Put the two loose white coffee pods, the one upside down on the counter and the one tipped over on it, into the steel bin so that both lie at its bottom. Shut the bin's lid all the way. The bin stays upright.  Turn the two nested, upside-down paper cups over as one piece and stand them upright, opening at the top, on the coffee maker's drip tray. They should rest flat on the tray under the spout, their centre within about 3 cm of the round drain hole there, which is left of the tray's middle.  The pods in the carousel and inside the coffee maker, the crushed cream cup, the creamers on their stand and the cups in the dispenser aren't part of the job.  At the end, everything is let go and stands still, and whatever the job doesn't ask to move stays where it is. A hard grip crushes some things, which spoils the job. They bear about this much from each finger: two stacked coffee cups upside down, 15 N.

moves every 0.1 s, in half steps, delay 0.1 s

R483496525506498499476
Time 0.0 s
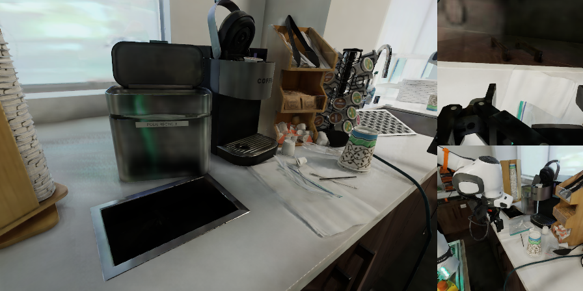C525 R602545338476596485427472437088e660438246

R465494549510496500476
R449490570516492499479
R454490561512492500489
R449490568511492498500
R446490576512492500500
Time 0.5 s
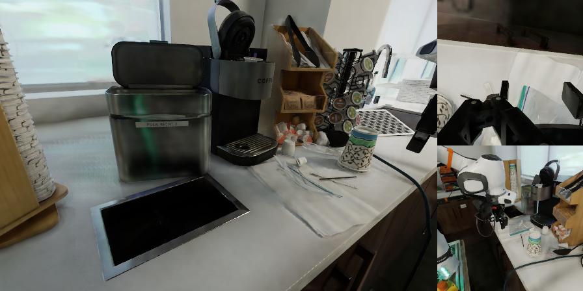C525 R597544345477597491429477434063e658437251

R438488584514492501500
R449492566510492500500
R449496570512492500500
R445498578514490502500
R440498587516490503500
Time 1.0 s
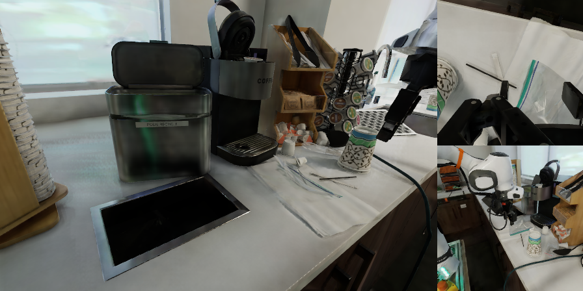C525 R588543358478597500431484429063e652434260

R451500568510492502500
R450506572510492500500
R449512578512490500500
R443516589516490501500
R455514571512492502500
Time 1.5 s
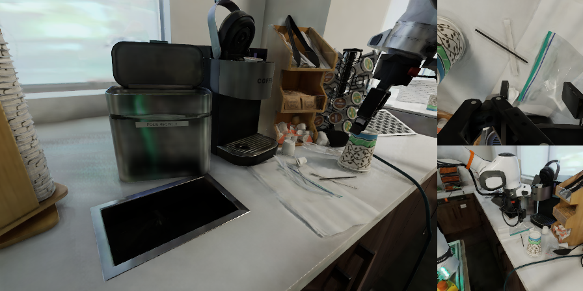C525 R581544370478597508434491425063e644433269

R454520573512492502500
R453524579512490502500
R449528590516490501500
R461522572512492500500
R460528576512492500500
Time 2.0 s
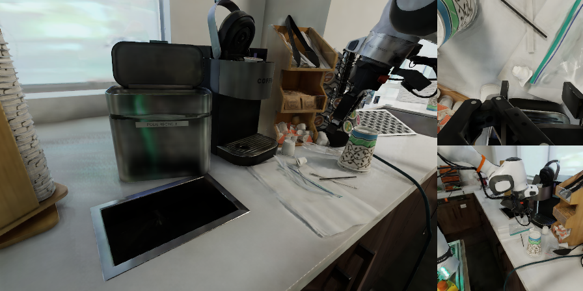C525 R574549382477596515437497422063e635434279

R459532580512492500500
R458534586514490502500
R464528573512492502500
R467528567510492500500
R469522561510494500500
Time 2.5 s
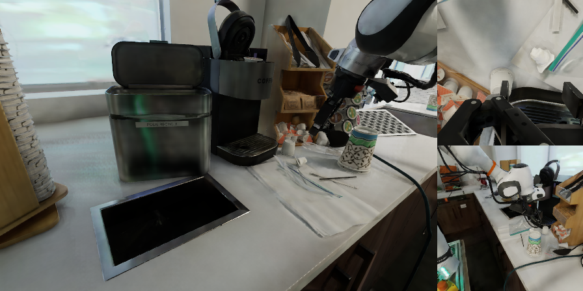C525 R569555393477595521440503420063e626436288

R470518555510494502500
R471514550508494501500
R474512542508494501500
R477510537506496501500
R480508533506496501500
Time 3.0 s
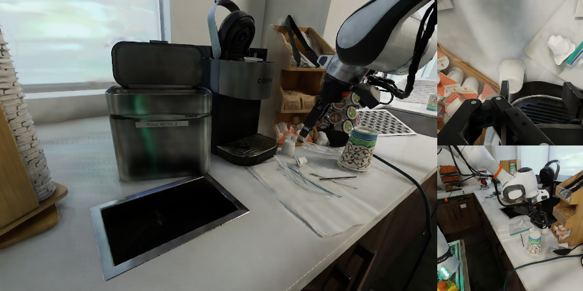C525 R566558400477594524441506419063e621439293

R480506531506496503500
R482506531506496503500
R482506529506496503500
R485504526504496501500
R488502520
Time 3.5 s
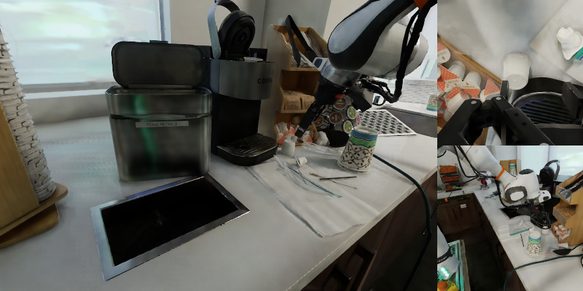C525 R564559403476594526442508419063e618440295

R491500517
R491498515
R494496513
R494496513
R494498511
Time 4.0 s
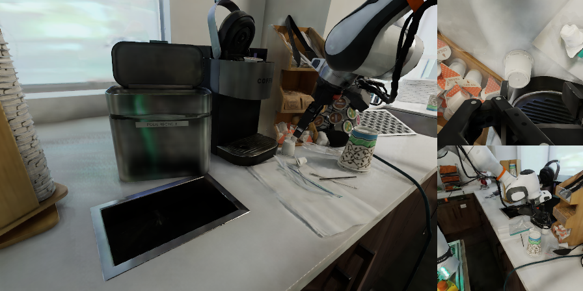C525 R564559404476593526443509418063e617441296

R497500508
R497502504
hold
hold
hold
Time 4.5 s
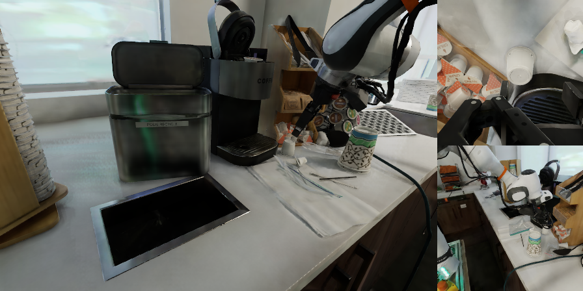C525 R563560405476593526443509418063e616441297

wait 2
R501522514
R501542527
R502556535
R501550531
R493546527
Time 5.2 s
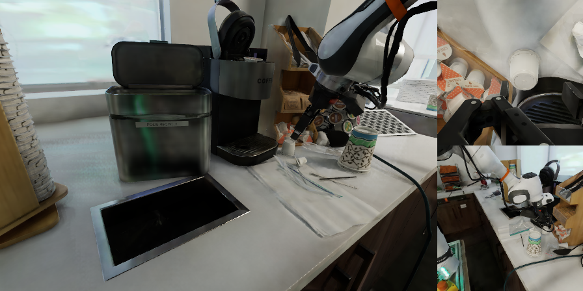C525 R564564408475593526443508418063e615443300

R488538520
R487532518
R489528514
R492524513
R494520511
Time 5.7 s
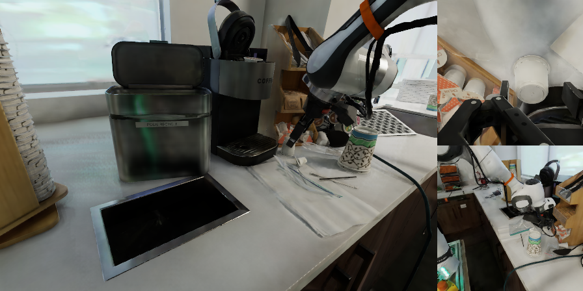C525 R562572411476593526443508418063e611447305

R494518511
R494518511
R492518511
R495512507
R495508505
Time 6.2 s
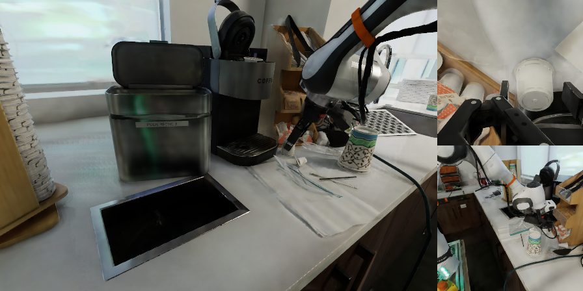C525 R561575412476593526443508418063e610449307

R497502504
R497500504
hold
hold
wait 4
R500500500502500500460
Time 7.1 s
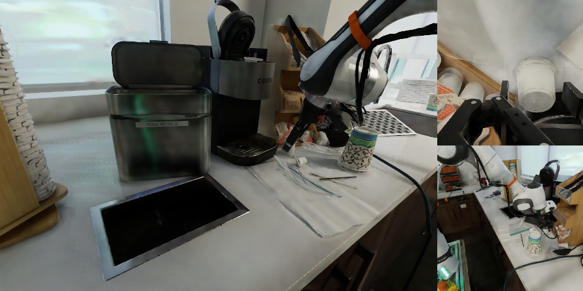C525 R561575413476593527443508418063e609450308

R500500500500500500460
R500500498500500500460
R502500498500500500460
R502500498500500500460
R502500498500500500460
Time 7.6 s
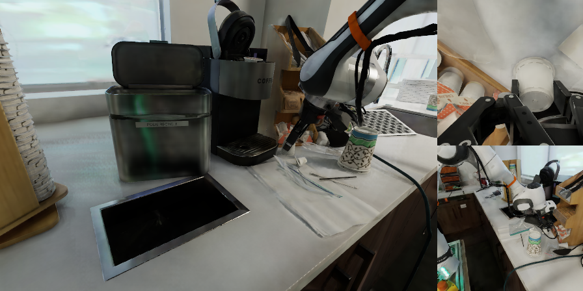C525 R561575413476593527443509418043e609449308

R502500498500500500460
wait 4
R508452487
R516406479
R511366453496500501490
R506344424492500501490
R504380423490502500490
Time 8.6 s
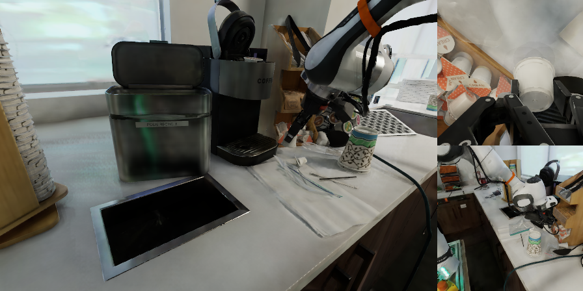C525 R560563413474592528444509417043e613445303

R492396401488502500490
R482410385484502499490
R471410371482502499490
R464402363482502499490
R464396361482502499490
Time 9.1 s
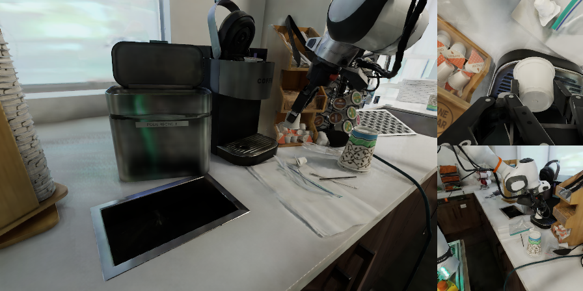C525 R554546398471593522446503416043e622438290

R464394359482502499490
R464396363482504499490
R463400367484504499490
R455404376484508499490
R445408386484512497490
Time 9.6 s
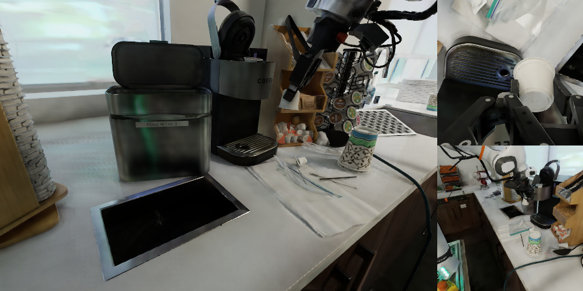C525 R540524373467594511447491415043e632433277

R443422412487516496490
R438436440487520494490
R438448460489522494490
R457466480491520492490
R448476495493524493490
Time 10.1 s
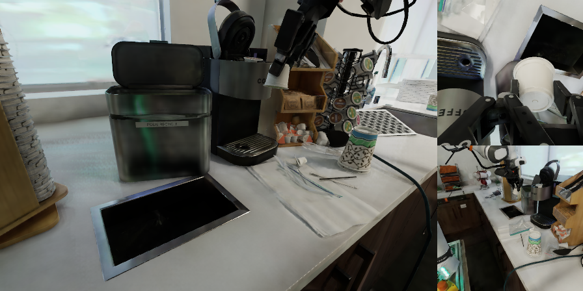C525 R526511359465593506442484420043e633433274

R438482507494526491490
R423484512492530490490
R437488513494526491490
R433494524494528491490
R429498534496530489490
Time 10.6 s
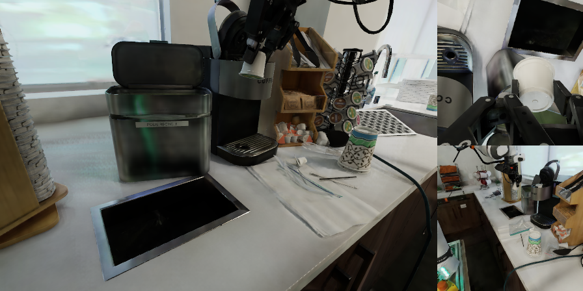C525 R513508358464593507433479429043e626434277

R422498541496534489490
R435500535498528489490
R432502540498530489490
R429504544498532489490
R422504551498536489490
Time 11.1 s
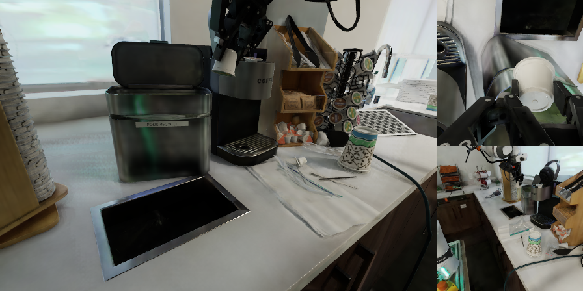C525 R500507363466593510423478440043e616437284

R435504543498530489490
R431506546500532490490
R426506550500534490490
R422504551500536490490
R433504545500530490490
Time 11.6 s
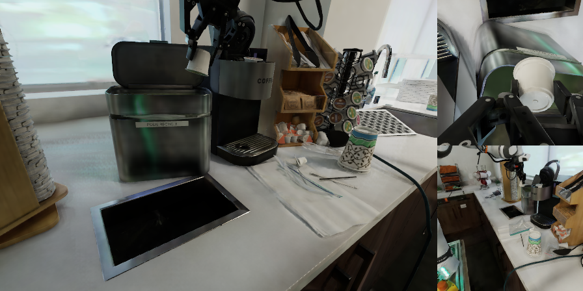C525 R485508369467594513415477454043e604444290

R439504544502528490490
R447504543502528490490
R456502541504526491490
R463500538504524491490
R472500533504522491490
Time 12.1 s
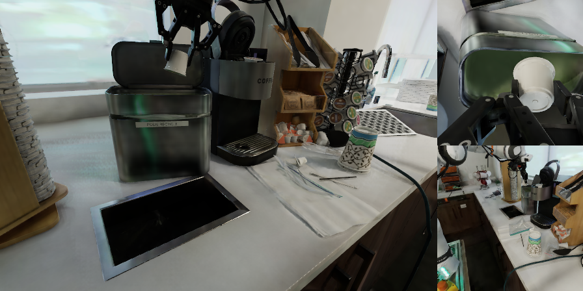C525 R474509373469594514410475464043e594451296

R479500529504520491490
R483500525504518489490
R487500524506516489490
R488498522506516489490
R488500522506516489490
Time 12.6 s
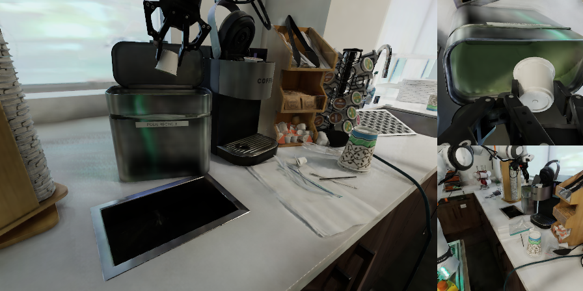C525 R470509376469594514409475468043e589457299

R493500519506516491490
R499500518506514491490
R503500515506512489490
R508498514506512489490
R510498512506512489490
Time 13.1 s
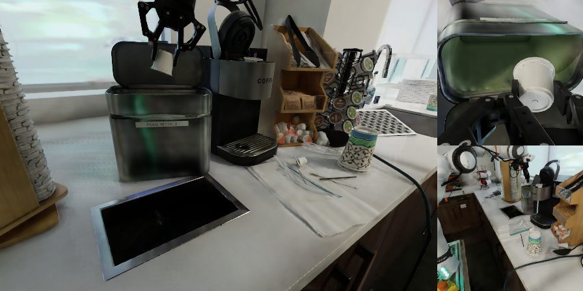C525 R467510377470594514408475470043e586460300

R510498510506512489490
R507500507505510493490
R503500505505506495490
R503502505
R504500503
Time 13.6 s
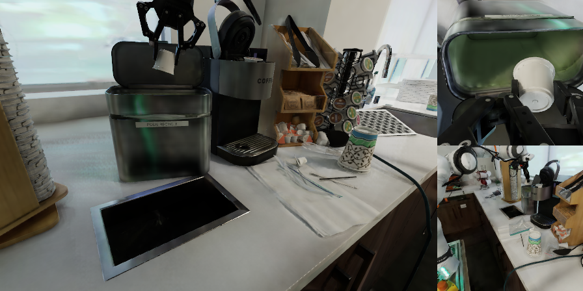C525 R468509378475595519405480474043e585461300

hold
hold
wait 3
R485524505496500501490
R467546514493502503490
R458556517491504504490
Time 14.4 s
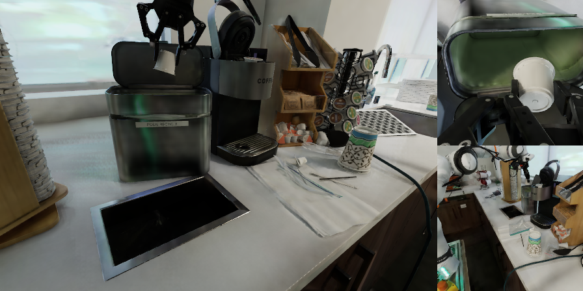C525 R468511379476595519405481475043e583464301

R458574517491504504490
R461586513491502503490
R466582508491500504490
R468582506491500504490
R468584506493500507490
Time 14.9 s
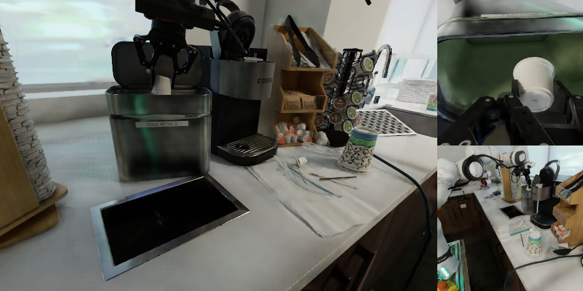C525 R465527381480596517404484476043e578472304

R469578504493500507490
R469582504493500507490
R469586504493500507490
R469580504493500507490
R469574503493502507490
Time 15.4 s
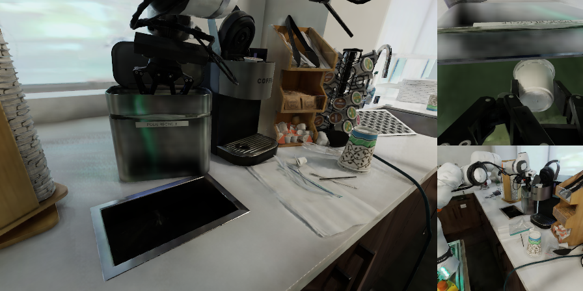C525 R463543382483597516404487476043e575479306

R469562501494502509490
R472550499494502509490
R474540497494500509490
R474532495494500509490
R474524497494500511490
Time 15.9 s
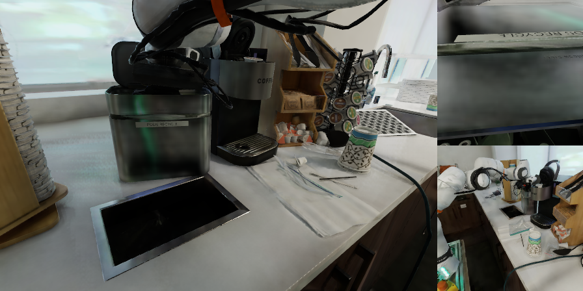C525 R461554382484598515403488477043e572485307

R474522497494500511490
R476520498494500511490
R478520500494500509490
R478520500494502509490
R478516500496502509490
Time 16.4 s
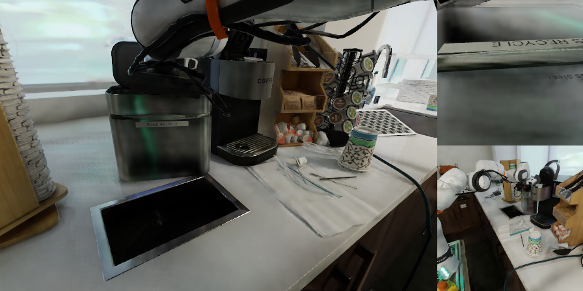C525 R460557382484598515404488477043e572488307

R480512500494502509490
R482506499494500509490
R482502499496500509490
R484500499494500509490
R484500499494500509490
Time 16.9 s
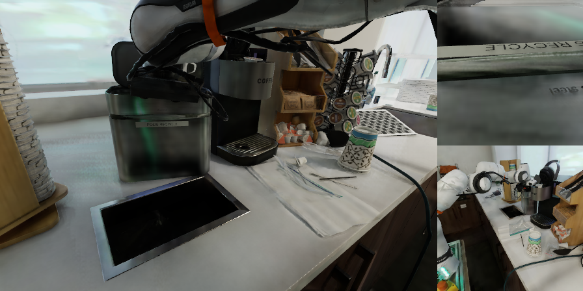C525 R459559382483598515404487477043e571489308

R488500500496500509490
R492502501497500506490
R496502499
hold
hold
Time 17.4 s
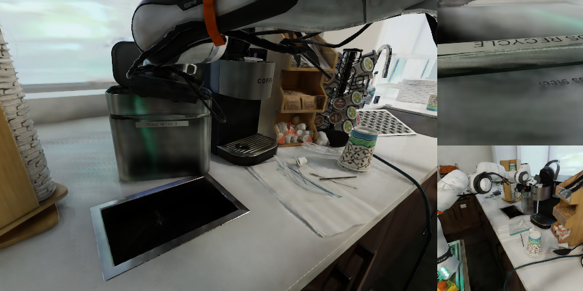C525 R458559382480597513404483479043e571490308

hold
hold
hold
hold
hold
R502500500500500500515
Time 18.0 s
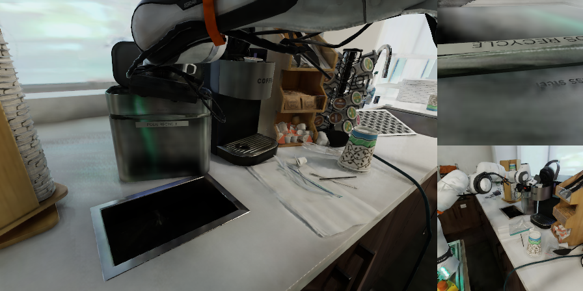C525 R457559382480597513404483478043e571490308

R502500500500500500515
R502500500500500500515
R502500500500500500509
hold
hold
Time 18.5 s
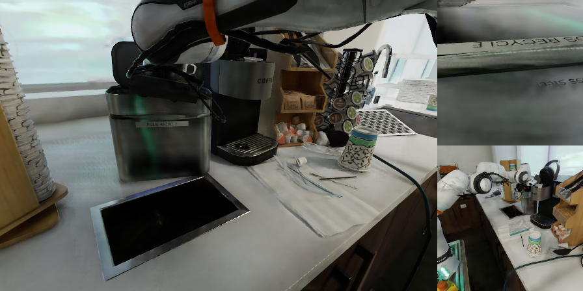C525 R457559382480597513404483478058e571490308

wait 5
R507454497502500502500
R513408496
R521366494503500505500
R532342490
R542336483502500500500
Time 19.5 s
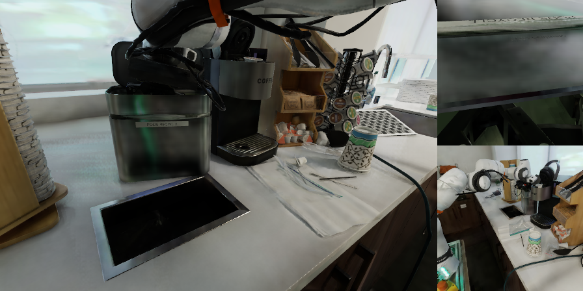C525 R456547383476596515405479477058e573486307

R546342482
R552354473503496496530
R555364463505492497530e550396460
R565406445511482494527
R575444424516474489518
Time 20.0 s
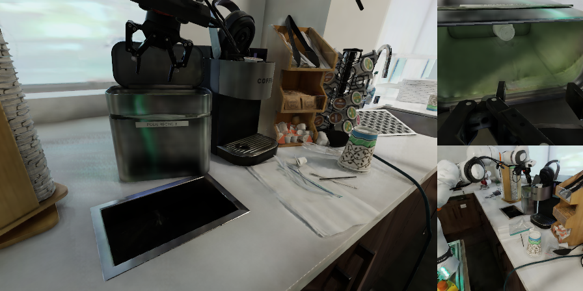C525 R460517381471594517407476473074e579471304

R574476426517476487508
R581492421521472485500
R586494418523470486500
R582494427523472486500
R587490422523470488500
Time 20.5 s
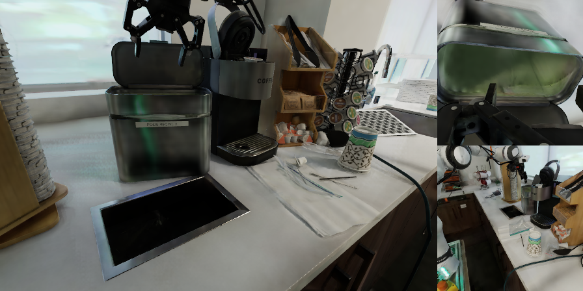C525 R468511369471593521412483455087e589454294

R588486420524468488500
R580488429522472490500
R564492449530438479500
R546496468538402468500
R531498485546374462500
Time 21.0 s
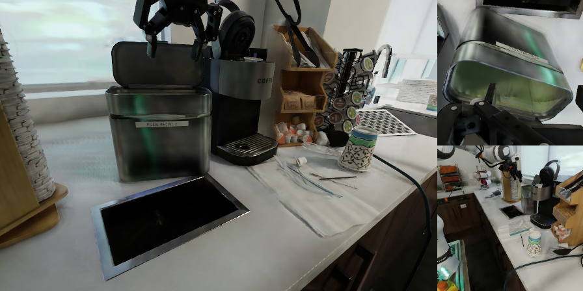C525 R478509358472592526426496433087e601443286

R519500495546366460500
R514500501538398468500
R512496502538394468500
R510494502543384465500
R537508497526410470500
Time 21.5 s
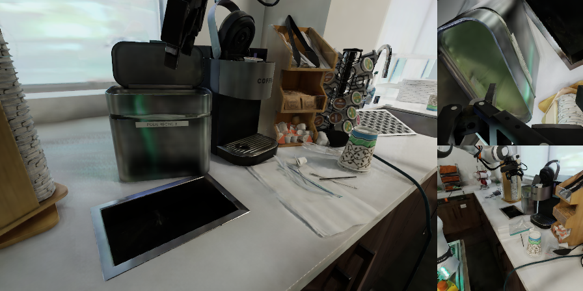C525 R480510357471592525500526403087e604442285

R562522493509446475500
R587534489493476481500
R578528484490490486500
R583528478486496489500
R587530471482500489500
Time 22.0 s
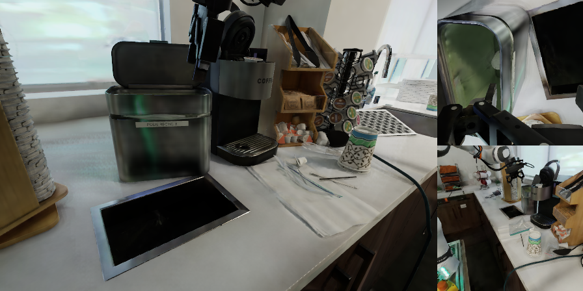C525 R490516358476595520524525406087e607440285

R597534469478502486500
R580526474482500489500
R583524478481502491500
R589524482479502492500
R601528484477502494500
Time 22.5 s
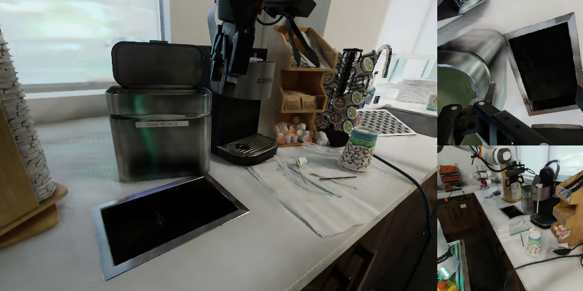C525 R502522356482598509524513404087e612439284

R586518487483502495500
R589514492482502497500
R591512492480504498500
R601514494476504500500
R584510495482504501500
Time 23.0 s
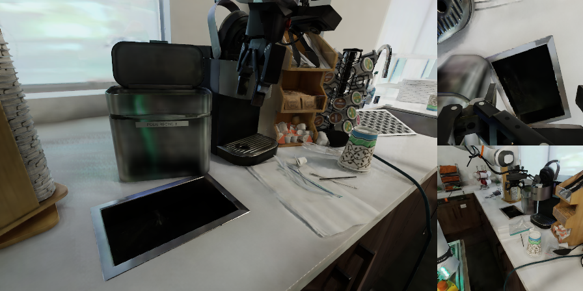C525 R518528356484599495521499402087e617437284

R588506498481504503500
R590506498479504506500
R598506499476504508500
R583502501481502505500
R583498503482502507500
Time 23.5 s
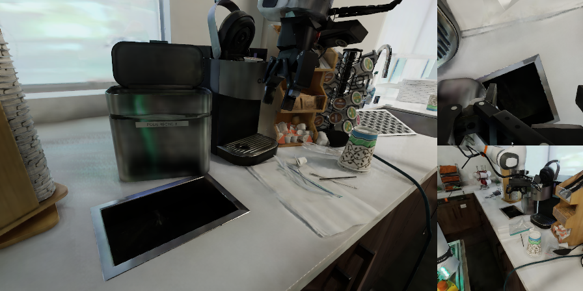C525 R534531359480596483518487403087e622436284

R583496503480504509500
R590498506477504512500
R579496504482504509500
R580496506482504511500
R580494506481504513500
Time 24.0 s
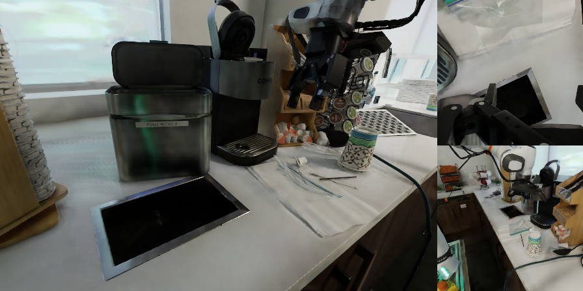C525 R546532363473593474517478404087e626435284

R588494508479506515500
R574494505484504511500
R576494506485506514500
R577496504485506516500
R584496505485508518500
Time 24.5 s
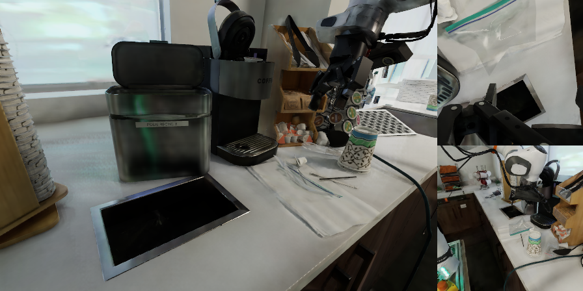C525 R561533366464587466515470406087e629435286

R573496503487506516500
R575496503489508516500
R577496504491510519500
R585496503490510523500
R571496501493508519500
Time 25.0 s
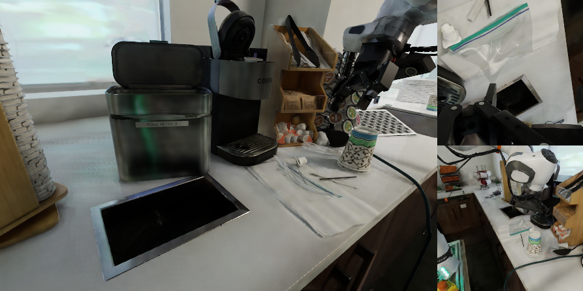C525 R575534370453580463513465407087e632435287

R573496499494510521500
R573496499496512524500
R582498499497514526500
R568496496498512520500
R570496494500512522500
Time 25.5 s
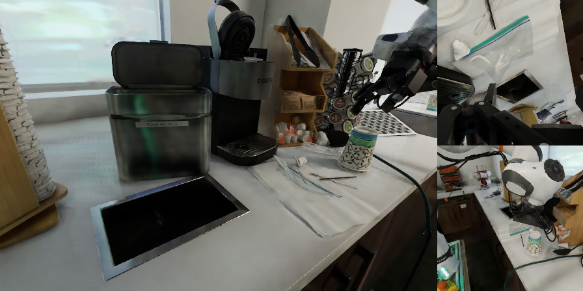C525 R592535373437571468510466406087e637435288

R572494495503514527500
R572494493503516529500
R582496495504518531500
R586496495506520534500
R576498495507518530500
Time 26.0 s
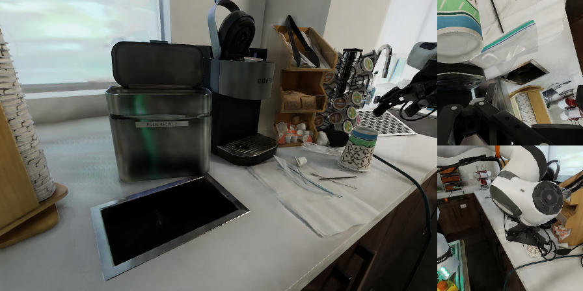C525 R604535375424561477505471405087e640435288

R575506499509518530500
R576514506510520532500
R560516505508516526500
R559530511511520526500
R558538519515522527500
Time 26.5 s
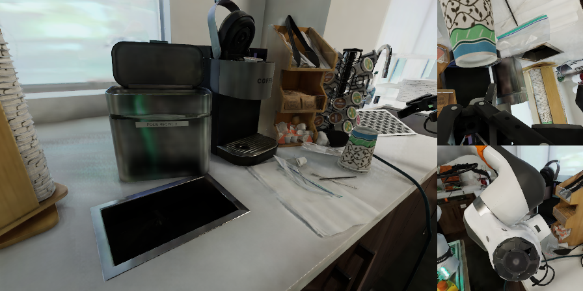C525 R619537376412546494496479402087e643436290

R544552524520524526500
R536560525520524524500
R522558522517520517500
R511552518516516515500
R504540513512512510500
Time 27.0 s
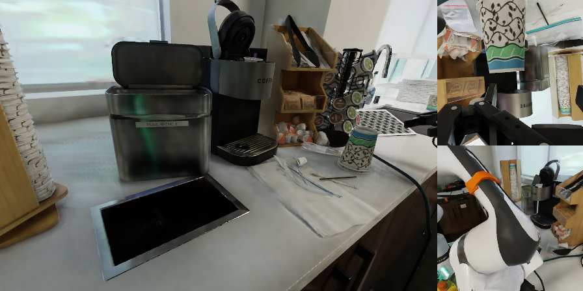C525 R627547383407532517480492402087e643440300

R500530510510508510500
R499520506507506507500
R497516506507504507500
R495514503505504507500
R495514503504504509500
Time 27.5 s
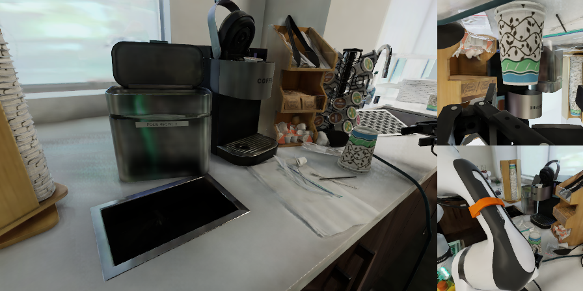C525 R628552385407528525474498404087e642443306

R494514501504504509500
R494512499503502507500
R492508497
R493502495
R491496494
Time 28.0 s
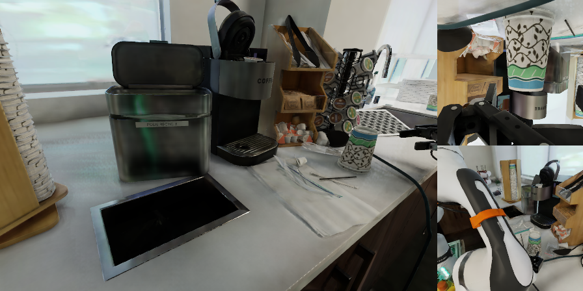C525 R629555387408526529470501405087e642444309

R491494494
R491494494
R491494492499498506500
R493496495
R497498495
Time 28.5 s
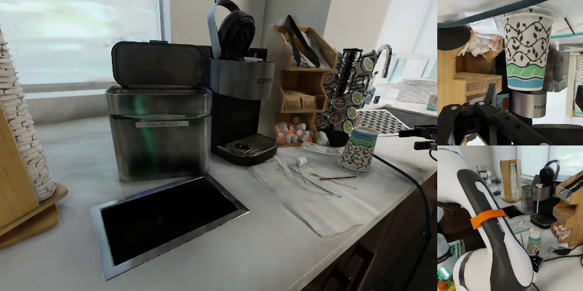C525 R628554386407524528471500404087e642445309

hold
hold
hold
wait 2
R472504509
R443506520
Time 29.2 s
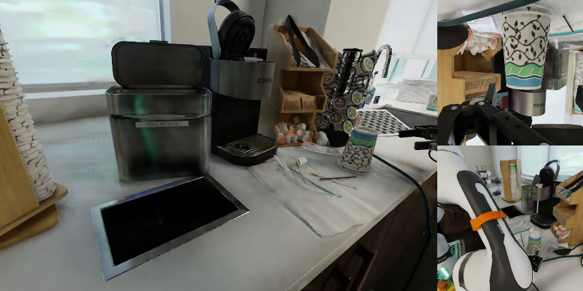C525 R627554386407523528471500404087e642445309

R433508524
R419512530
R419514530497500495500
R424512529497502493500
R447510521497502495500
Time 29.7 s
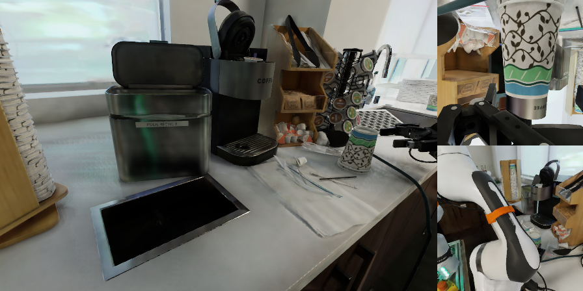C525 R613555390406522527473501404087e639445310

R458506519497504495500
R467504516495504495500
R470504517495506495500
R469504515495504495500
R471502515497504495500
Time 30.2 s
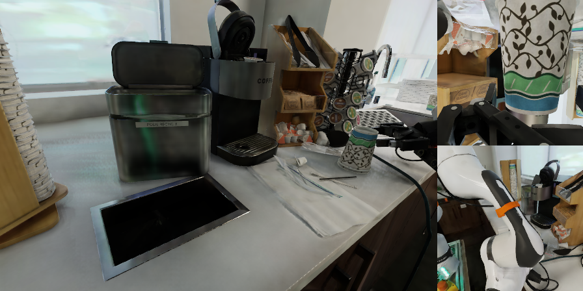C525 R606556393406522526473501404087e636445310

R475500514497504495500
R477500512497504495500
R479500513497504495500
R479500513497504495500
R484500511494504497500
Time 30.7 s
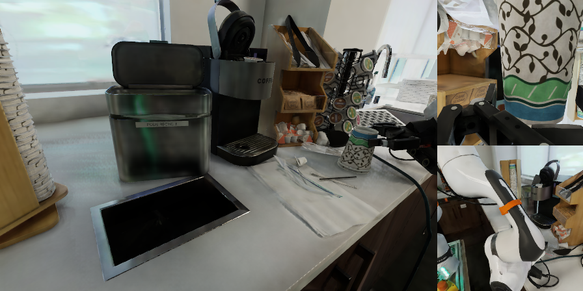C525 R602556394406522526473501404087e635445310

R488500510495504495500
R494500509495504495500
R496500509497504495500
R497498508497504495500
R497498508497504495484
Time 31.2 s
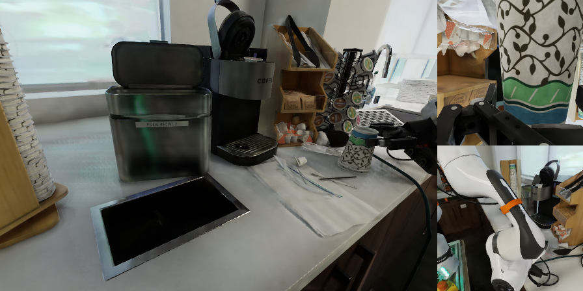C525 R601557394406522526473500404087e634445310

R497496506496504497484
R497494504498502498488
R500494502
R502496498
R505498497
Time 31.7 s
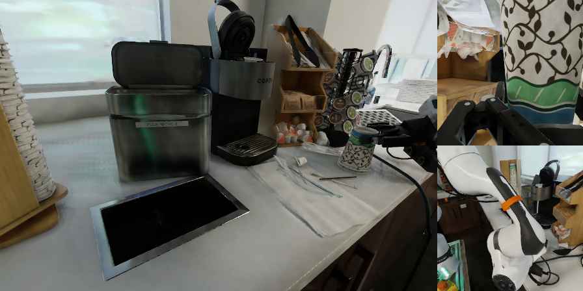C525 R600556395407524527472500404072e634445309

R503500496
R503502496
R501502496
hold
hold
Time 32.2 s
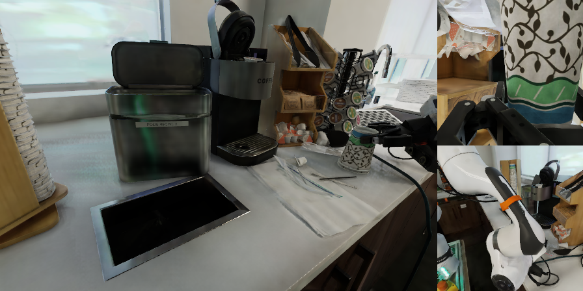C525 R601557395407525528471499404072e634445309

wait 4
R504514499
R506524499
R506534499
R506534499
R506536501
R505534505
R505532507
R505526507
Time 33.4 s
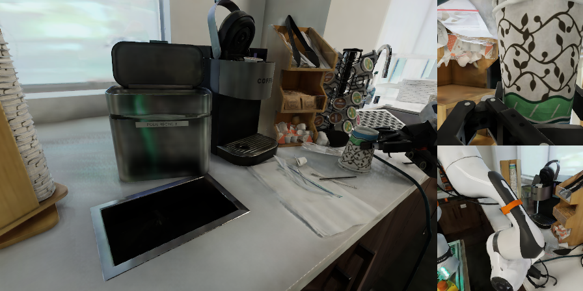C525 R601560394407526527471498404072e633446311

R504526509
R504526511
R504524511
R504520513
R504518513
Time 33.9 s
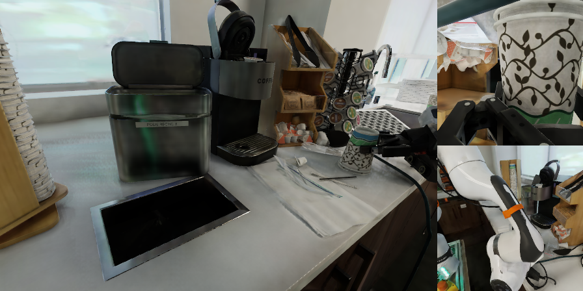C525 R601563393407526528471498404072e632447313

R504516513
R504516513
R504516513
R504516511
R503516509
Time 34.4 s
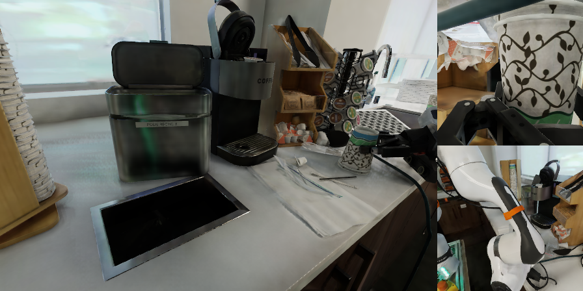C525 R601563394407524528471499404072e632448314

R501516504
R502514502
R500514500
R500514498
R500512498
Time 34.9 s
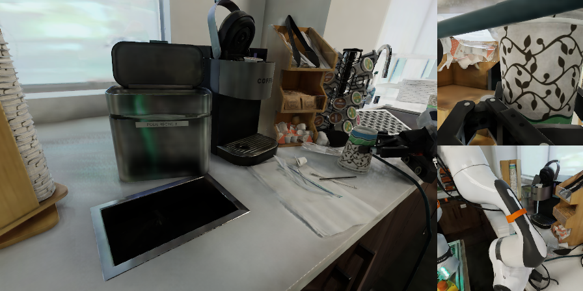C525 R601564395407523527472500404072e633448314

R502512498
R502512498
R502512498
R502512498
R502510498
R502510498
R502510498
R502510498
R502510498
R502510498
R502468498
R502426498
R489388492
R475352481
R457364466
R452390453
R453426443493500503500
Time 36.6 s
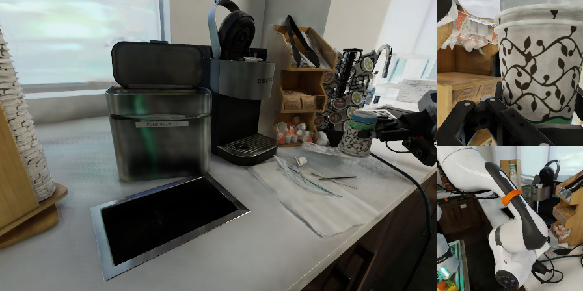C525 R599551398407525529471503404072e634443307

R460452442493500503500
R467462447493500503500
R471464456493500503500
R472462462493500503500
R473460467495500503500
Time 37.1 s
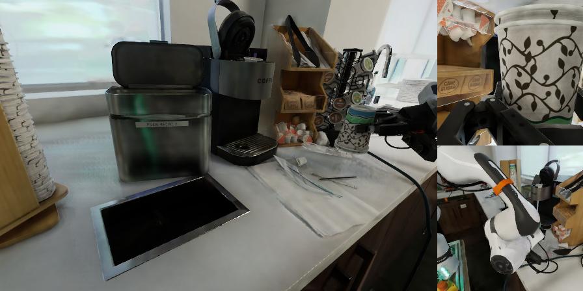C525 R593547393407525528472502404072e635439299

R473460469495502503500
R473460469495502505500
R479460472452514518500
R484462475411526531500
R488462477379534539500
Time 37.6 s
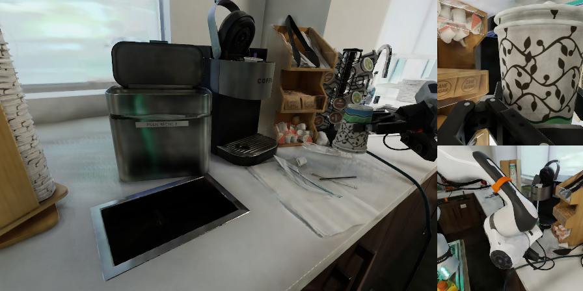C525 R590547391407526527470491405072e635438297

R489464480366538543500
R489464480360540546500
R489466480356540545500
R489466480355540547500
R489464480353540547500
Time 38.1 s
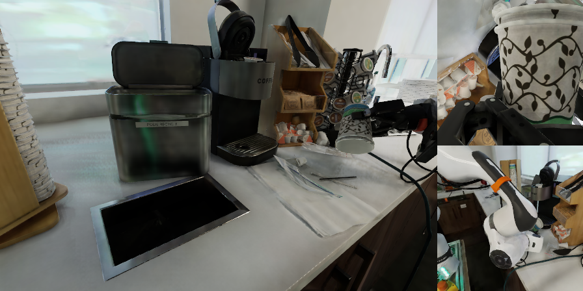C525 R590545391407526527465415461072e636438297

R489464480353540547500
R491464480353542547500
R489464480353542549500
R489464480351542548500
R489466480351542548500
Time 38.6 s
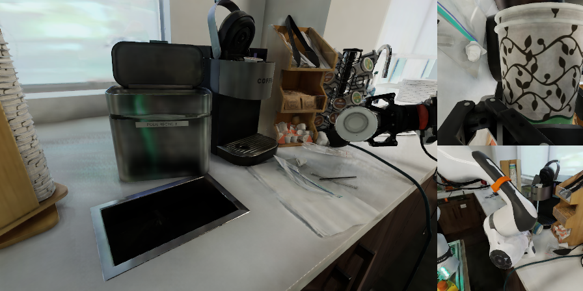C525 R590544391407526527491414551072e636438297

R489466480351542548500
R489466480351542548500
R489466480349542548500
R489466480390530537500
R489466480431520524500
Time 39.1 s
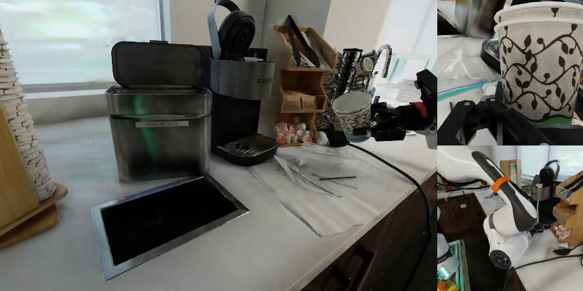C525 R590544393407526527521477595072e636438297

R491466480465512514500
R491466480480508511500
R489466480486506508500
R489464480490504508500
R491464482493504507500
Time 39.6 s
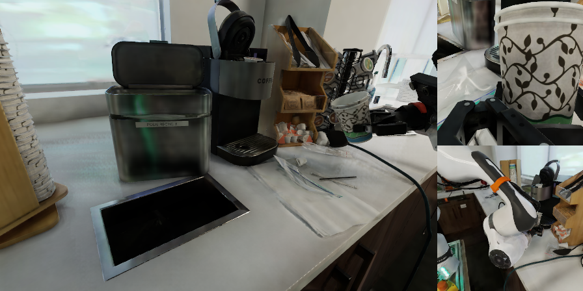C525 R589544392407526527527499596072e636438295

R496466489497502506500
R501472496
R502482498
R502494500
hold
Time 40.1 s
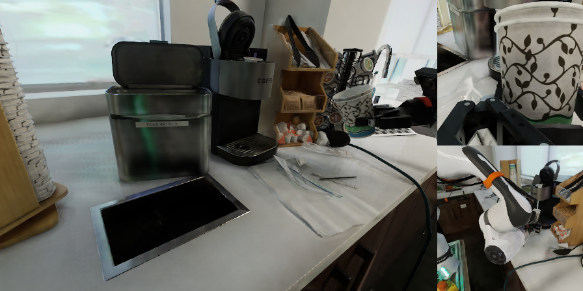C525 R589539390407523528529501596072e638436291

R500508502
R500508502
R500508502
R502508502
R502508502
R502508502
R502506502
R501504504
hold
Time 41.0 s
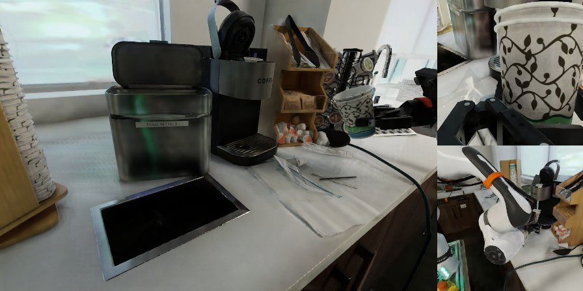C525 R589540390407524528529502596072e638436291

hold
hold
hold
hold
R498498498
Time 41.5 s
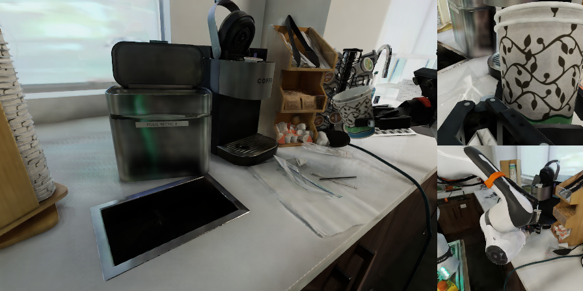C525 R589540391407525527528501596072e637437292

R498498498
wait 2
R472502489503508507500
R443508479506518511500
R419512473507526516500
R406518467507530518500
R406520467505532515500
R412520470505532515500
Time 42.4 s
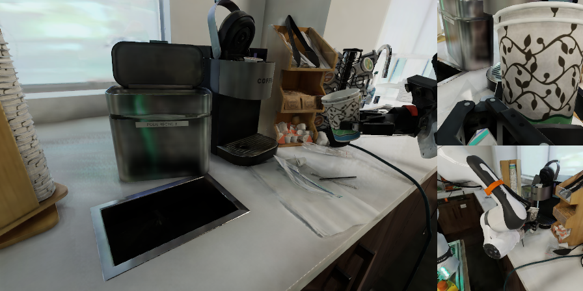C525 R577542388408515536536500593072e635437292

R414522478504530511500
R417526489503526509500
R415530497503524507500
R415534507501518504500
R414536517499514504500
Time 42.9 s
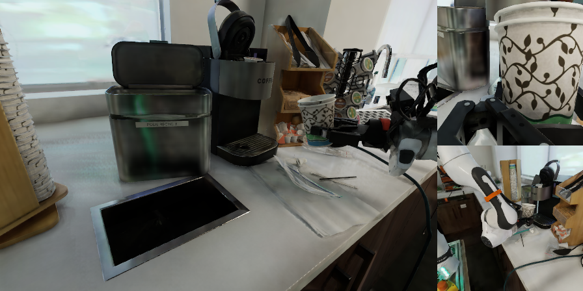C525 R560544385413506549549500587072e628438293

R414538527500510502500
R440530528498508500500
R439530534498508500500
R436530539498508500500
R432530540498508500500
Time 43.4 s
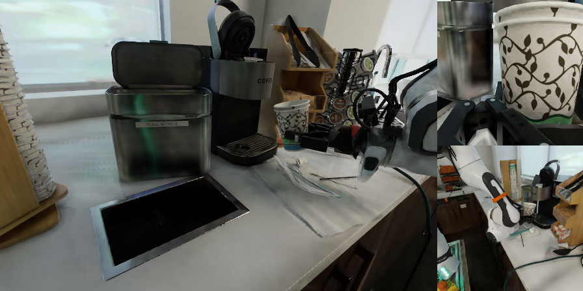C525 R546548387414504551551500586072e619441298

R421530545498506498500
R417528552497506495500
R435526547497506495500
R434522551495508495500
R431522555494508497500
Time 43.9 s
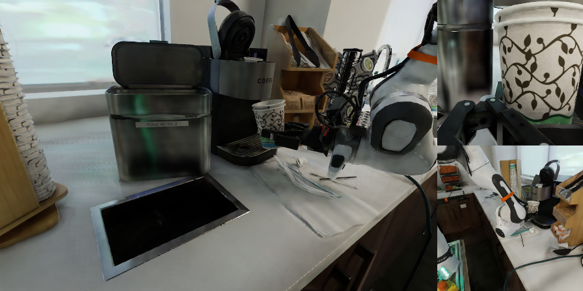C525 R531550394414503551551499586072e610447303

R447520545492508497500
R445520545492508497500
R448520541492508499500e481526525
R450518542490508498500e483526525
R461518536490508500500
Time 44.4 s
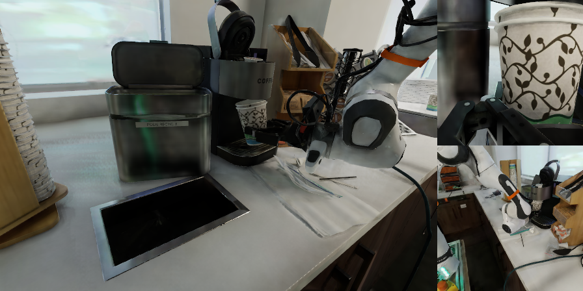C525 R521551400414503551551497586072e606450306

R474524534492508501500
R482530529492510501500
R487534526490510498500
R488532522490510498500
R495528517492508499500
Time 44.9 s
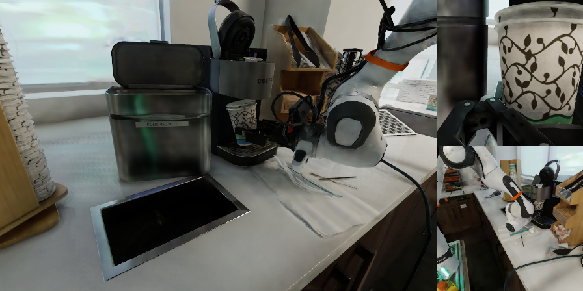C525 R515553404414503551550497586072e603454310

R504526513492508501500e507510518
R509526508492510501500e511508518
R513526506492508501500
R511522506494508499500
R509516504496508499500
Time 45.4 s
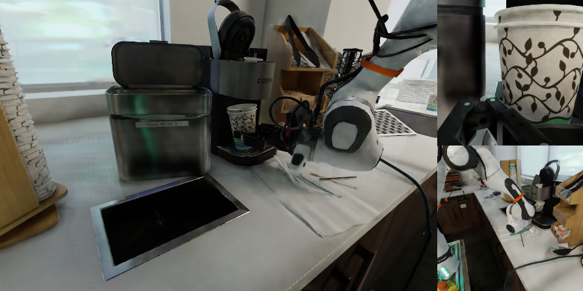C525 R516557405414504551551500586072e603456312

R504510503496506499500
R504508503496506499500
R504506503496506499500
R504506503496506499500
R504506503496506497500
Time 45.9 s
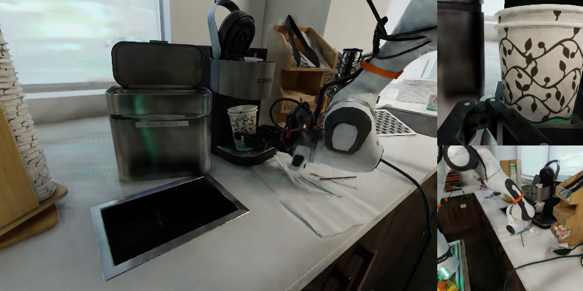C525 R516557404414504552552500586072e603456313

R504506503498506498500
R504504503
R502504500
R502504500
R502502498
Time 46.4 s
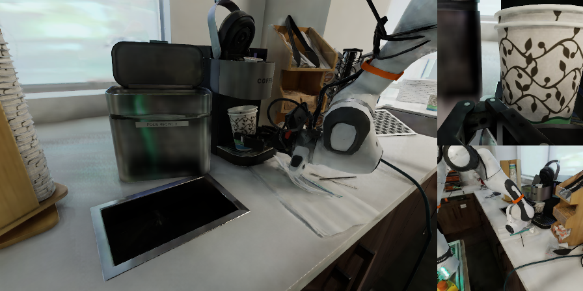C525 R516558405416504554554500584072e603456313

R502502498
R502502498
hold
hold
hold
hold
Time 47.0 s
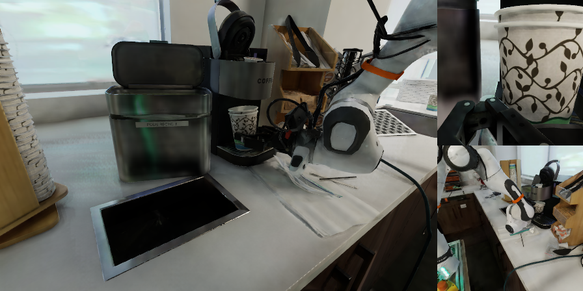C525 R517558405416505554554500584072e604456313

hold
hold
hold
hold
hold
R500496498500500502516
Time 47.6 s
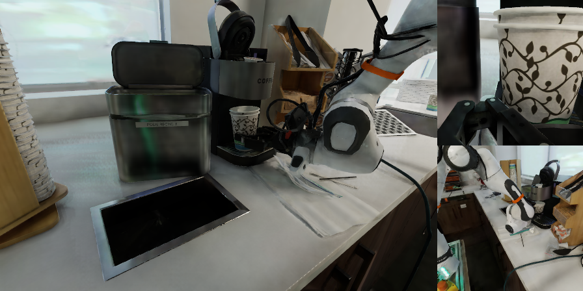C525 R517558405416506554554500584072e604456313

R500496498500500502516
R500496498500500502513
hold
hold
hold
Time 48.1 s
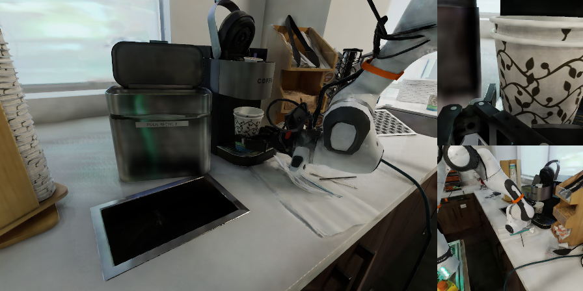C525 R517558405416506554554500584088e604456313

hold
hold
hold
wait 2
R523494486
R546492472
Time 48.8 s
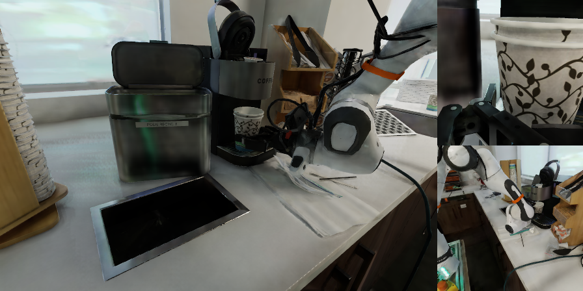C525 R517558405416505554554500584088e604455312

R569486458
R584482450499500496500
R571480458
R569470454499496492500
R570464450498494489500
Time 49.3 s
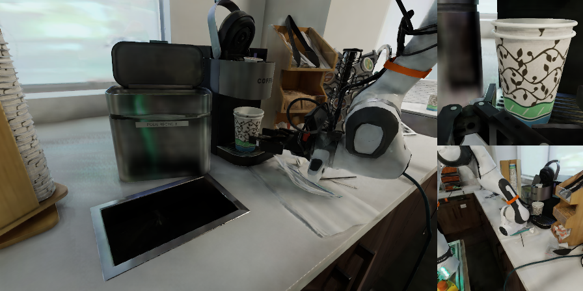C525 R528556398418507556556502583088e610449307

R577460447496494487500
R562470458496496487500
R569470466493498484468
R576472473489498482468
R588472475485498479471
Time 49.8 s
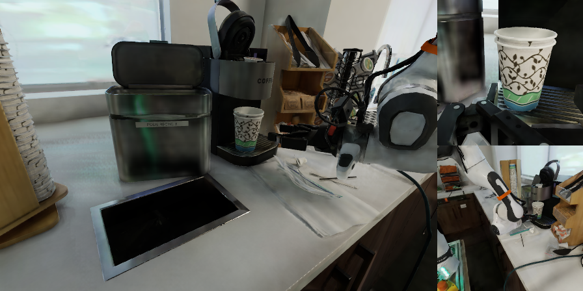C525 R540551391418514556557500582074e618442299

R574474483489498484481
R578478498487500483491
R581486511485502481500
R591494525482504476500
R575494524485502481500
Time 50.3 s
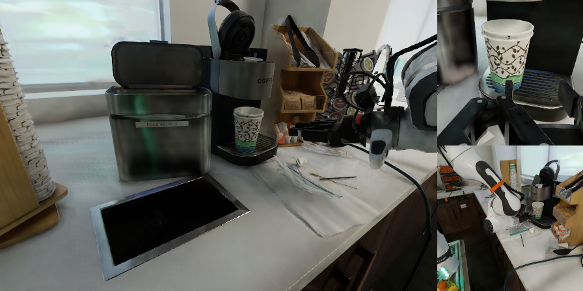C525 R555549391422527557559501581055e626437290

R576494530485504481500
R579496537484506479500
R588500544480508476500
R570496541485506481500
R570496549483512481500
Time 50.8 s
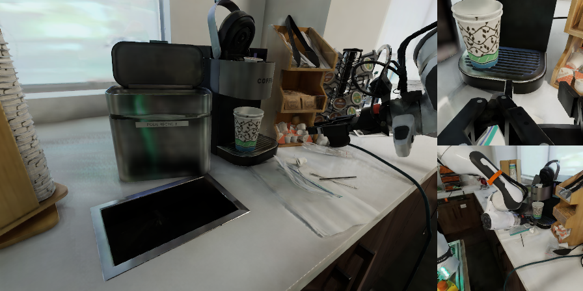C525 R567549394428540557562502578055e630435286

R576502552482518478500
R574504554482518478500
R576506561479526480500
R577510567477534480500
R571516568477542482500
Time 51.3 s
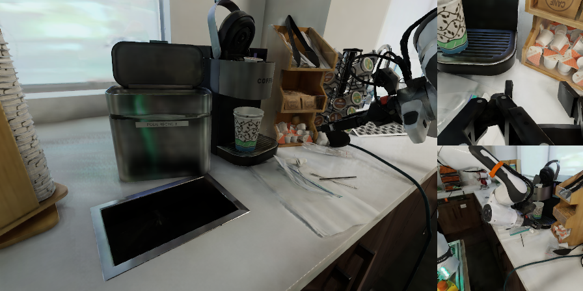C525 R580550400440553559572504569055e631435285

R562524570477546482500
R550530570479548484500
R542536571479550484500
R526530560484536487500
R524530557486534487500
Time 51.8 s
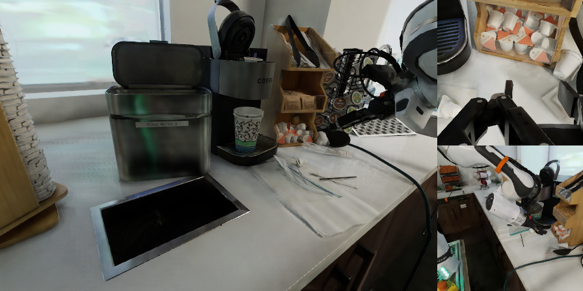C525 R593553408464567565590505544055e628437290

R525528555486532487500
R529524554488532488500
R523516551492522488500
R524514549494518487500
R522512545494516487500
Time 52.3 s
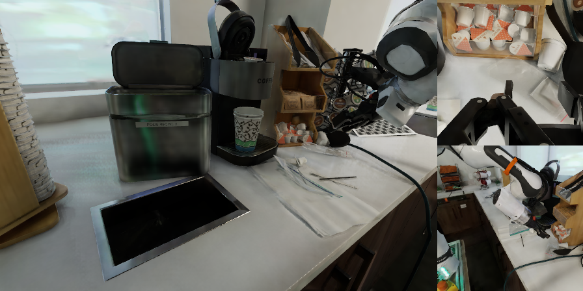C525 R596557412476572565596506529055e623439296

R523510543494516487500
R521510540494516487500
R521510540494516487500
R521510540494516487500
R518508538496512487500
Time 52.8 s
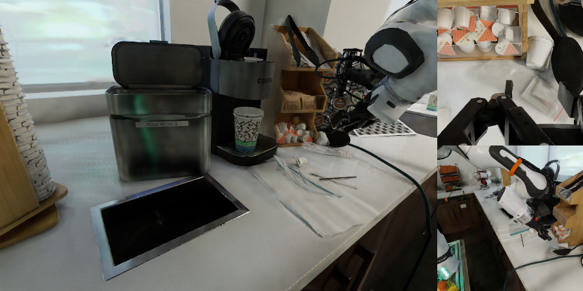C525 R599559415485576564598505518055e620442300

R514506535498508489500
R511502530499504492500
R510500526499502492500
R510498524499502492500
R510498524499502492500
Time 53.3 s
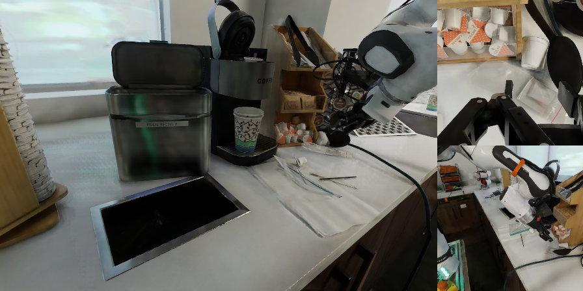C525 R600559416488576563599503516055e617443302

R508500524501502494500
R507502518
R504502509
R502502502
R496498497
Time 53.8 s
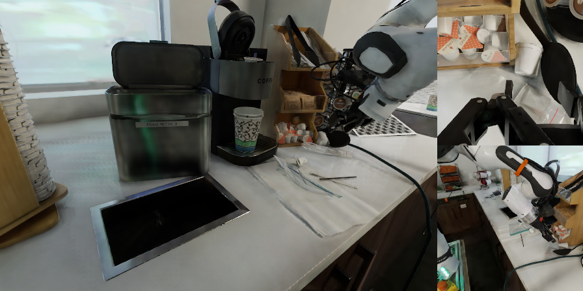C525 R601560420491577564599500514055e616445304

R497496495
R497496495
R499496496
R501496496
R501496496
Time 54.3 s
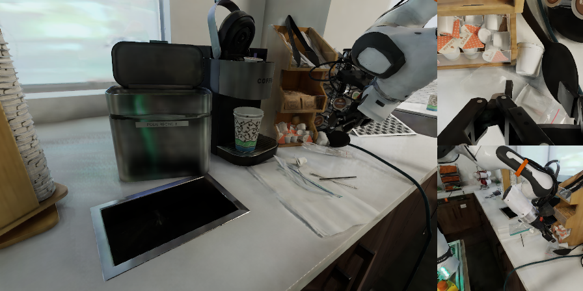C525 R601560419491577564599500514055e615445304

R501496496
R501496496
R501498496
R496524511498504500494
R493548525498508498494
R492560531497510495495
R490572543497508493500
R488572547499508494500
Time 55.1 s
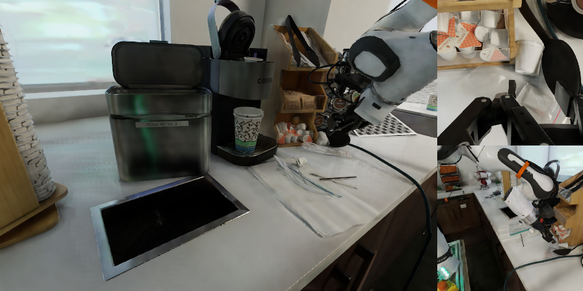C525 R601563420493577563599500512049e613447306

R491566549499508494500e435562545
R492552543501508496500
R491542541500506498500
R491536539
R497530538
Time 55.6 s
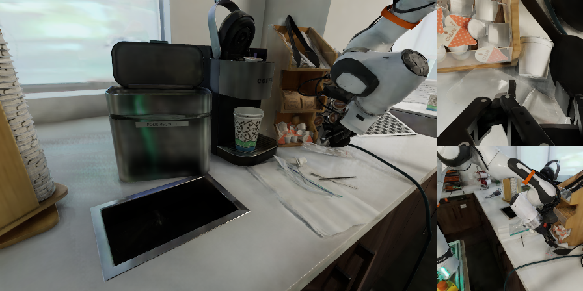C525 R599571425497578562600497509049e605454311

R499524530
R499524528
R497524528
R497528530
R497530530
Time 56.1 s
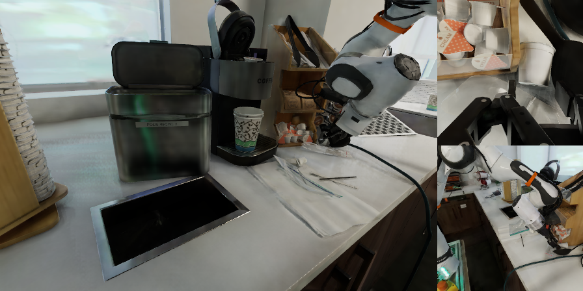C525 R599573428498578563600496508049e604457314

R497528526
R496524522
R495520517
R493518515
R494516513
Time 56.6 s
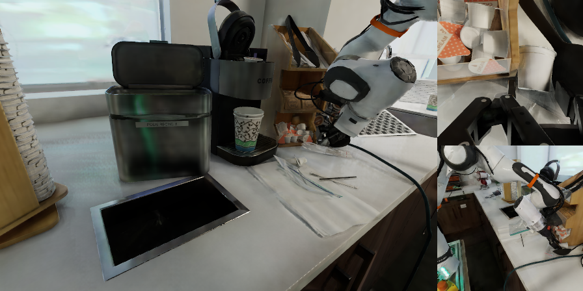C525 R600575430498578563600496508049e603458316

R496518513
R496516511
R499514508
R499508506
hold
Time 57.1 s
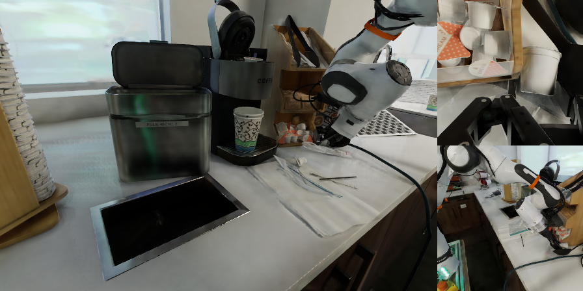C525 R599577431498578563600496508049e603460317

hold
hold
hold
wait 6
R501502496500500500460
R501502496500500500460
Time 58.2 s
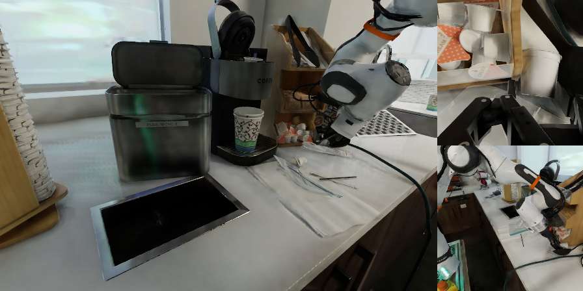C525 R599577432498578563600497507045e603460317

R501502496500500500460
R495504495500498500461
R495504495500498500461
R495502495500498500461
R495502495
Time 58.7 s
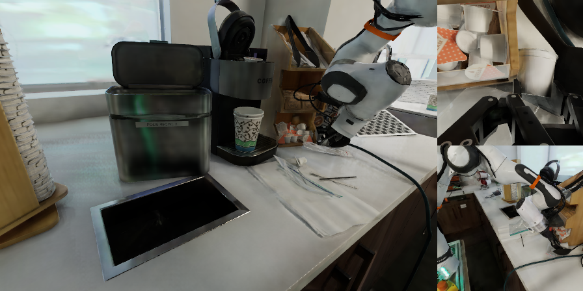C525 R599576432498578563600496507038e603460317

R495502495
R495502495
R497502495
R497502495
R497502495
R497502495
R497502495
R497502495
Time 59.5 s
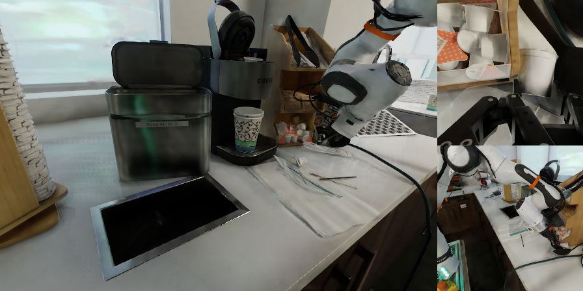C525 R599576432498578563600496507038e603460317

R497502495
R497502495
R497502495
R497502495
R497502495
R497502495
R497502495
R497502495
R504478480
R513452464
R518414436500496502490
R522374414501494504490
R519380430503494505490
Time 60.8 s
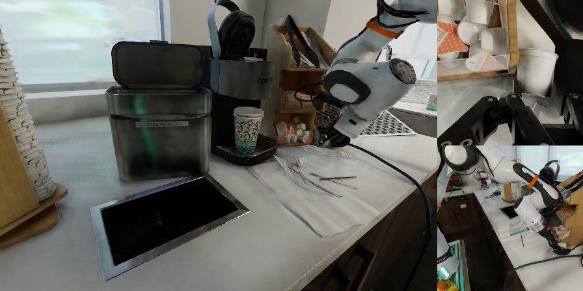C525 R600574426498579562600496508038e604456312

R502380431510482510490e568404394
R490394431516470513490
R483412428519460518490
R479424425520456522490
R483428428522452524490
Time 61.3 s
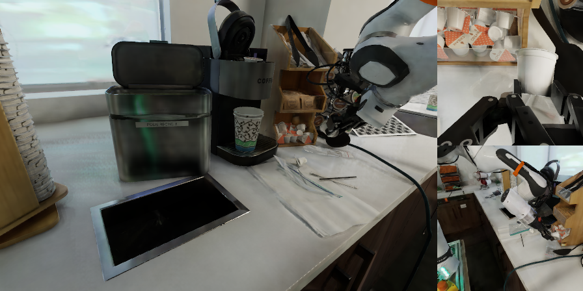C525 R595560416482573566597501526038e613443298

R486424432524452525490
R485420434526452525490
R483416436526452525490
R483416438526452525490
R486416441528452525490
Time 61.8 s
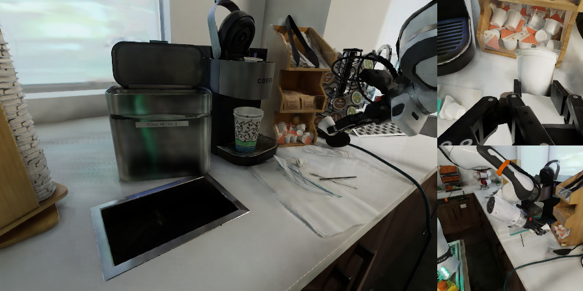C525 R589554406455562564585508552038e627436289

R486416443528454523490
R486416445531454520490
R481416446532454516490
R477416447532454514490
R472418450533456508490
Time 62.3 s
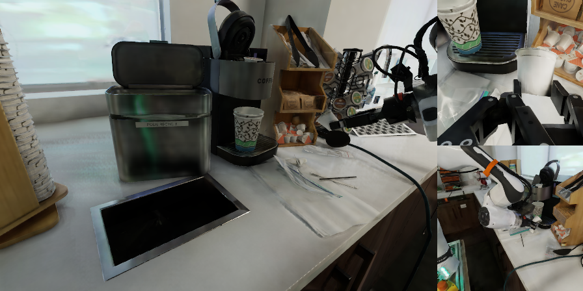C525 R579545393427547550560509580038e642434281

R470418454536456504490
R463420455536458501490
R461420458537458497490
R455422459538460493490e538500458
R448424462541460489490e532500459
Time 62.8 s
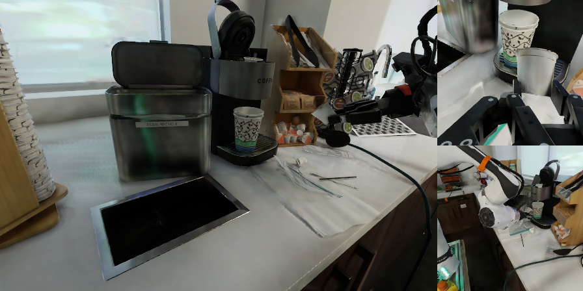C525 R568536381414540532532494595038e648434276

R469436478532474492490
R471438482532474492490
R470436484534472490490
R482442497530480491490
R472436495532478492490
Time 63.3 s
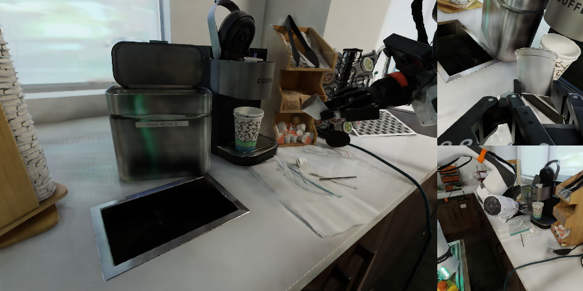C525 R556531371411542518509479597038e650434273

R465432494534474490490
R473438501530480491490
R465434500532478490490
R460434497535476488490
R473440505530482491490
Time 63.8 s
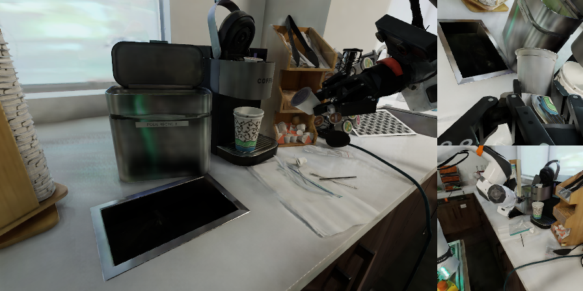C525 R547526364411546506489466593038e650434271

R465436502532480490490
R459434501537476488490
R472440509532482492490
R462434507532480492490
R457434504534476490490
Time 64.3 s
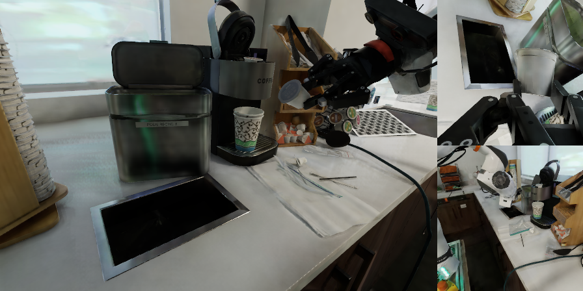C525 R539521357414551497471456585038e649433271

R467440512530484493490
R457436511532480492490
R451438511533476488490
R438436515538472482490
R427436519538470480490
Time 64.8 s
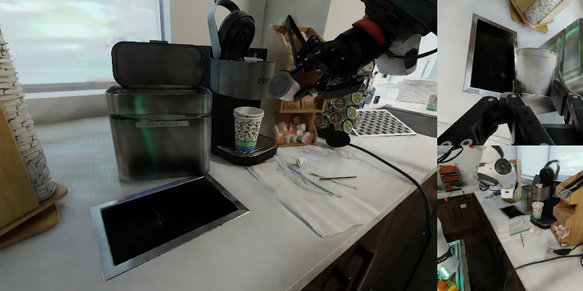C525 R529515350420560489450445567038e647433271

R419442530538470479490
R418448540536470478490
R415452552537472476490
R414456562537472474490
R412458571537474474490
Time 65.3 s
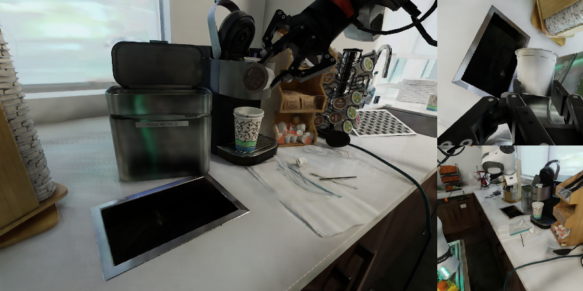C525 R516512348433573486430443543038e638433274

R410460579540476473490
R408462591540476473490
R407464597540478471490
R406466603540478471490
R405466607540480471490
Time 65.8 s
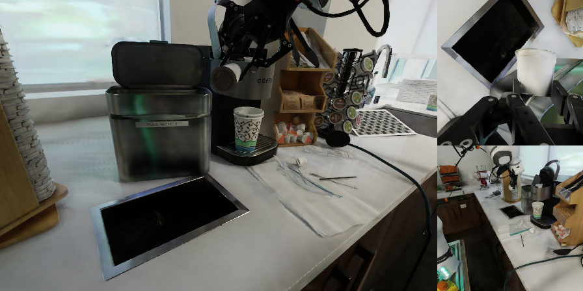C525 R501512355453588493412454513038e621436281

R427464590530488481490
R427464590530488481490
R426462592532484479490
R443456581527488485490
R436456582527488485490
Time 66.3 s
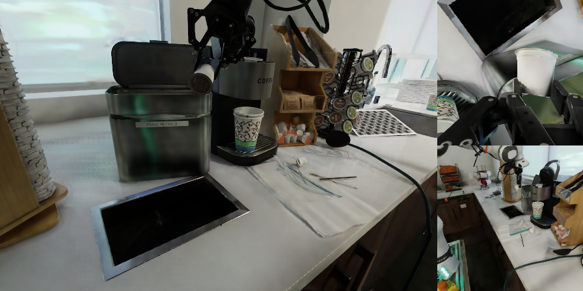C525 R490513364467594503406467496038e606442287

R439458580527490485490
R441456581527490485490
R453458569522494490490
R458458566520494491490
R466456563519494493490
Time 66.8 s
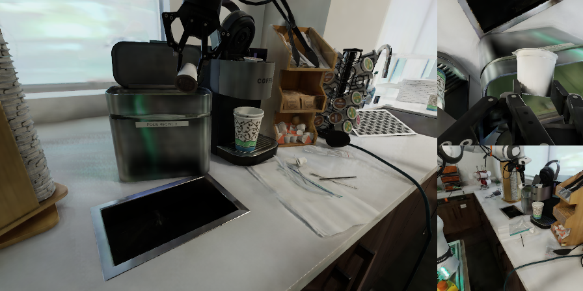C525 R481514370478597511403480485038e593450292

R469454561519494495490
R471454560519494495490
R476454557517494497490
R478454555517494497490
R478456553517494497490
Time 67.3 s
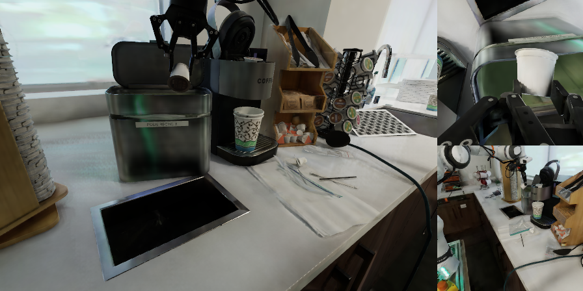C525 R477514374483597516403486481038e587456295

R479456551517492497490
R483456548514492499490
R488456545514494501490
R494454542512496502490
R497454538509496504490
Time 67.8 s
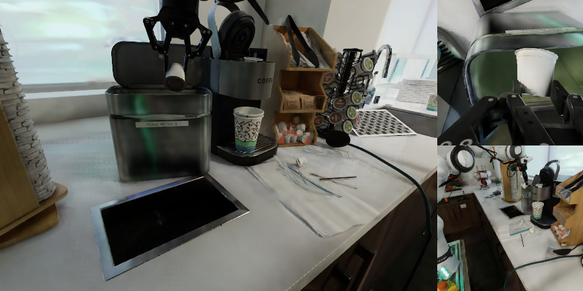C525 R474515376486597519403490478038e583461296

R499452536509496504490
R500454535509496504490
R501460531508498503490
R500470520
R498484512
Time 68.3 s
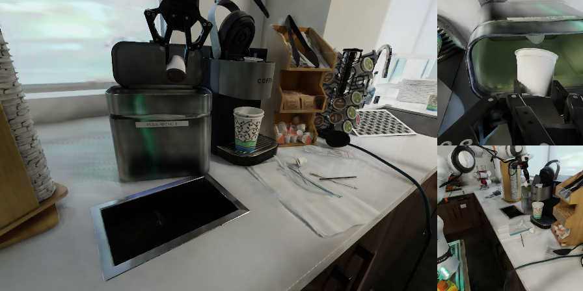C525 R474510379485596522403490477038e583462297

R497496506
R498502502
R498504500
hold
hold
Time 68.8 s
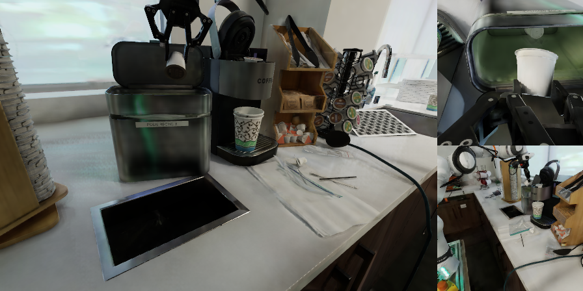C525 R474509381484596523403490477038e582464298

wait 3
R503500496
R503500496
R503500496
R490526508501498496490
R480550521501496492490
R475554524504496491490
R475574526502496490490
R478586522501496492490
R483574517499498494490
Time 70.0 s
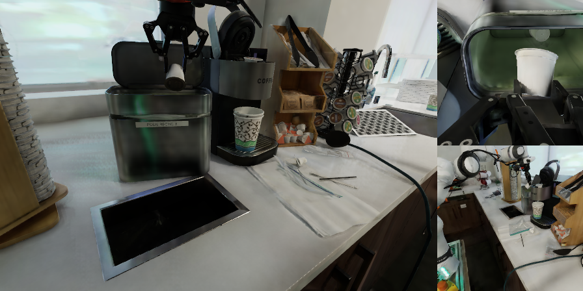C525 R472519383489597522403495476038e578469301

R487576516499498494490
R487578514499498496490
R488568510499498496490
R488576510496498497490
R486582512496498497490
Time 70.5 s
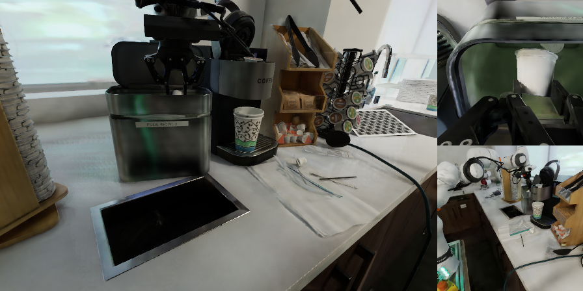C525 R473532384495598520403500476038e575476303

R486572512
R484580509496498499490
R482580509496498499490
R481570507
R479564504495498503490
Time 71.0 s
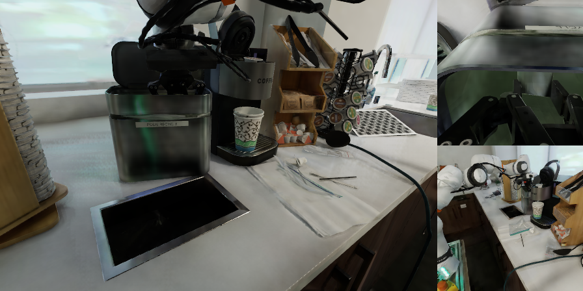C525 R474548385501598518403505476038e572483305

R479554502495498503490
R480546500497498506490
R480538500497498506490e496524509
R480530500497498506490
R481524503499498506490
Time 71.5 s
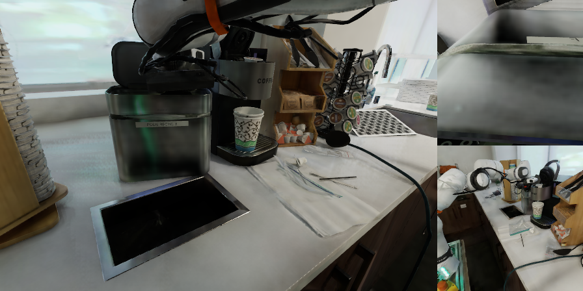C525 R474557385502599516403506475038e571487306

R484522507501498506490
R486522508
R486524508
R489524506
R489520504
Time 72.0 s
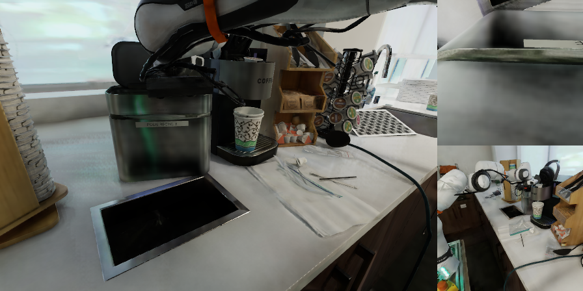C525 R473560385501599515403505475038e571489307

R489514504
R489510502
R489508502
R489506502
R489506502
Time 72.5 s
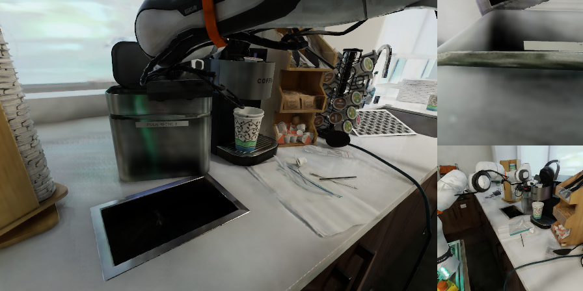C525 R473561386501599516403505475038e571490307

R494506501
R496506501
R500504500
hold
hold
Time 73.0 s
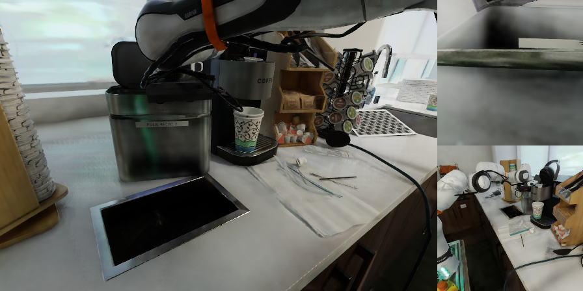C525 R472562386499599516403504475038e571490307

hold
hold
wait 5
R500498498498500500520
R500498498498500500520
R500498498498500500520
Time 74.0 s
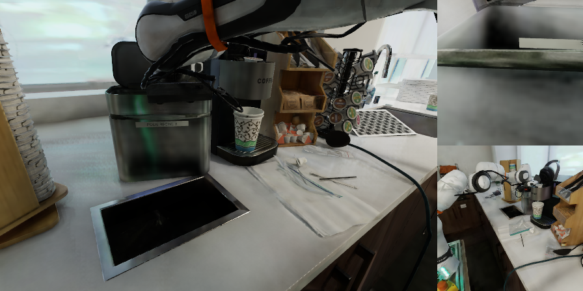C525 R472562386499599516403504475041e571490307

R500498498498500500513
hold
hold
hold
hold
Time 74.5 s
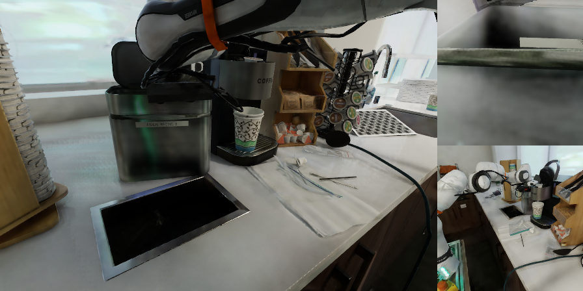C525 R472562386499599516403504474058e571490307

hold
hold
hold
hold
R498456498504500503500
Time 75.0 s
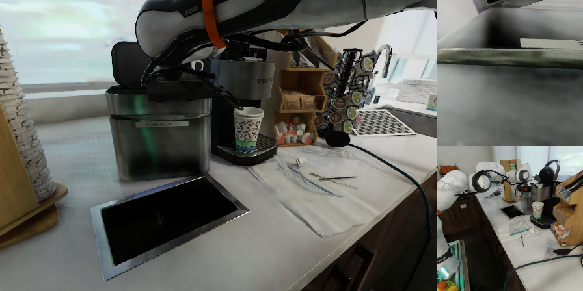C525 R472561386500599515403504474058e571488307

R497408495507500507500
R497364491508500510500
R502336486510500510500
R510330479511500508500
R516338479509502508500
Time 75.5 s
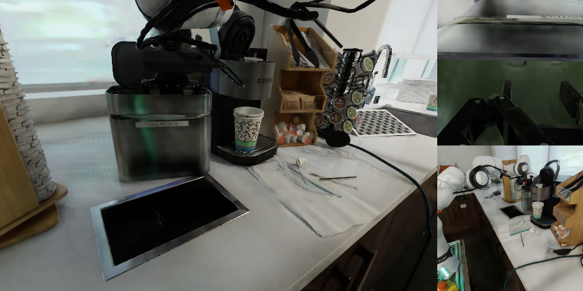C525 R469539385491598519404497474058e573481305

R517348483513500508500
R518354489517500509500
R519404493516502503500
R521452498513502498500
R520492502509502496500
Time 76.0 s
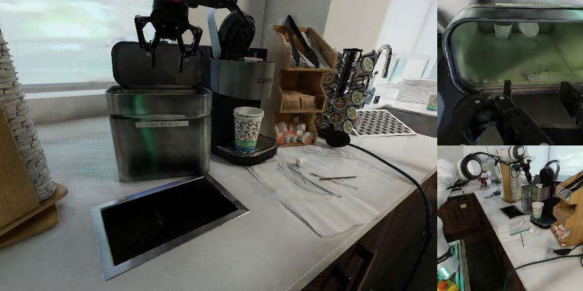C525 R468512382483596524404490472058e578471301

R519512507507502493500
R517514509507504493500
R514508511509502496500
R509504508509502497500
R508502501
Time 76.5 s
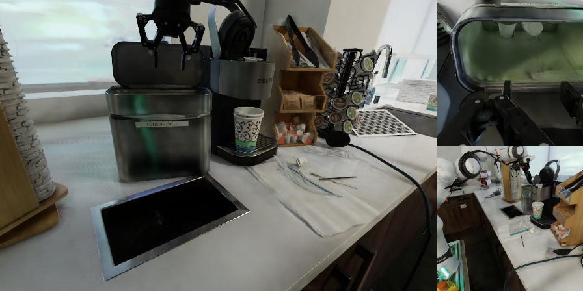C525 R470514383485595526404492472058e578468300

R507502497
R505502497
hold
hold
hold
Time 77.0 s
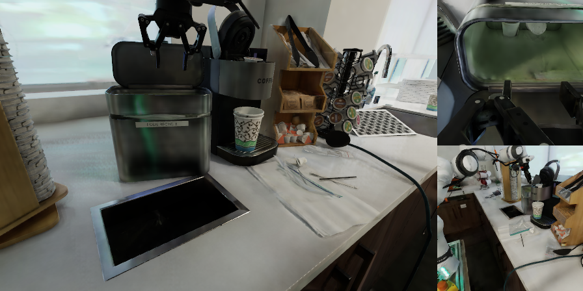C525 R471514383486595527404493473058e579466299

hold
R496500501
hold
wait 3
R489480506513496508460
R480460511525492519460
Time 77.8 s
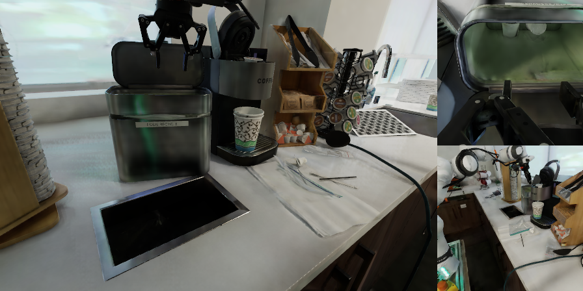C525 R470514383485595528404493473056e580465298

R481448507534490524460
R490444498538488527460
R499442494538488527465
R506446491536486527475
R503448509536488527485
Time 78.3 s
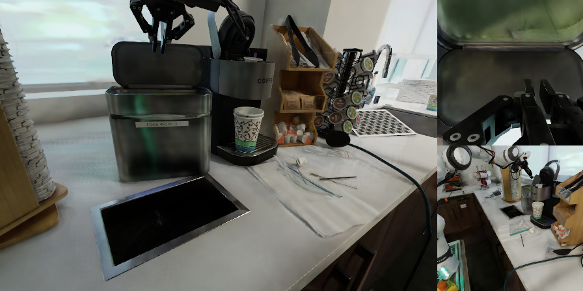C525 R461501387464578551409483462005e584457292

R497450528534488526495
R492464553523492518500
R489478573514494511500
R484486589509498504500
R478490579506496501500
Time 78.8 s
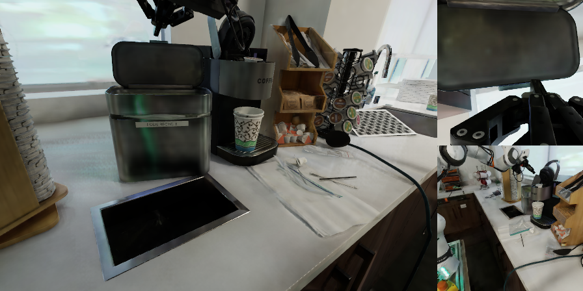C525 R460494394454565560413479456000e587454291

R465502583
R456514588
R459518580
R467532559
R474546534
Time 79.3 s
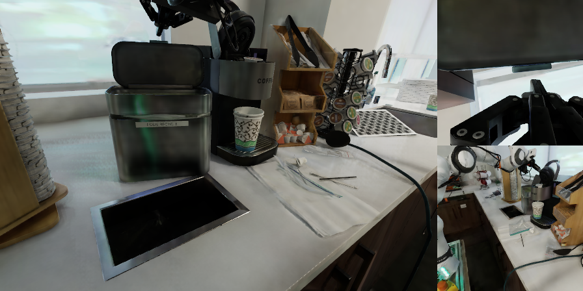C525 R458494407453563562413479455000e583462299

R484536499
R492520474
R502500456
R512494443
R527500428
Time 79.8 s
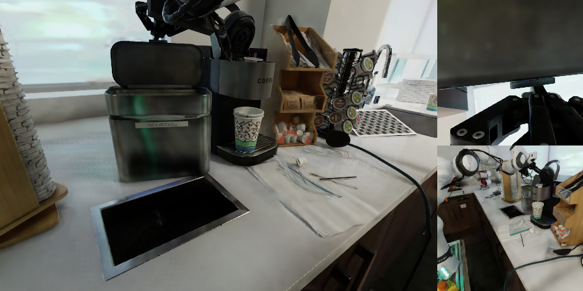C525 R454498407452562561414480453000e581465299

R536506415
R543518406
R549530399494502497500
R546530425494502497500
R552532426493498493540
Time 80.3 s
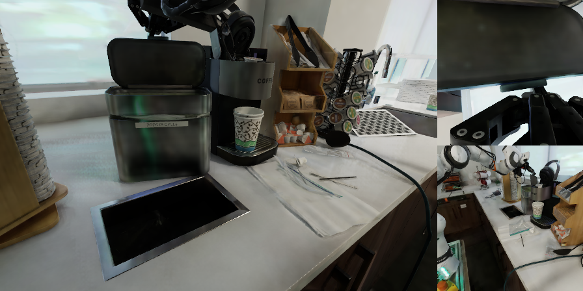C525 R456498392451562561414480453000e585456291

R558530427492492488540
R553522441494492489540
R558512439493486482540
R557506441492480476540
R557504443490478474540
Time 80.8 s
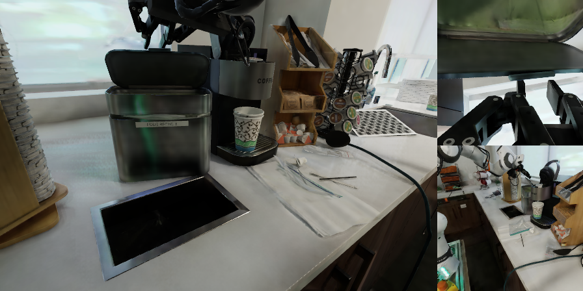C525 R462503380453567557416484449040e592449285

R547502456492482478540
R542502461491484480538
R537506466491484482529
R532508467491484482520
R530506471491486484511
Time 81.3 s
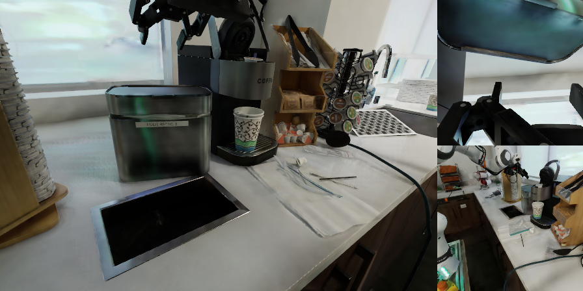C525 R467502374456573552419492443082e597445284

R527506472490488486500
R527504474490488486500
R525504474490488488500
R525504474490488488500
R522504480492490490500
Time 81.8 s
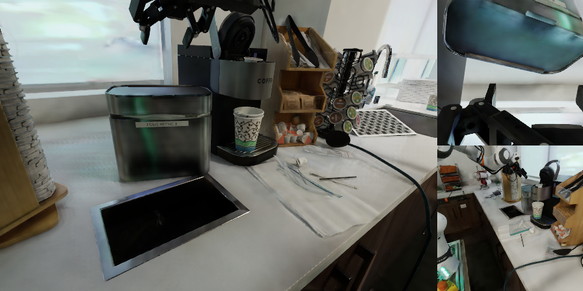C525 R470503371458577548421496438088e600443283

R519504485493492493500
R514504488493494495500
R514504490493494495500
R512504490493496495500
R512502490492496497500
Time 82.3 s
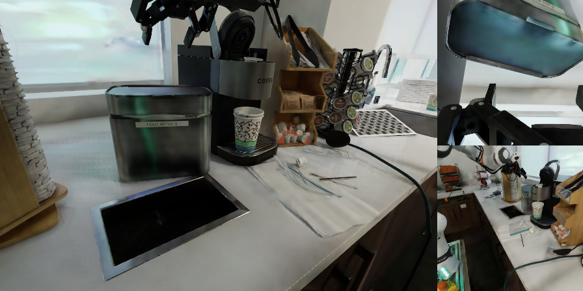C525 R471503370459578547422497437088e601443283

R509500494494496497500
R507498495
R505500497
hold
hold
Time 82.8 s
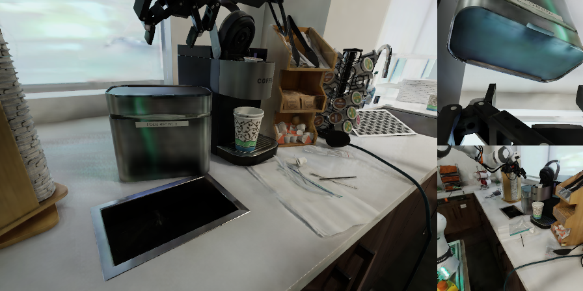C525 R473503369459580544423496436088e602442283

hold
hold
hold
hold
hold
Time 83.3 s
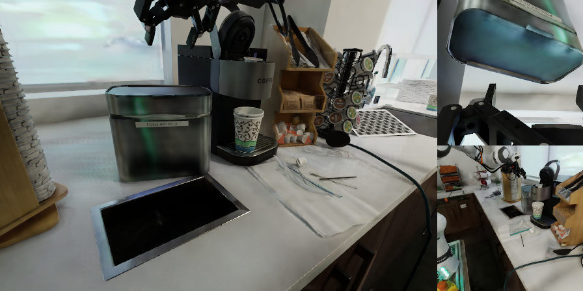C525 R473503368459580544424497436088e602442283

hold
hold
hold
hold
hold
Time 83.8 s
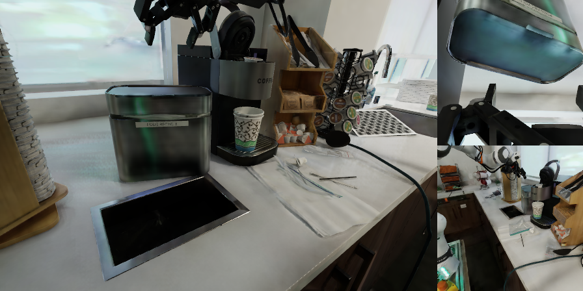C525 R473503368459580544424497436088e602442283

hold
hold
hold
hold
hold
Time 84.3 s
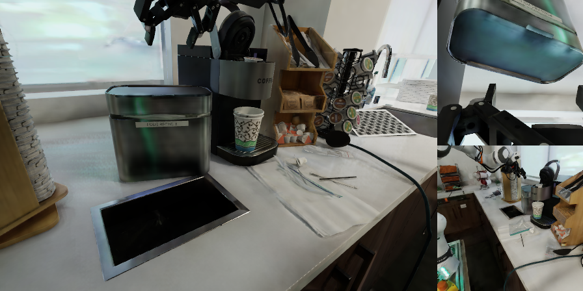C525 R473503368459580544424497436088e602442283

done
